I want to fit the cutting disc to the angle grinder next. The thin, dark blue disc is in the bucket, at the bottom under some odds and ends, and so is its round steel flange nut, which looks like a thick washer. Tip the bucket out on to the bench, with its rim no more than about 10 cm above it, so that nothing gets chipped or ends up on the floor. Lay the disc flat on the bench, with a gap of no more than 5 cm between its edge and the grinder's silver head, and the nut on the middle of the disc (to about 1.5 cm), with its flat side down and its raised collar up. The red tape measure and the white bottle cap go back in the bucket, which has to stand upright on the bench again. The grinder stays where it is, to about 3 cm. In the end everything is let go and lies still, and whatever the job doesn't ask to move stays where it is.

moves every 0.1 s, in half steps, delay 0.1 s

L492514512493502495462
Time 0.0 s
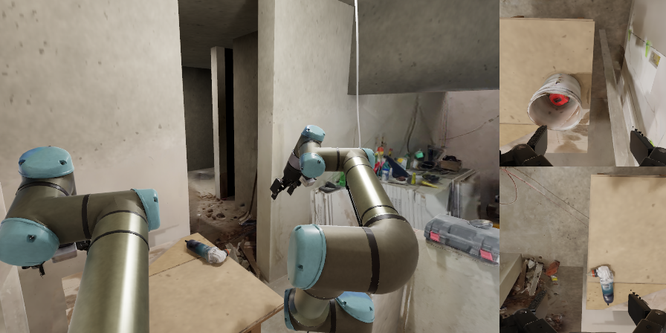C513 R531592507470586540422502438088 L390596393472589537421501438088

L486528523488504492462
L467564553472508480464
L454588572461510473481
L440612592450512467500
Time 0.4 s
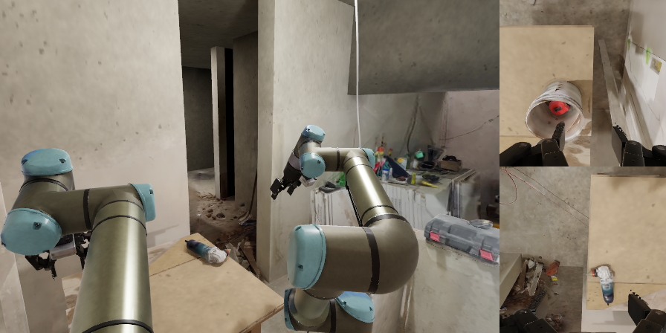C513 R531592507470586540422502438088 L386603399481594527419501441052

L441614594450514467500
L438616596450514464500
L440614595450514464500
L438614596448514465500
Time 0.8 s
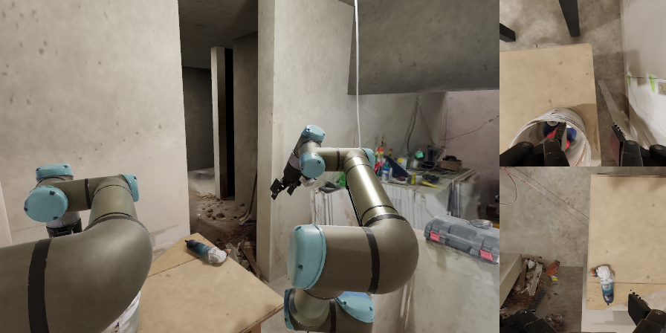C513 R531592507470586540422502438088 L374626418506600492414501449050

L440614595448514465500
L440610592450514467500
L442608588453512467500
L456580568465510475500
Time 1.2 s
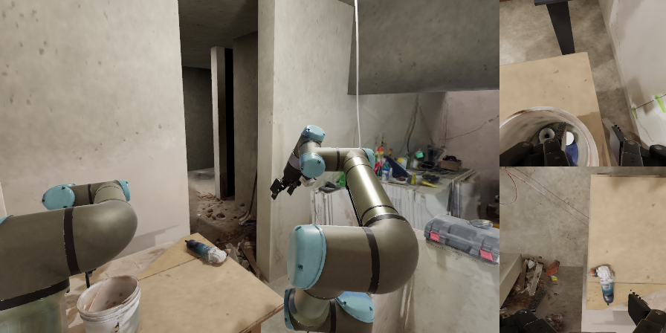C513 R531592507470586540422502438088 L364644433523591464411504455050

L469558546474506483500
L487524519489504494500
L494512508
hold
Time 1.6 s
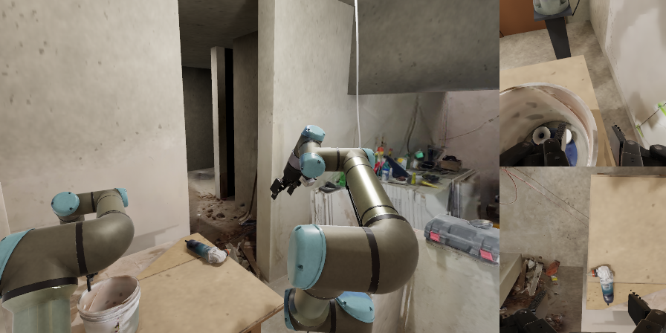C513 R531592507470586540422502438088 L359654441529582450410507457050

hold
hold
L500530500
L500562497
L499576496
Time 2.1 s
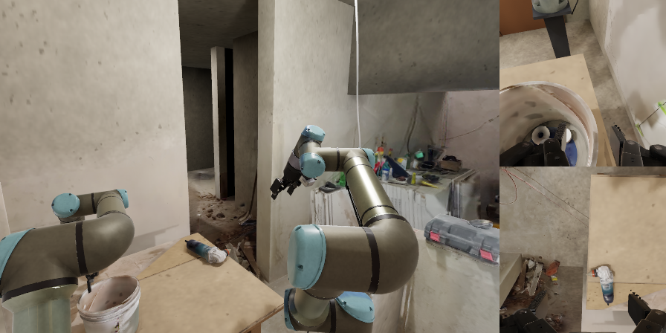C513 R531592507470586540422502438088 L359658441529582451410507458050

L499568498
L499548498
L500534500
L499516498499500498460
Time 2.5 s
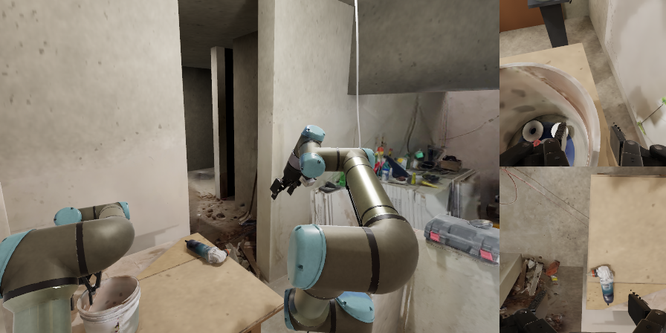C513 R531592507470586540422502438088 L359668441529582451410507458050

L500508500499500498460
L500502500499500498460
L500502500500500500468
L500502500500500500484
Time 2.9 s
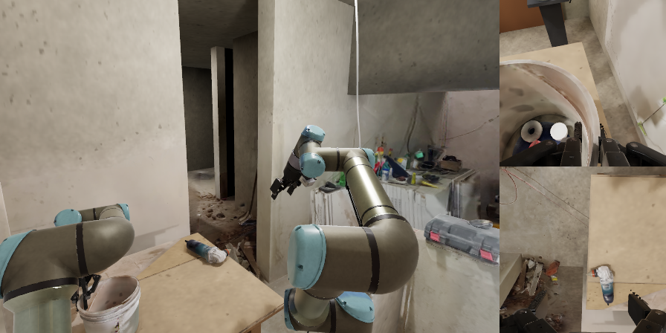C513 R531592507470586540422502438088 L359668441529582450410507458013

L500504500500500500490
L500502500500500500490
L500502500500500500490
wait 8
L501484502
L501466502
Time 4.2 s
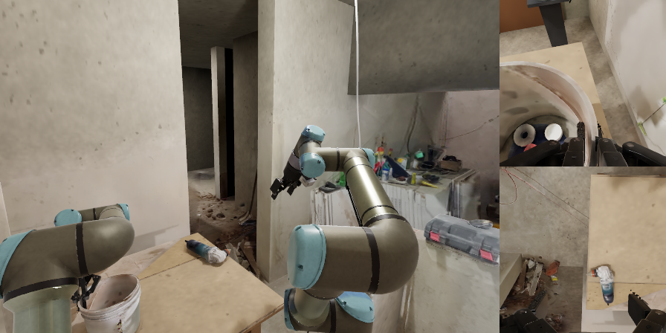C513 R531592507470586540422502438088 L359668441529582450410507458011

L524430524504500523490
L545406546507500544490
L573394569509500569490
L579400575509498574490
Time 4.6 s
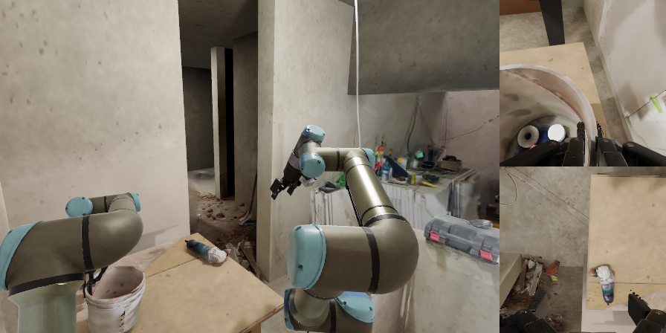C513 R531592507470586540422502438088 L366654447510587452410487458011

L588424583510498581490
L585442582510500581490
L588472583511500583490
L586486584511500583490
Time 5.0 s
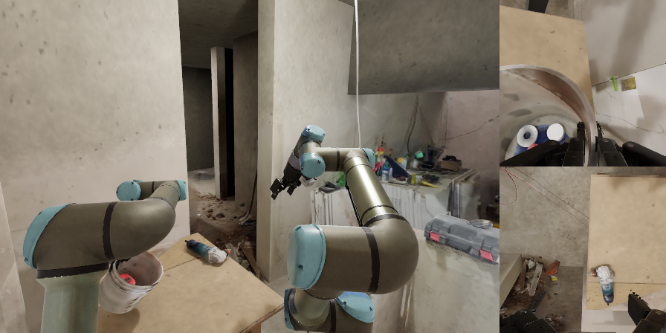C513 R531592507470586540422502438088 L382643462464583458428447456011

L588508583511500583490
L588520583509500583490
L590530576509500583490
L591528574510500581490
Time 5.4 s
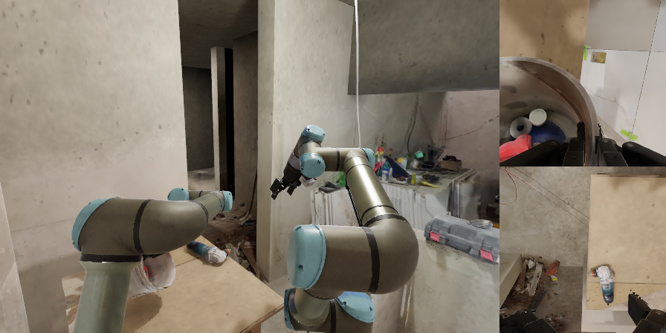C513 R531592507470586540422502438088 L398645477427556462464420451010

L594524562510502579490
L594520553509502577490
L590516530509500572490
L587512514510500566490
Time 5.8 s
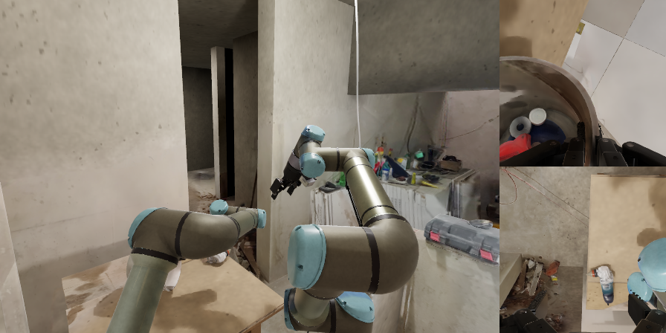C513 R531592507470586540422502438088 L413649485409521464501415447010

L575512498509500556490
L565512496507500550490
L549514495503500540490
L539514496503500534490
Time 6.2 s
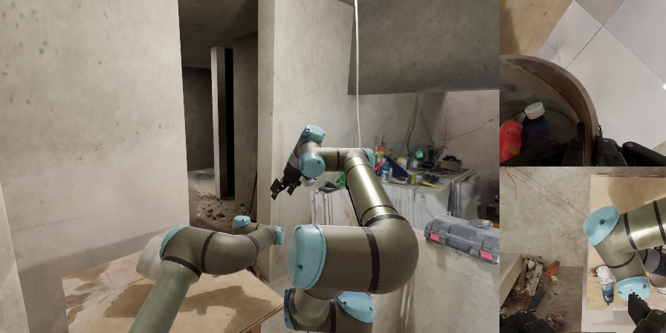C513 R531592507470586540422502438088 L427651486407487465532424443011

L526510496502500527490
L519508497504500526490
L506502500501500523490
L498500501503500521490
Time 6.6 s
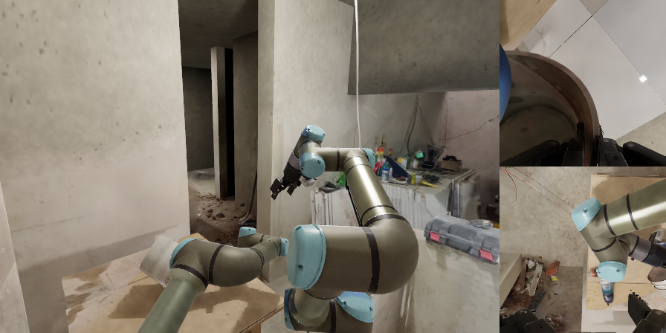C513 R531592507470586540422502438088 L431653485411473464544432442011

L484492503502500517490
L477488501502500514490
L470482502501500513490
L469482504502500511490
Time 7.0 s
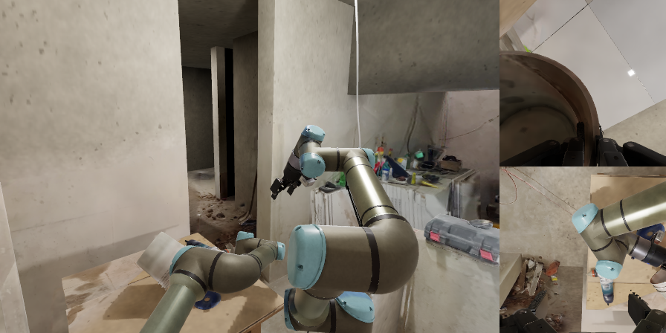C513 R531592507470586540422502438088 L428651486413465464550436441011

L476486503501500510490
L483492502501500507490
L493498501
L496500501
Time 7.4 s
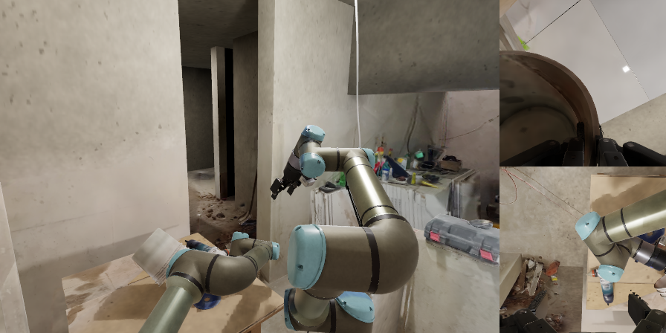C513 R531592507470586540422502438088 L424649486415461464553440440011

hold
hold
L493490492498500489490
L490482485496500477490
L475458469493500450490
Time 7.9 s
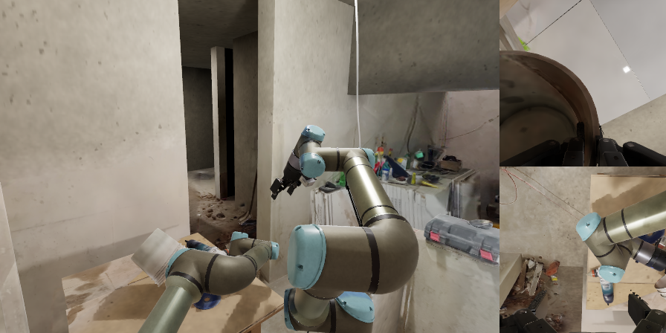C513 R531592507470586540422502438088 L423648486414463464551437441011

L468444457493500432490
L458444446492500414490
L460458445490500413490
L459472443489500411490
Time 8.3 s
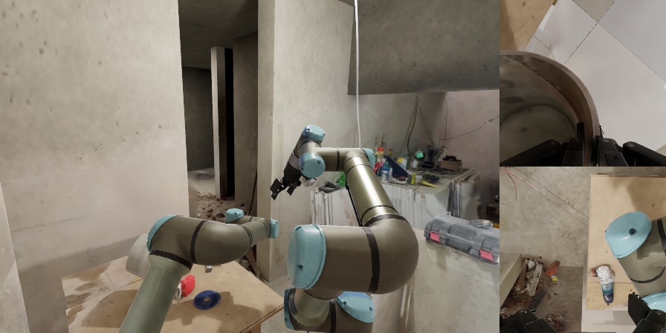C513 R531592507470586540422502438088 L416640476407508465513417445011

L459476440489500411490
L459470440489500409490
L460462442491502410490
L461466443491500410490
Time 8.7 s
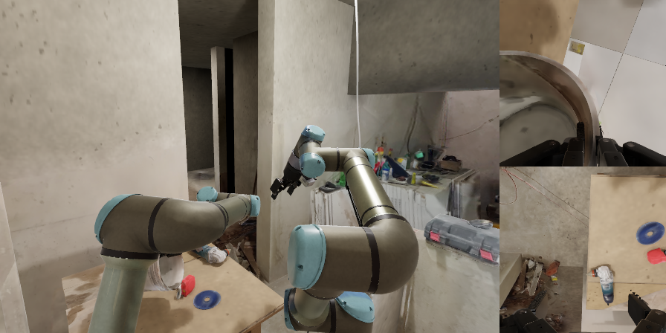C513 R531592507470586540422502438088 L409635467422550463471418450011

L463476442489500411490
L463496442489500411490
L464510444491502410490
L465544445491500410490
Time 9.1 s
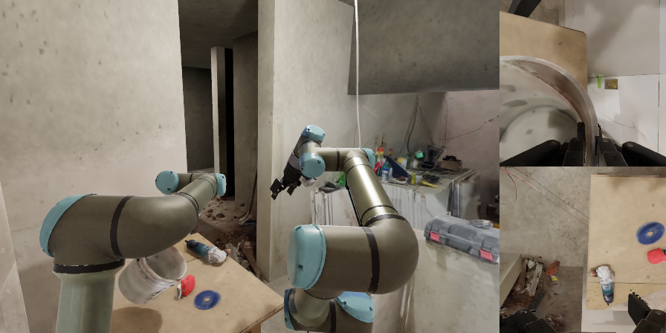C513 R531592507470586540422502438088 L402633455466584457427448456010

L468566448491500410490
L469606453490500413490
L473622457490500413490
L482622470494500439490
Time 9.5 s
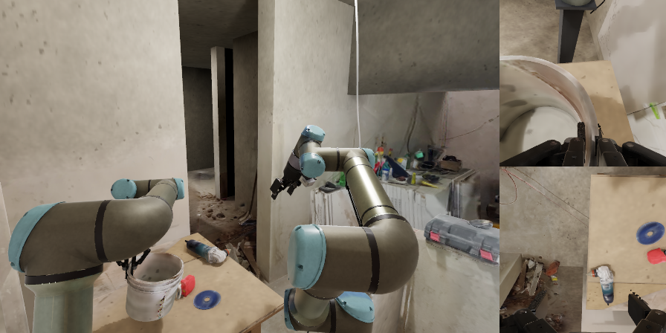C513 R531592507470586540422502438088 L396649446516586452410493458010

L490608482495500464490
L496570495499500490490
L497544497
L500518500
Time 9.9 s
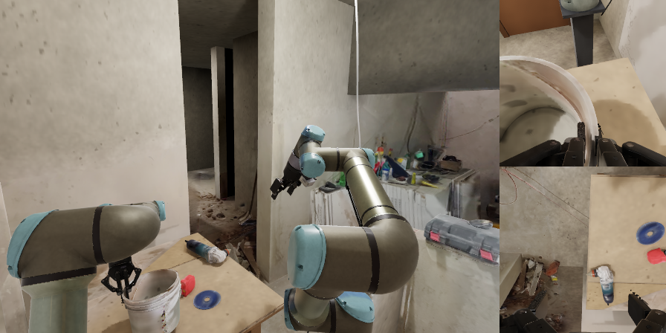C513 R531592507470586540422502438088 L395664444529582451410507458010

L500514500
L500506500500500500540
L500502500500500500540
L500500500500500500540
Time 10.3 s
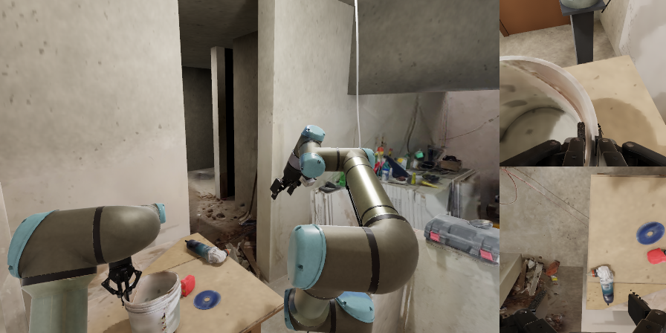C513 R531592507470586540422502438088 L395666444529582450410507458016

L500500500500500500528
L500500500500500500515
hold
hold
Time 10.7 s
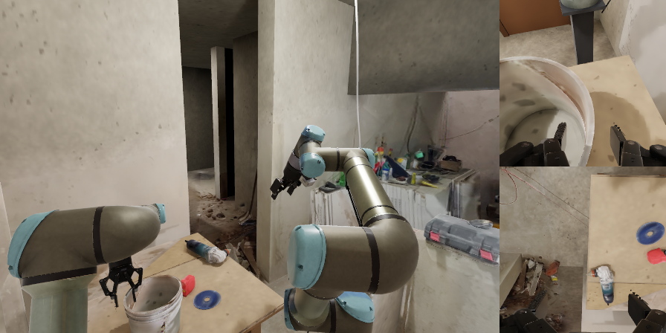C513 R531592507470586540422502438088 L395666444529582450410507458050

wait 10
L501464502
L501430502
L527422540512518505512
L554444577525536510512
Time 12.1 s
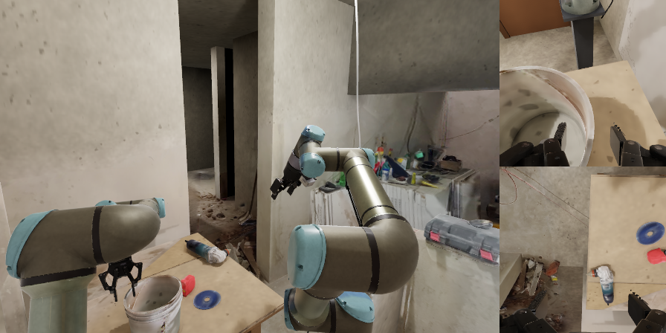C513 R531592507470586540422502438088 L396657445528582451409507459051

L584474618539556514511
L592488630542562514500
L598502637543564516500
L597504636543564519500
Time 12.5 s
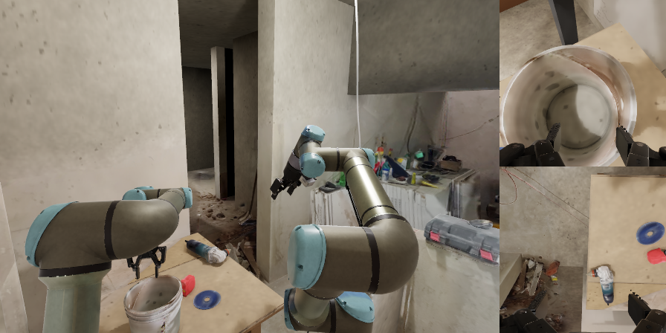C513 R531592507470586540422502438088 L410654465507593465400504492062

L592524630541560517500
L589542624540558515500
L580570613536552514500
L577586603533550514500
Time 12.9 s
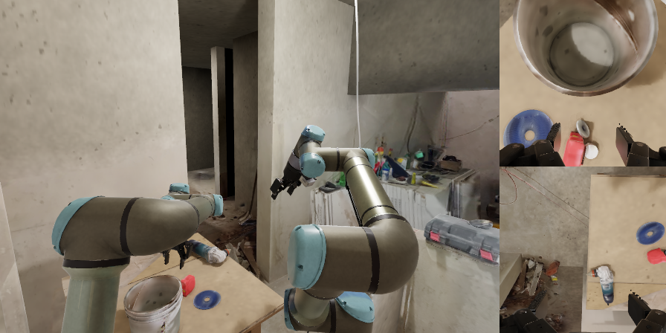C513 R531592507470586540422502438088 L426659489488599492405491529062

L554576575522536510500
L539554551514526507500
L517524522505510503500
L508512509503506500500
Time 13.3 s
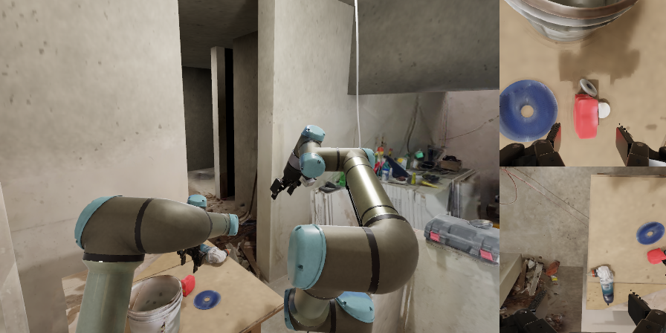C513 R531592507470586540422502438088 L436671502482598509414480548062

hold
hold
hold
hold
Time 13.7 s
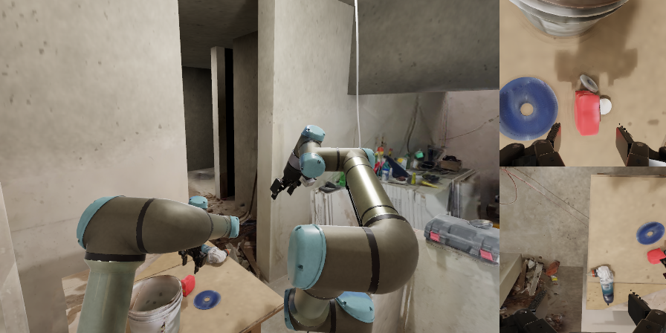C513 R531592507470586540422502438088 L436671502483598510415480548062

L491534502499494498500
L484566506497490497500
L482580507497492497500
L487568506
L491554502
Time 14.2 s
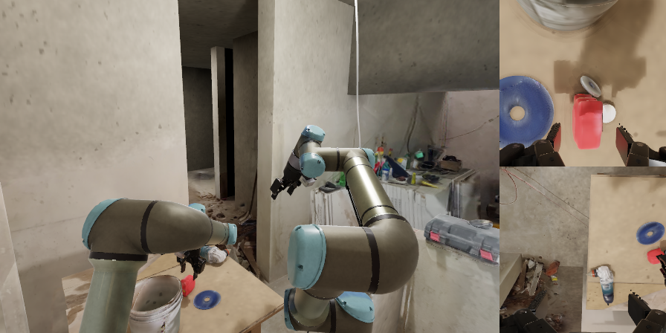C513 R531592507470586540422502438088 L434681503484598508412482545062

L491546502
L496530501
L497520503
L500510500500500500460
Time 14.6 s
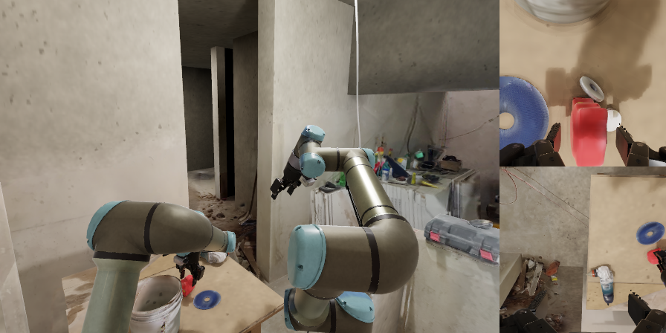C513 R531592507470586540422502438088 L433689504484598508412482545062

L500506500500500500460
L500502500500500500460
L500500500500500500460
L500500500500500500462
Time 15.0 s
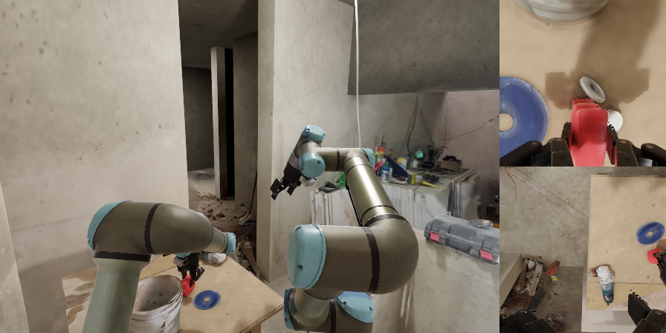C513 R531592507470586540422502438088 L433690504484598508412482545039

L500500500500500500462
L500500500500500500462
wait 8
L500474500
L500448500
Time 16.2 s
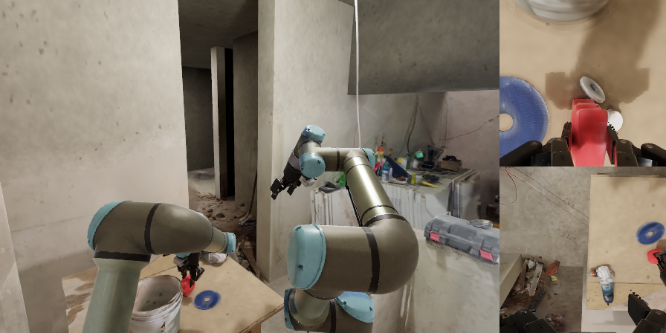C513 R531592507470586540422502438088 L433689504484598508412482545039

L495400486500500497490
L491372471
L484354451499500496490
L481356442498500494490
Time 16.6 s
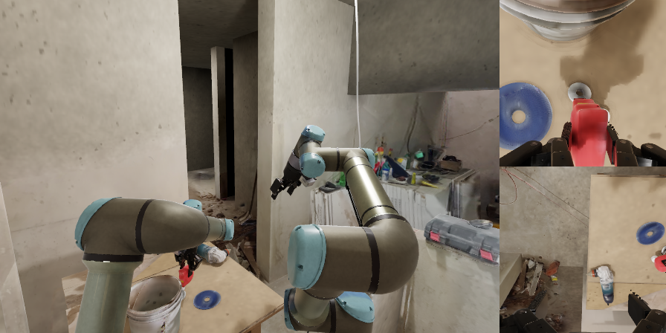C513 R531592507470586540422502438088 L431672500485599507412483545039

L478360435496500493490
L479362433498500494490
L477386425498500494490
L473406415499500493490
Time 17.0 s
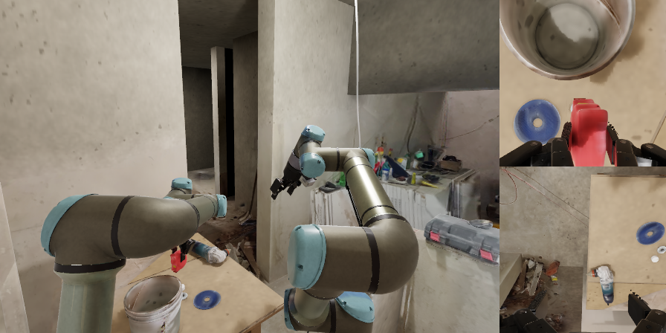C513 R531592507470586540422502438088 L427645487489599505411488545039

L466450394496500490490
L463476381495500488490
L460508373494500490490
L462518374495500488490
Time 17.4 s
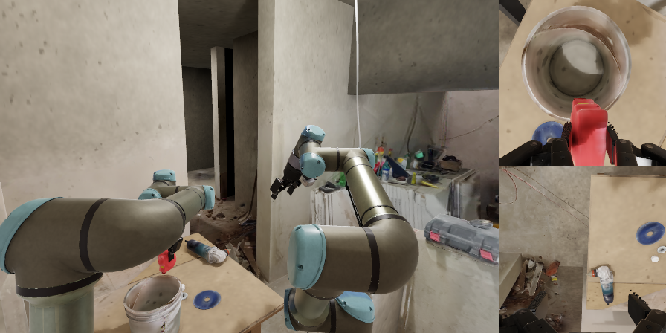C513 R531592507470586540422502438088 L422639469495600502411494545038

L470520404496500493490
L480512435498500494490
L492504473
L497502487
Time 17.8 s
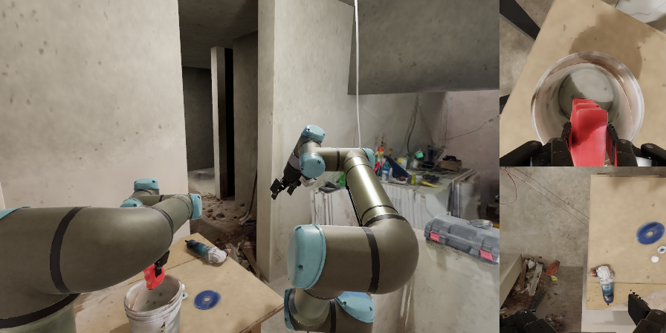C513 R531592507470586540422502438088 L417642452500600499411500545038

hold
hold
L500532500
L499564498
L499610498
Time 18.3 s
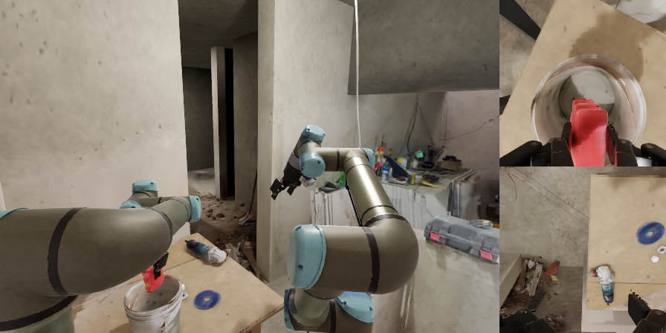C513 R531592507470586540422502438088 L416645452500600500411500545038

L499630498
L500646500
L500644500
L500622500
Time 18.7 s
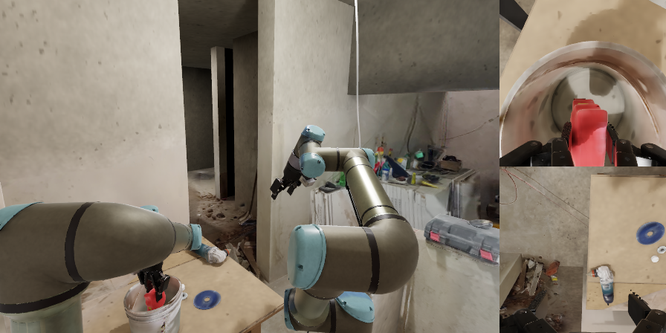C513 R531592507470586540422502438088 L416672452500600500411500545038

L500600497
L500558500
L500536500
L500512500500500500514
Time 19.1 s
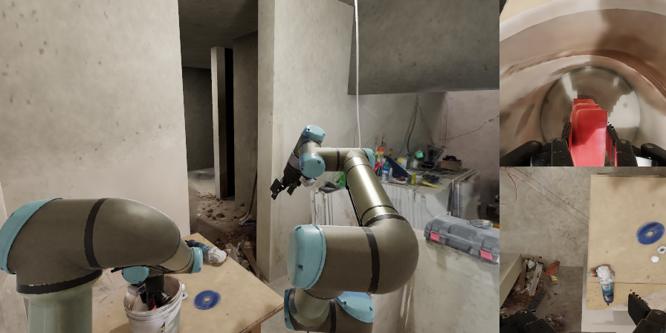C513 R531592507470586540422502438088 L416685452500600500411500545038

L500506497500500500514
L500500500500500500514
L500500500500500500508
hold
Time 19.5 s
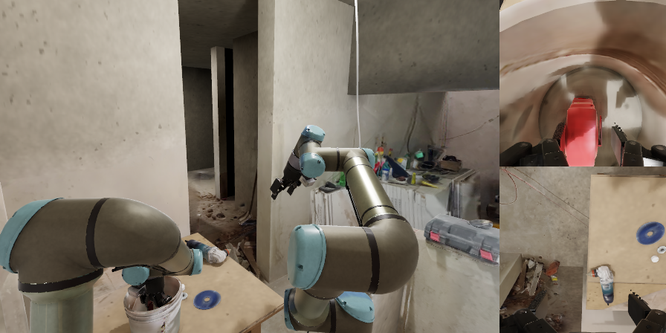C513 R531592507470586540422502438088 L416686452500600500411500545052

hold
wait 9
L500478500
L500458500
L501406504
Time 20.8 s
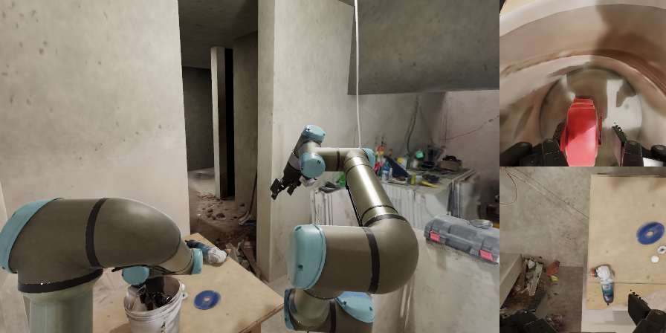C513 R531592507470586540422502438088 L416683452500600499411500545052

L500374506
L503356534
L507370557502498499500
L513402600502496499500
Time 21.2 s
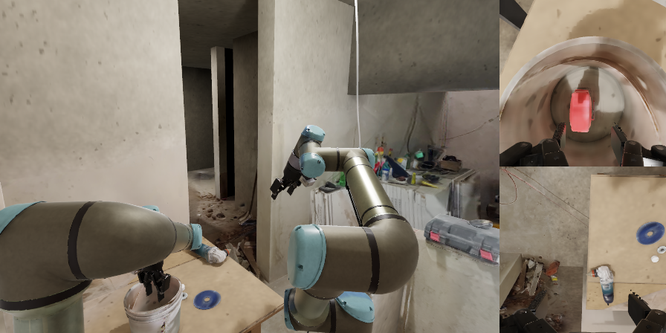C513 R531592507470586540422502438088 L417660457500600500411500545052

L516430622500494500500
L516490634500494500500
L517530629500494500500
L516582622500494500500
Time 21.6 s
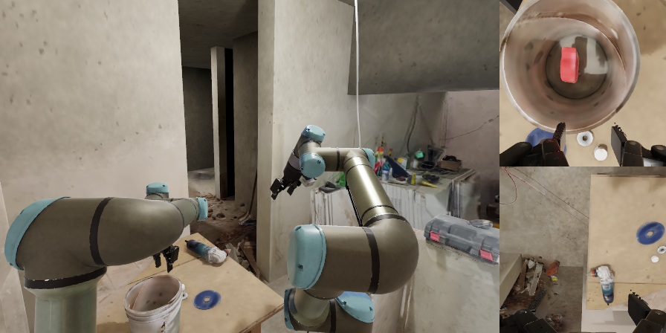C513 R531592507470586540422502438088 L419653476500600500409500542052

L517598623500494500500
L515612617500494500500
L515608614500494500500
L513582584
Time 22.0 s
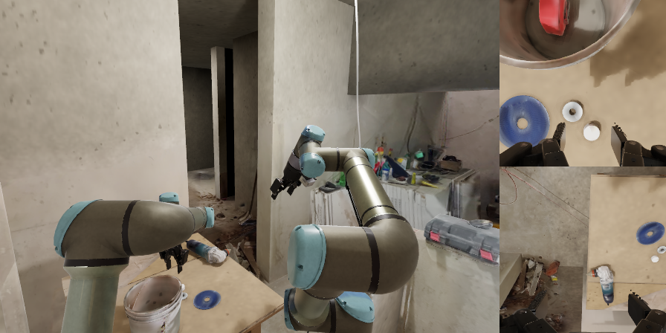C513 R531592507470586540422502438088 L422671498500600500408500538052

L509558559
L504524526
L501510513
L501500502
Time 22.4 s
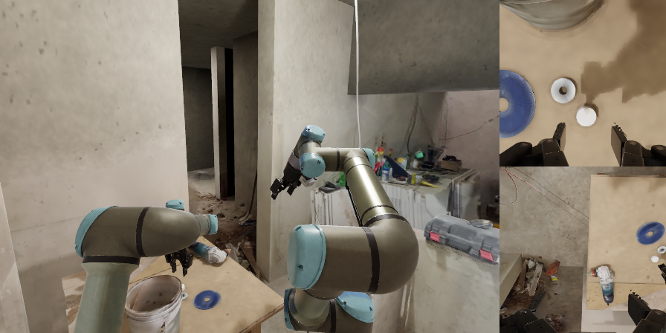C513 R531592507470586540422502438088 L423681508500600500407500537052

hold
L501532502
L501564502
L502588499
L502586499
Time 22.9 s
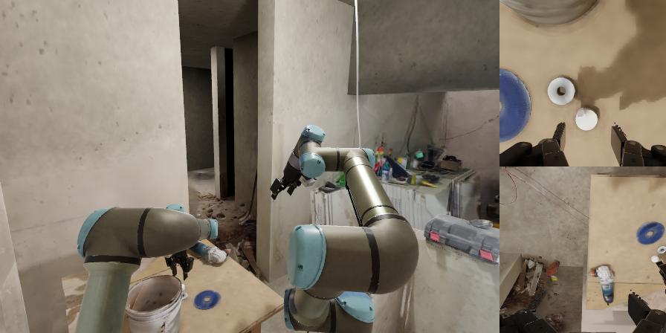C513 R531592507470586540422502438088 L423689508500600500407500537052

L502564499
L500546500
L500524500
L500518500
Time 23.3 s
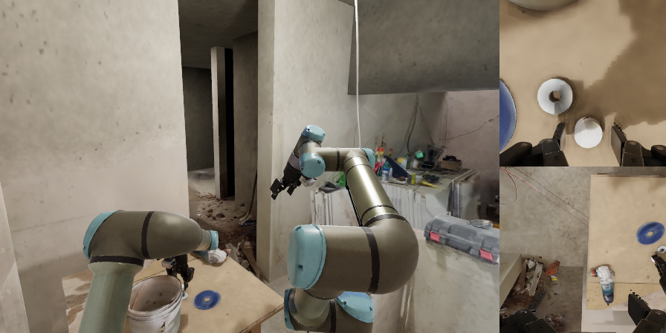C513 R531592507470586540422502438088 L423699508500600500407500537052

L500508500500500500460
L500504500500500500460
L502502499500500500460
L502502499500500500466
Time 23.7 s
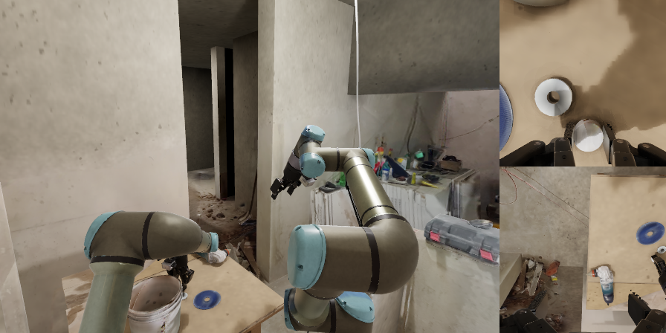C513 R531592507470586540422502438088 L423699508500600500407500537031

L502502499500500500469
L500502500500500500469
L500502500500500500469
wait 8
L502472499
L502444499
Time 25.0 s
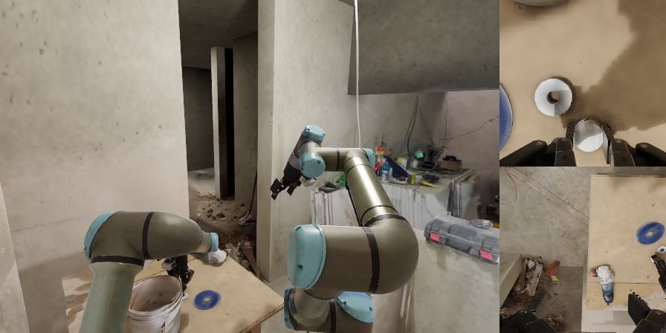C513 R531592507470586540422502438088 L423699508500600500407500537031

L500390497500498500490
L499358498500496500490
L502350475497478500490
L503364449495460497490
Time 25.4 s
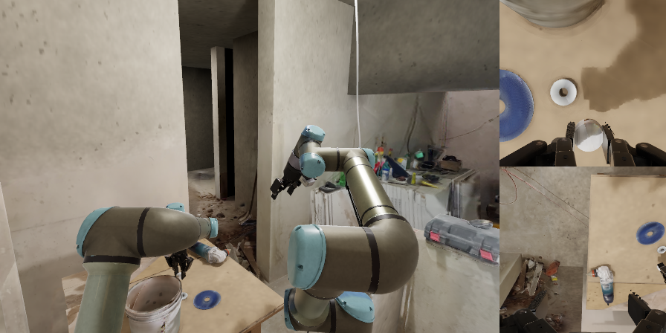C513 R531592507470586540422502438088 L423677507500600499406500534031

L506386407490432495490
L508398384486416493490
L509408367485402495490
L509408367483402493490
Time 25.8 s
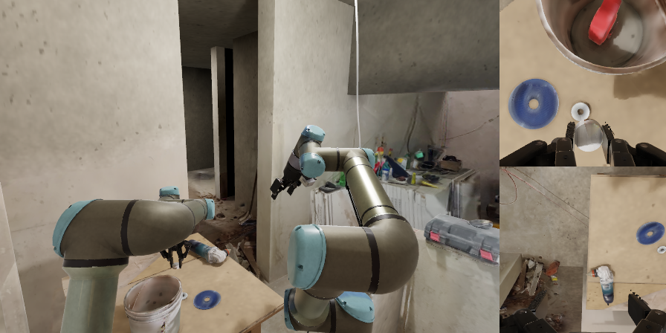C513 R531592507470586540422502438088 L425658487506600492401504485031

L509422365483400493490
L509432365485400492490
L509476365485400495490
L509508367485402495490
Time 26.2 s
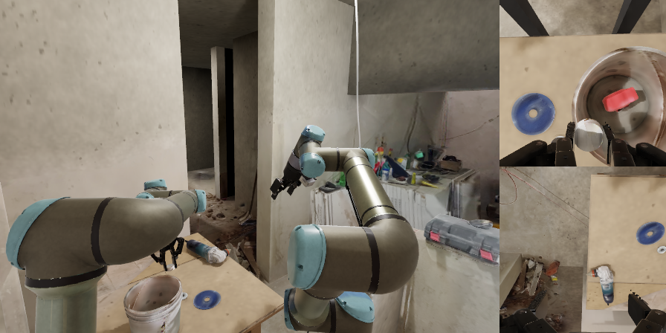C513 R531592507470586540422502438088 L427646462516598489430504429031

L507530398488424495490
L505522429493446495490
L502510469497476497490
L501502486499490498490
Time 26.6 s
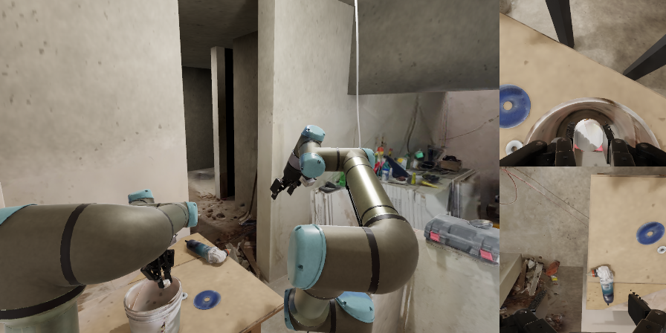C513 R531592507470586540422502438088 L428651448522597490461500408031

hold
hold
hold
L498538501
L498576501
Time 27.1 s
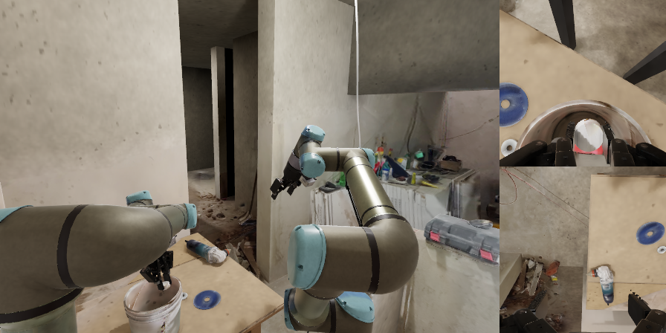C513 R531592507470586540422502438088 L428651447523597491463500407031

L500624500
L500638500
L502616499
L502582499
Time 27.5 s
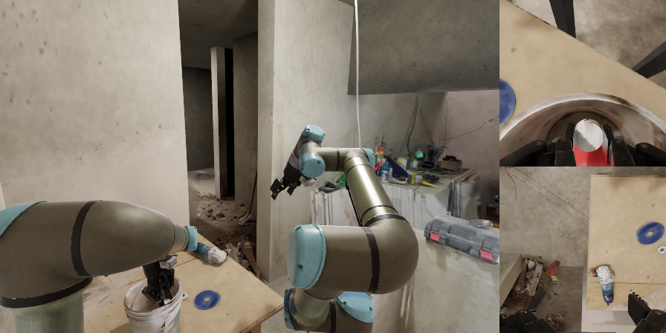C513 R531592507470586540422502438088 L428675448523597491463500407031

L502552499
L502550499
L500544500
L500544500
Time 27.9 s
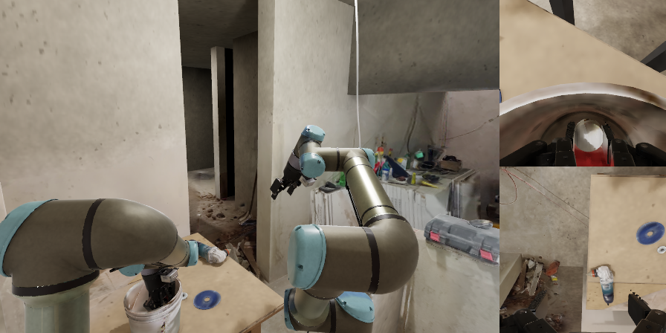C513 R531592507470586540422502438088 L428682448523597491463500407031

L500542500
L502542499
L502532499
L502522499
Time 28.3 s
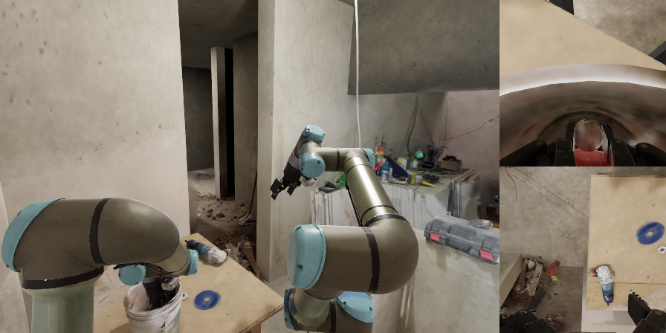C513 R531592507470586540422502438088 L428691448523597491463500407031

L500510500500500500514
L500506500500500500514
L502502499500500500514
L502502499500500500508
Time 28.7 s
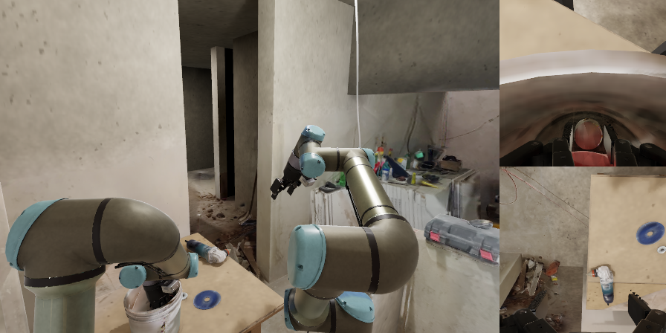C513 R531592507470586540422502438088 L428692448523597491463500407045

hold
hold
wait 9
L500480500
L500460500
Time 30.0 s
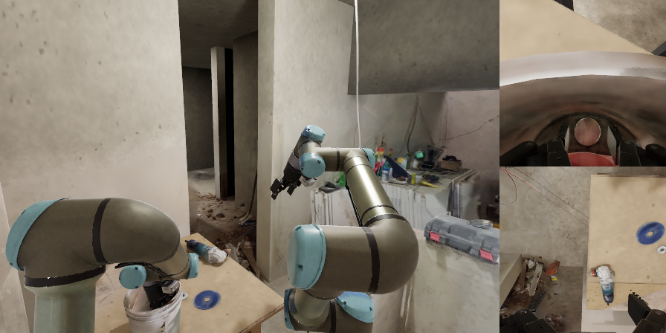C513 R531592507470586540422502438088 L428692447523597491463500407045

L498408501
L498374501
L498342501
L498340501
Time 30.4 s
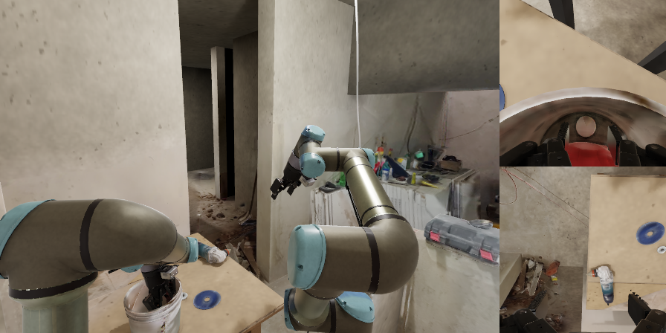C513 R531592507470586540422502438088 L428672447523597490463500407045

L517368528504502505540
L533400556505502509540
L562454595510504515540
L574484618513506518528
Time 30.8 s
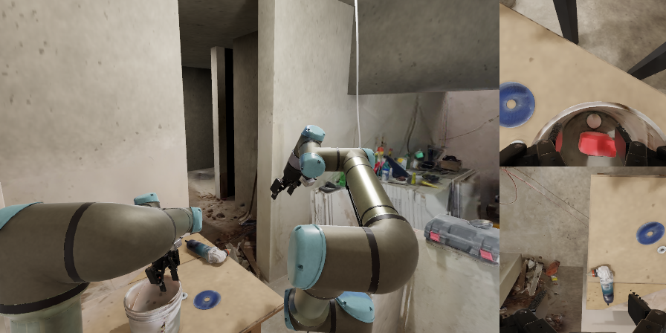C513 R531592507470586540422502438088 L432653454519598493462501408066

L577532621513508518515
L566552609512506516500
L552592584509504513500
L545614570508504512500
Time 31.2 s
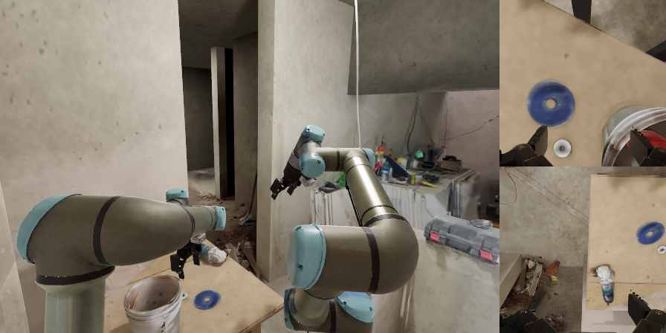C513 R531592507470586540422502438088 L445658474509600500458504409087

L533636553505504509500
L531638547504504507500
L522608534504502505500
L515576524
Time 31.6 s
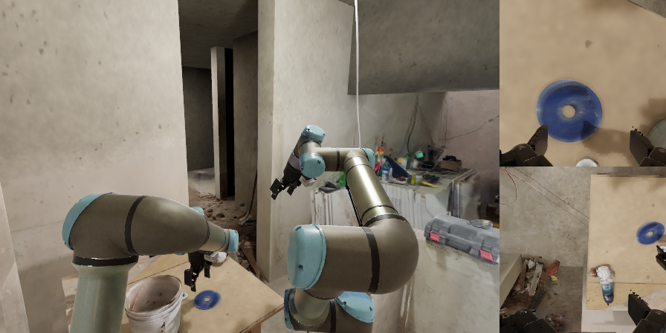C513 R531592507470586540422502438088 L452684486503600504455505411087

L504532510
L501514504
hold
hold
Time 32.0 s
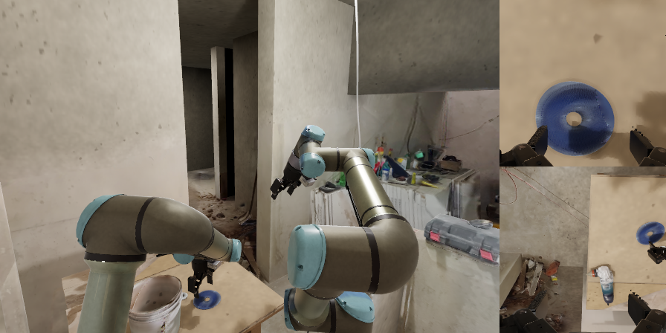C513 R531592507470586540422502438088 L453688487503600504455505411087

L500534500
L500566500
L500582500
L500568500
L500542500
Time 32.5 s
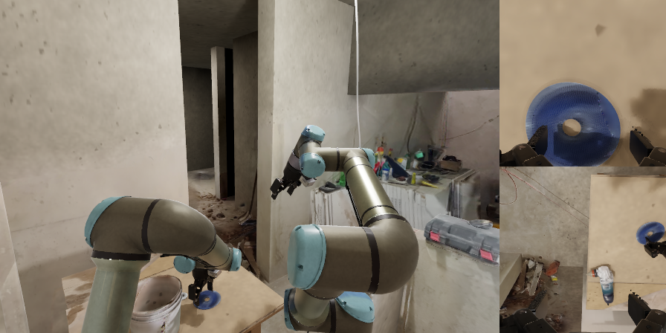C513 R531592507470586540422502438088 L453698487503600505455505411087

L500524497
L502508499
L500506497
L500502500
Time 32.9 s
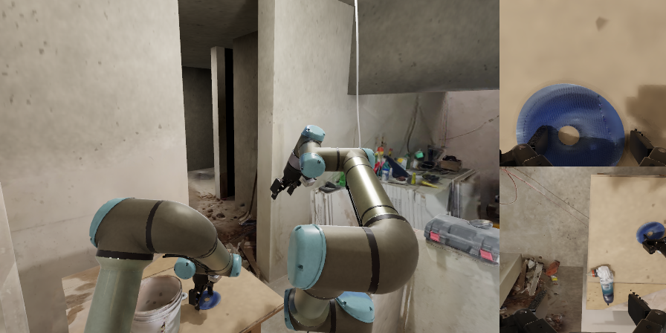C513 R531592507470586540422502438088 L453702487503600504455505411087

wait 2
L500502500
L500504500
L500506500
L500506500
L500506500
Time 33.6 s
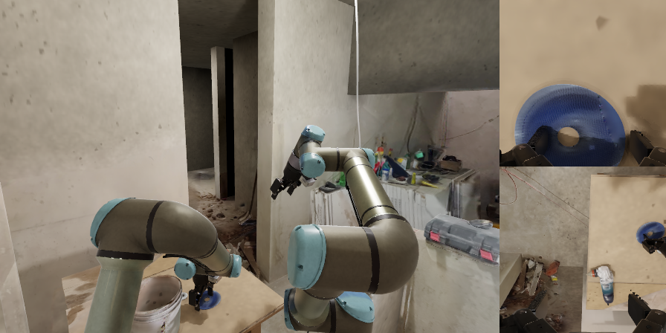C513 R531592507470586540422502438088 L453703487503600504455505411087

L499506498
L499506498
L500504497
L500504497
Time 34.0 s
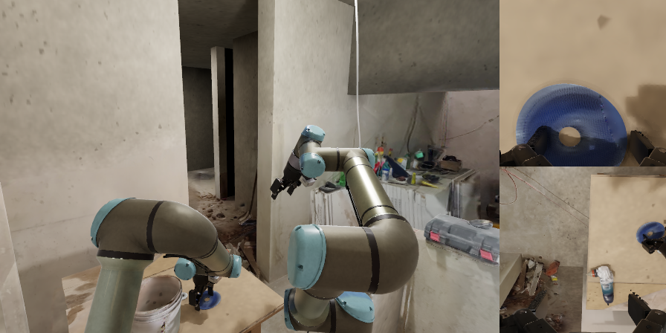C513 R531592507470586540422502438088 L453703487503600505455506411088

L500504497
L499504496
L499506496
L500506497
L500504497
L499504496
L499504496
L499506496
L500504497
L500504497
L499500496
L499496496
L503498503
L505498512
L514500528
L519502537
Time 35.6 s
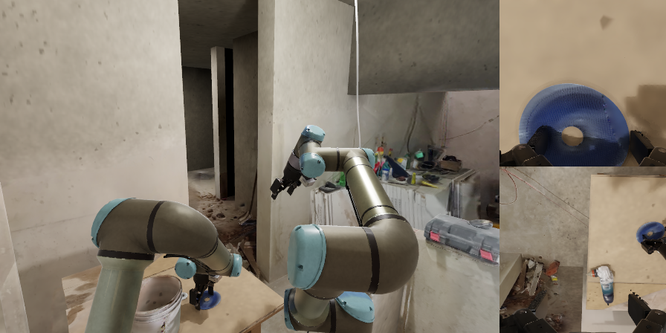C513 R531592507470586540422502438088 L453703488503600504455505411088

L525500547
L525500547
L525500547
L524502546
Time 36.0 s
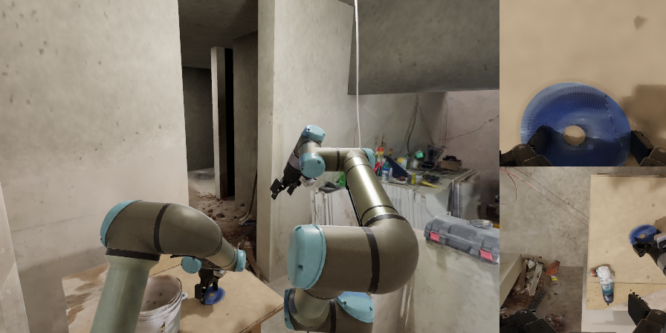C513 R531592507470586540422502438088 L457703496503600504455505411088

L524500548
L525500547
L525500547
L525500547
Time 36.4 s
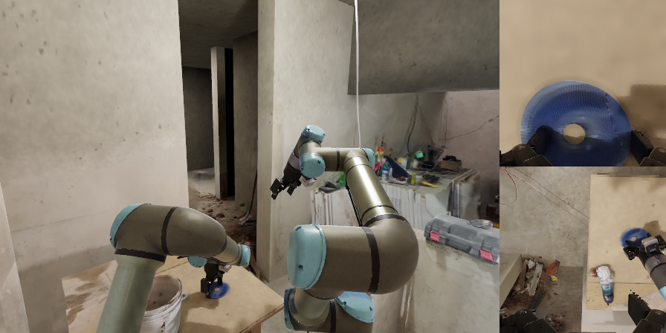C513 R531592507470586540422502438088 L462703505503600504455505411088

L524500548
L525500547
L524502546
L525502547
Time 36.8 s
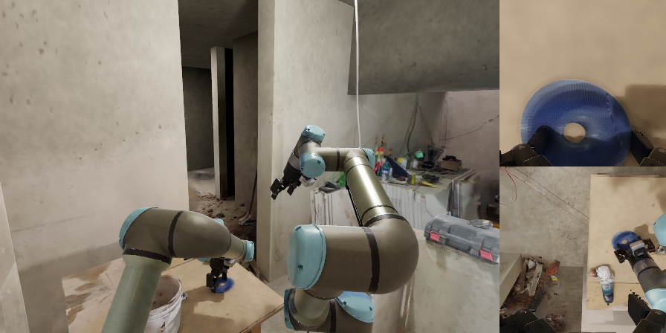C513 R531592507470586540422502438088 L467703515503600504455505411088

L524502548
L525500547
L524500546
L524500546
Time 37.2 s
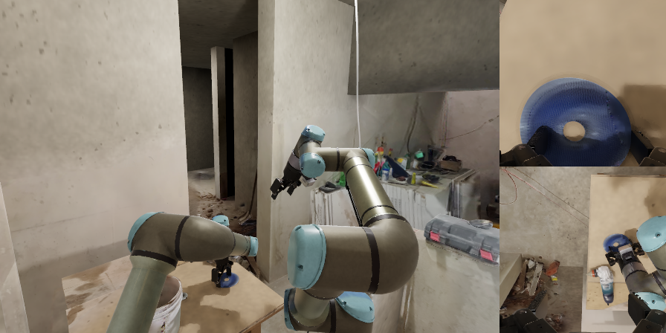C513 R531592507470586540422502438088 L471703524503600504455505411088

L524502546
L523502544
L518502532
L511500522
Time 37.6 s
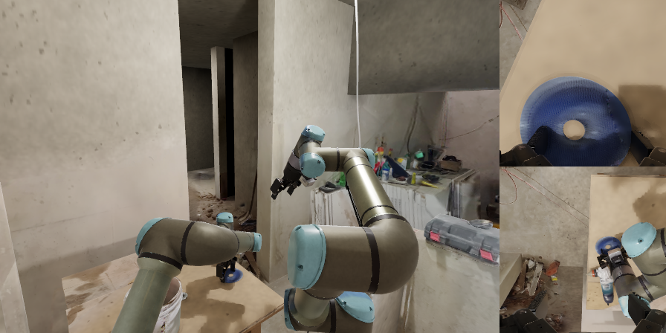C513 R531592507470586540422502438088 L475703532503600504455505411088

L506500510
L503500503
hold
hold
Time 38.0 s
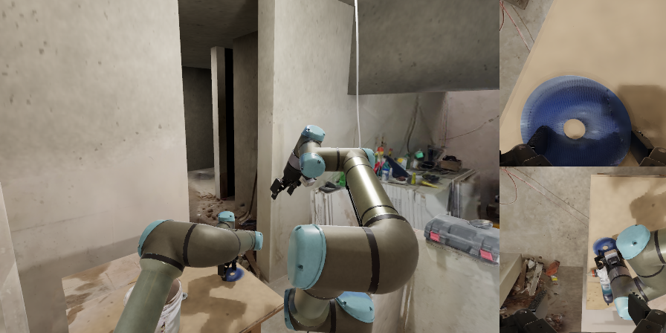C513 R531592507470586540422502438088 L475703533503600504455505411088

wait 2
L498480494
L494462490
L453448459498498501470
L415450433497496503471
L383452408497494503472
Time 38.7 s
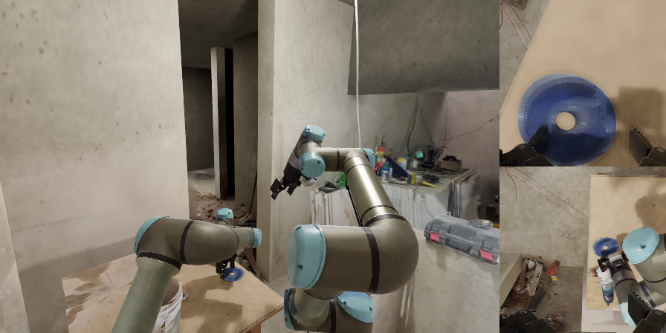C513 R531592507470586540422502438088 L468696526502600503456503410069

L380452408498494501489
L377452405498494501500
L379452407497494503500
L383454408497494503500
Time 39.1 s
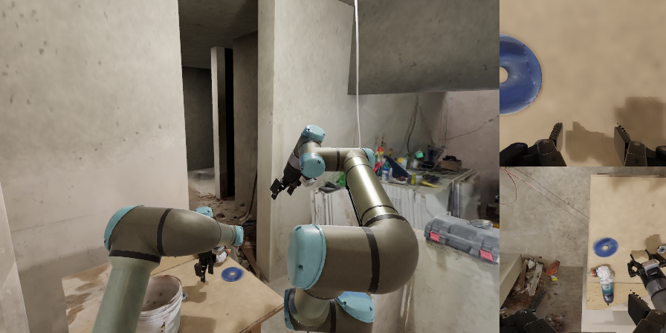C513 R531592507470586540422502438088 L446688509500600501460501408058

L386458411497494500500
L415468433497494500500
L441476453
L476488479
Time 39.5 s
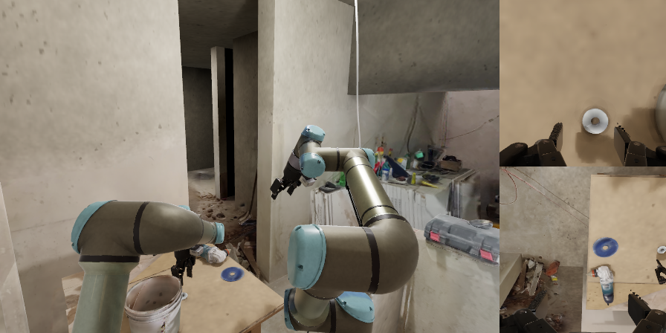C513 R531592507470586540422502438088 L430682496500600499463499407058

L488494489
hold
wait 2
L501530502
L501564502
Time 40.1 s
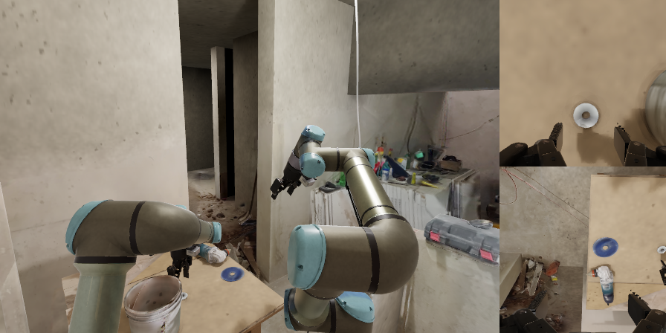C513 R531592507470586540422502438088 L428682495500600500463500407058

L502588499
L502586499
L502564499
L500546500
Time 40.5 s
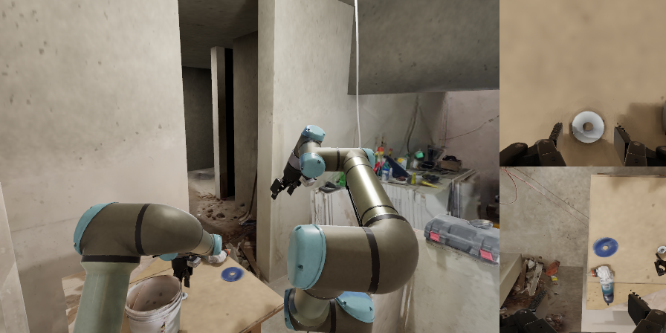C513 R531592507470586540422502438088 L429697495500600500463500407058

L499524498
L500518500
L500510497500500500460
L500508497500500500460
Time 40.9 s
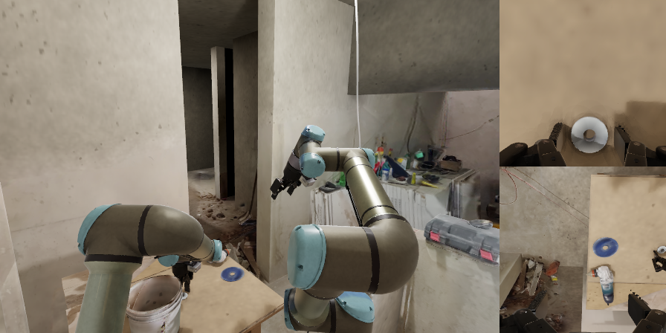C513 R531592507470586540422502438088 L429700495500600500463500407058

L500504497500500500460
L500500500500500500460
L500500500500500500460
L500500500500500500460
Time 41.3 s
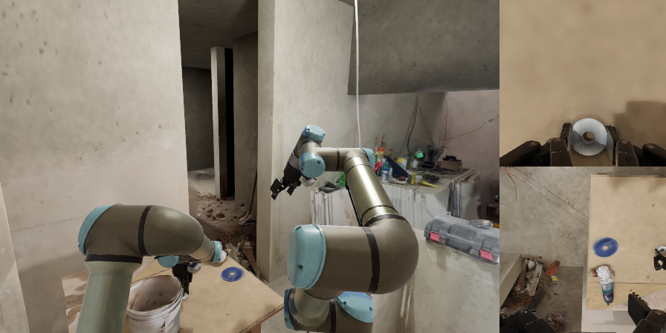C513 R531592507470586540422502438088 L429700495500600500463500407040

hold
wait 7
R487516498486498499472 L500474500
R473532497472496498472 L500448500
R440568492438490499474 L500396503
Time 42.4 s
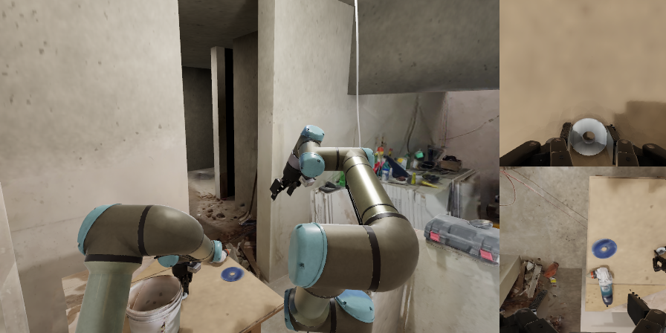C513 R530593507470588536422499437078 L429698495500600499463500407040

R417592487415488497491 L500366503
R396614484395484496500 L500342503
R396616484393484496500 L500344500
R393618484390484495500 L506346500506502500490
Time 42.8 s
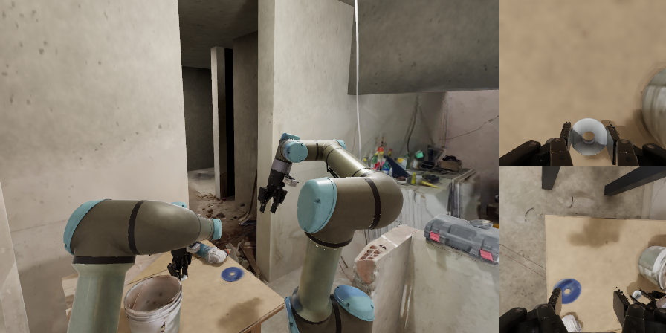C513 R513613504472592475428462443060 L429671495500600499463499407040

R393616484390484495500 L510346499511502501490
R392614486390484495500 L523350499522506504490
R394612489391484497500 L530350498531508505490
R396608490393484496500 L546356495543512507490
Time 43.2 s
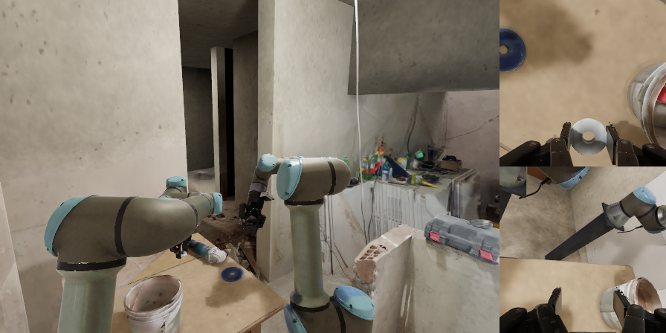C513 R493634502479553418430433474060 L432644495498599511460510409040

R399606490395484496500 L553358494551514506490
R422582493421488497500 L564380492560516508490
R446558496446492499500 L567398492565516510490
R477524498476496500500 L570446489567518510490
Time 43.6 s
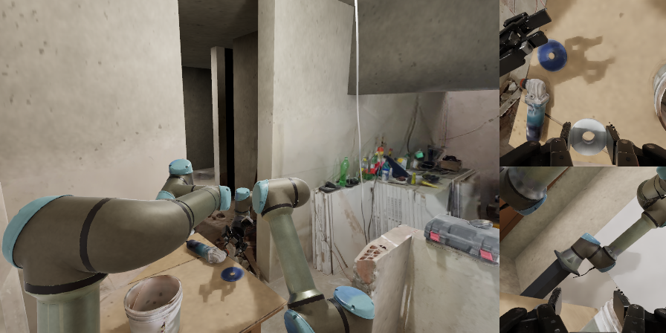C513 R479649500487504401430429506060 L443621494496589546451538422040

R490510498490498501500 L573476489570518510490
L573530489570518510490
L549530492546512507490
L547554493543512507490
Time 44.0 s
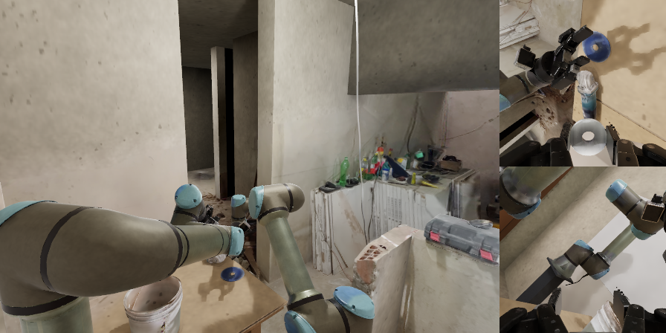C513 R477651500488499401430429509060 L454620492498565576442561446040

L531532496530508503490
L547564493542512506490
L532548494531508505490
L547578493541512507490
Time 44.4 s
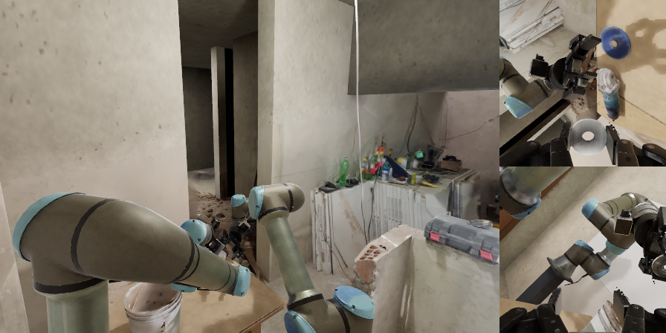C513 R477651500488500401430429509060 L462631491502542591436570469040

L534552494534508505490
L549576492543512507490
L530548492531508505490
L546576492541512507490
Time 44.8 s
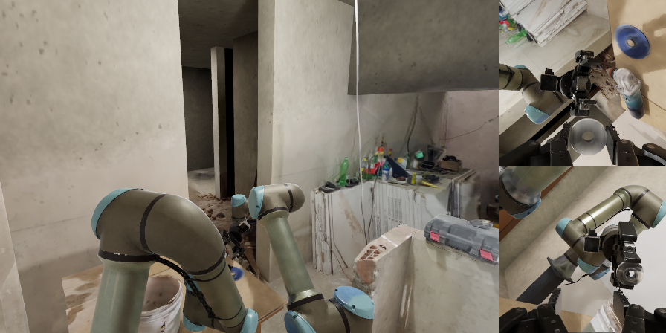C513 R477651500488500401430429509060 L470642490507519598432573491040

L529544493527506503490
L532552494525506505490
L519528494518504503490
L516528497515504502490
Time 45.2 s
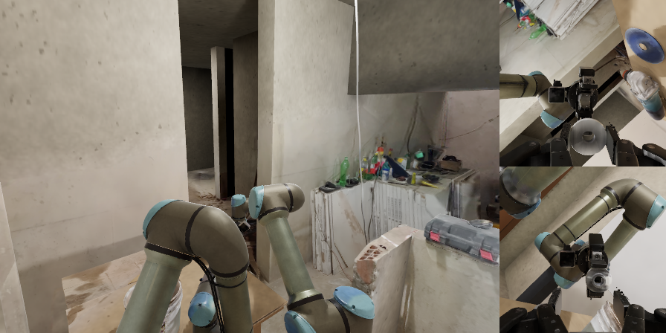C513 R477651500488500401430429509060 L475649489510503599430571505040

L507512499507502502490
hold
hold
hold
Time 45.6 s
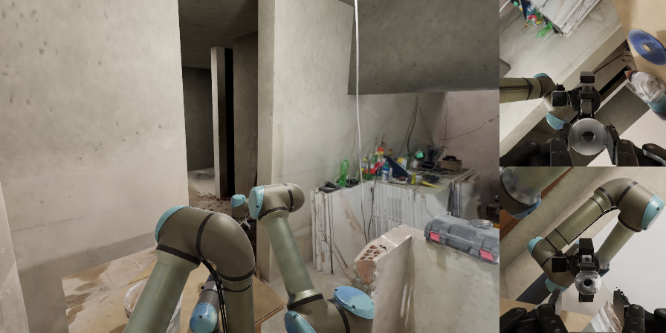C513 R477651500488500401430429509060 L476651488511500599430571508040

hold
R498498486
R496496469
R494494444
R493492434
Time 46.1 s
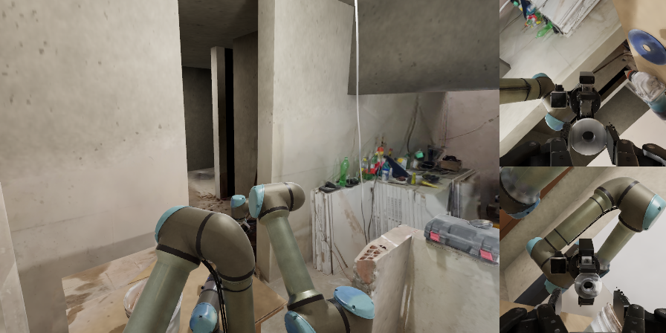C513 R477650495488500401430429508060 L476651489511500599430571508040

R493494443
R494498460
R496500477
R498500483
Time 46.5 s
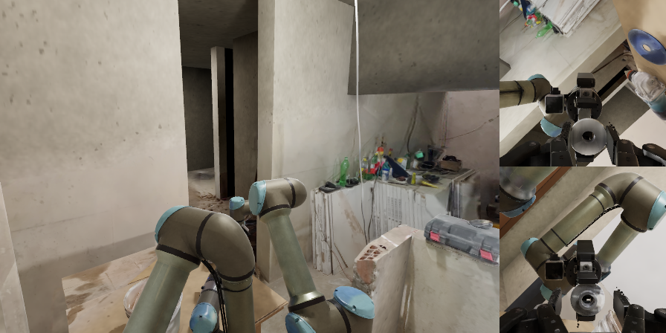C513 R476649487488500401430429508060 L476651489511500599430571508040

R499500493500500500460
R500500497500500500460
R500500500500500500460
R500500500500500500460
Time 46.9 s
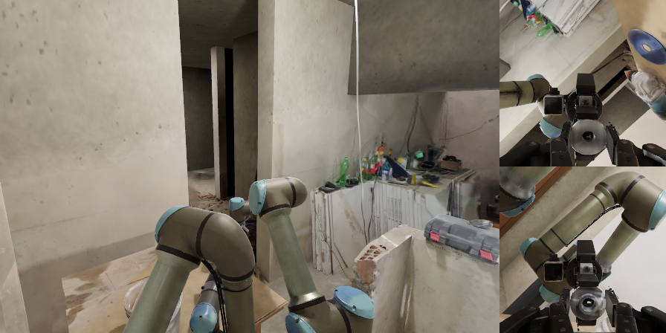C513 R476649486488500401430429508040 L476651489511500599430571508040

R500500500500500500460
R500500500500500500460
R500500500500500500460
hold
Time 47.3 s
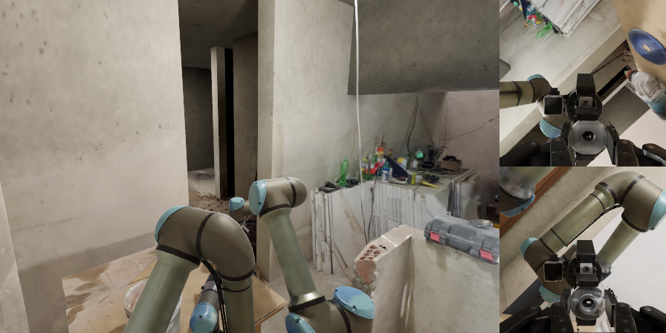C513 R476649486488500401430429508040 L476651489511500599430571508040

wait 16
L500500500500500500520
L500500500500500500520
L500500500500500500520
L502502499500500500513
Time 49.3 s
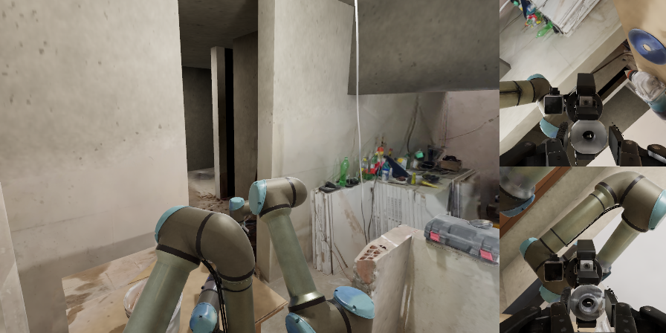C513 R476649486488500401430429508040 L476650489511500599430571508060

hold
hold
hold
hold
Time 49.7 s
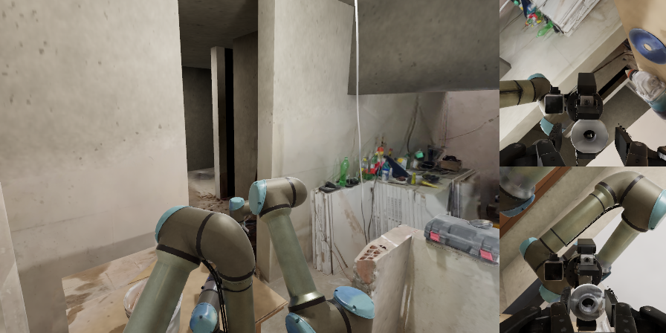C513 R476649486488500401430429508040 L476650488511500599430571508060

hold
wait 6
R501500504 L494498466
R501500507 L486496430497500500500
R502502517502500499490 L454474399486498505527
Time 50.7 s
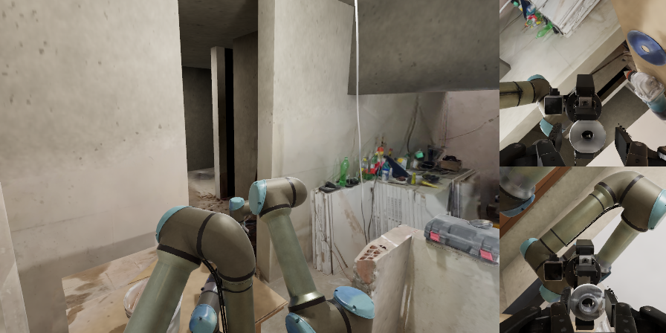C513 R476649486489500401430429508040 L475651483511501599430571507060

R503506524503500497490 L428452396473494508527
R504522544523500496490 L404434396465492512526
R505540557543500494490 L401432398462492512513
R506564583573502492490 L398430401462492512500
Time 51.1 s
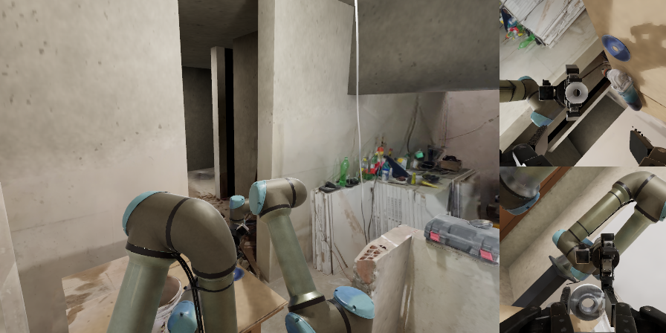C513 R476653492489513401429430499040 L460642464507521597425565491087

R508576594590502491490 L398430398461490513500
R509584604601502488490 L400432404464490513500
R506552564564500492490 L434454433475494508500
R504552565563500490490 L430450431475494508500
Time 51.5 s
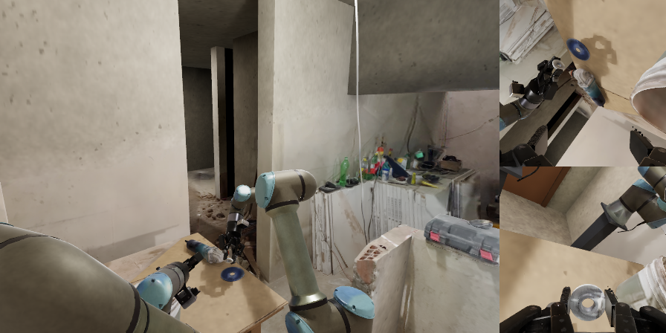C513 R477666509491564423425445464040 L443631447499543590421555473087

R505562578573500489490 L422448422471494509500
R507584605601500488490 L395424398464492513500
R506578601597500490490 L399430397462492512500
R506574595591500489490 L399430397461492513500
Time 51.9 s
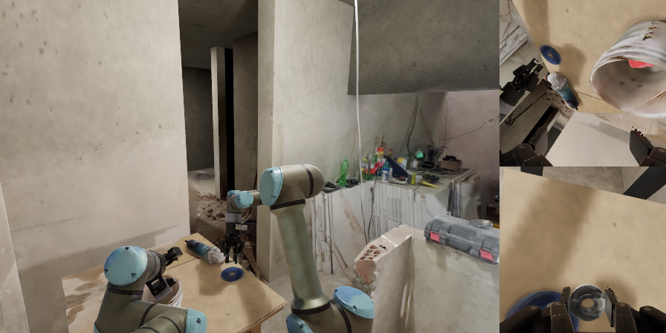C513 R478679525496594466422476442040 L428621432492561579419542459087

R504552571567502492490 L399430397462492512500
R502536548546500495490 L398430398461492513500
R501514523520500499490 L398430398462490514500
R502508509509500498490 L398430398462490514500
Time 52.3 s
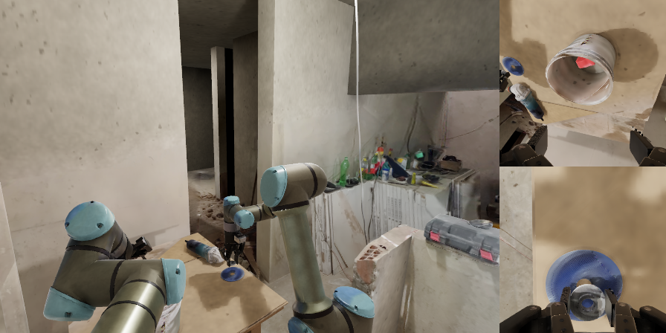C513 R479687535500600500422500438040 L409609413482578560419523446087

L403434401464492513500
L406436404464492510500
L431452430473494508500
L451466453481496506500
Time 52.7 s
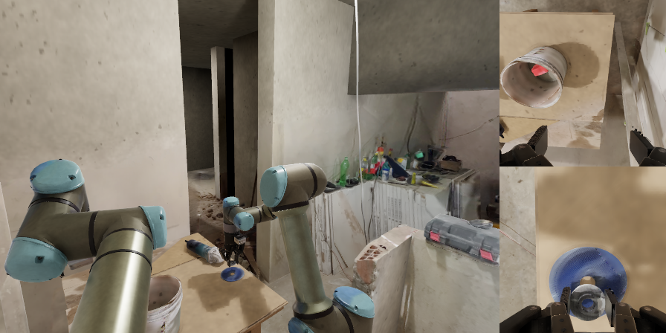C513 R479687535500600500421500438040 L394599397475587542421506439087

L479486479493500504500
L489492491
hold
hold
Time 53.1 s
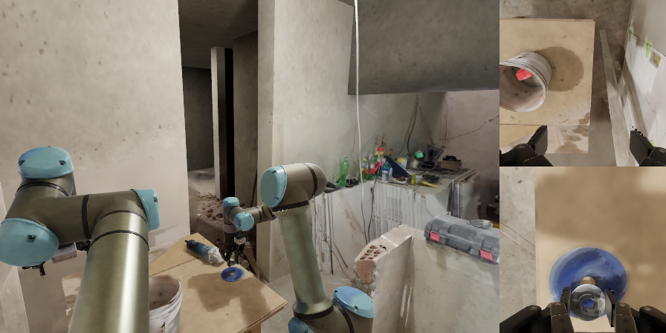C513 R479687535500600500421500438040 L390596393473589537421501439087

hold
R497532497
R495566494
R496570495
R499550498
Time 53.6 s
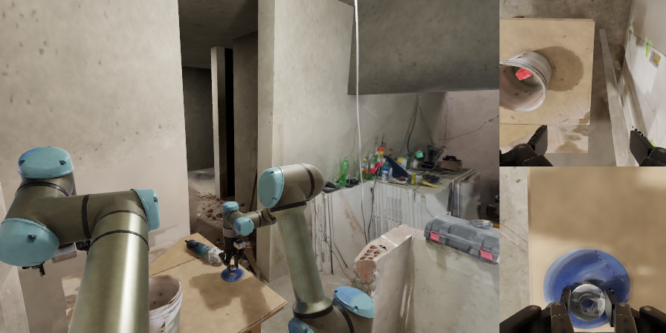C513 R479694535500600500421500438040 L390596393473589537421501439087

R500524503
R498516501
R500506503500500500516
R498502501501500502516
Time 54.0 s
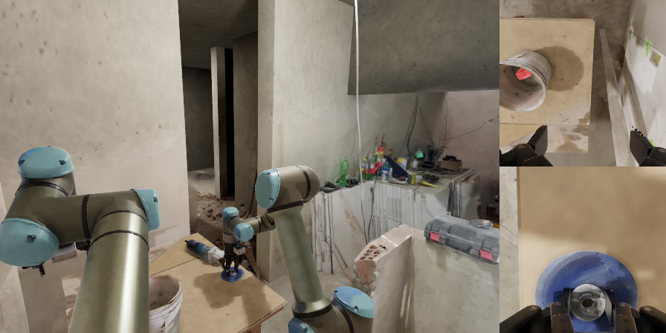C513 R478699534500600500421500438040 L390596393472589537421501439087

R500500500501500502516
R500500500500500500510
hold
R500498503
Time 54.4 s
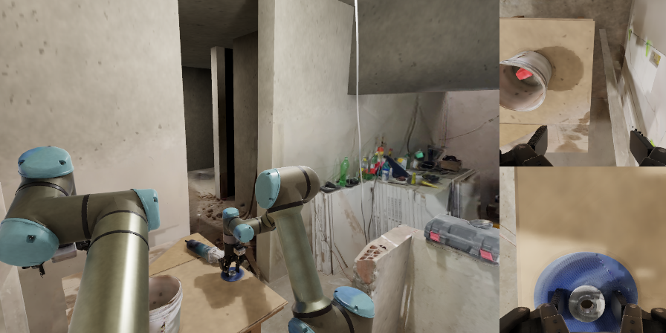C513 R478700534500600500421500438056 L390596393472589537421501439087

hold
hold
hold
hold
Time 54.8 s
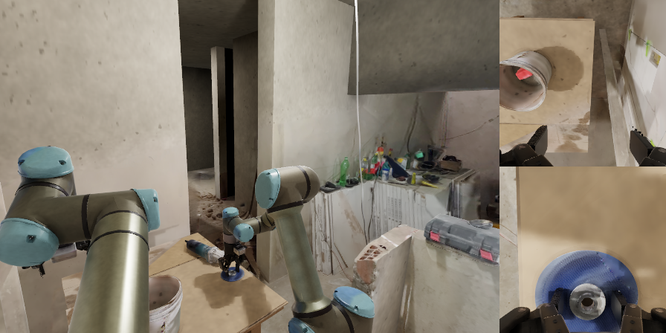C513 R478700535500600500421500438056 L390596393472589537421501439087

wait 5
R500484500
R501470502
R500428503501500502532
R500400503501500502532
R498380504501500502531
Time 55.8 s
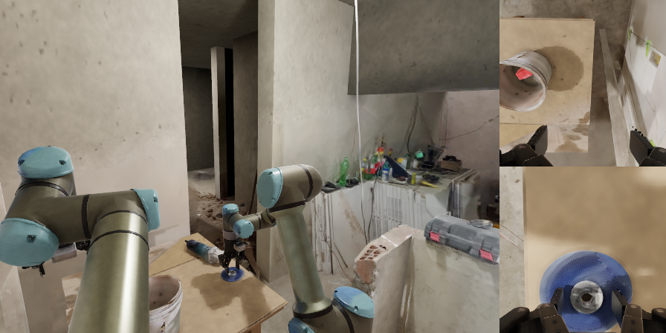C513 R479690534500600500421500438070 L390596393472589537421501439087

R500386503500500500517
R500414503
R500440503
R500474503
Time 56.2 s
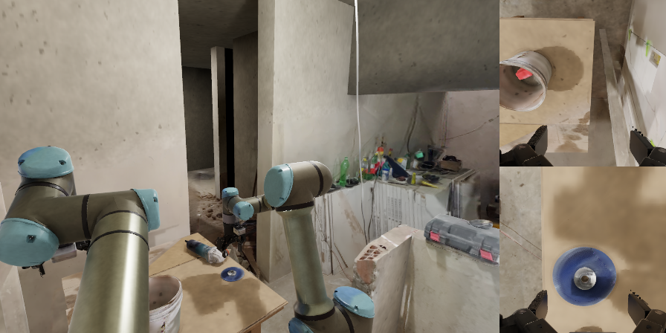C513 R479674534500600499421500438087 L390596393472589537421501439087

R500486503
hold
hold
hold
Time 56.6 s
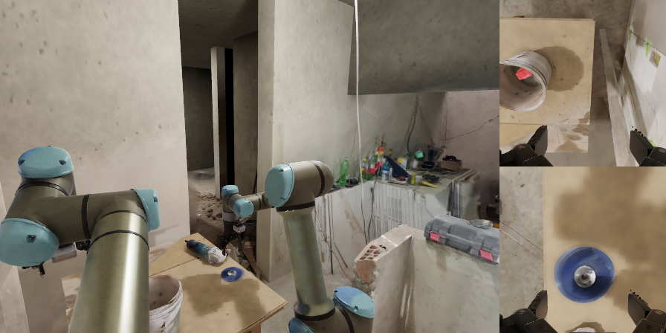C513 R479672534500600499421500438087 L390596393472589537421501439087

hold
hold
hold
hold
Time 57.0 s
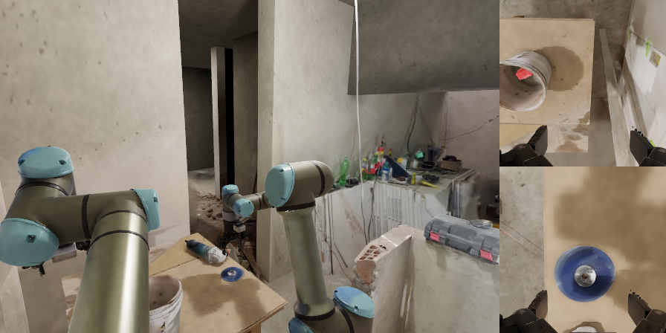C513 R479672535500600500421500438087 L390596393472589537421501439087

hold
hold
hold
hold
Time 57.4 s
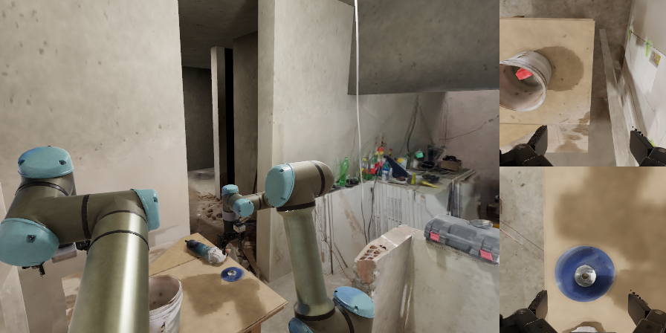C513 R479672535500600500421500438087 L390596393472589537421501439087

hold
hold
hold
hold
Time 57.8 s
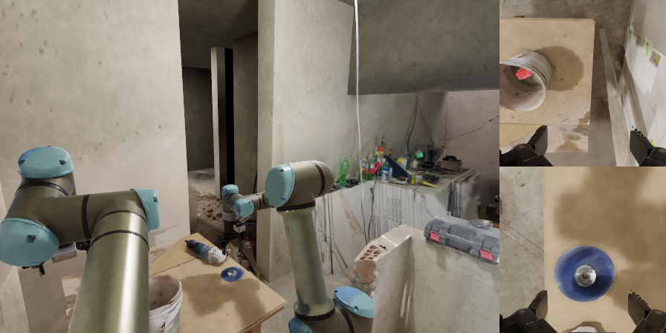C513 R479672535500600500421500438087 L390596393472589537421501439087

done
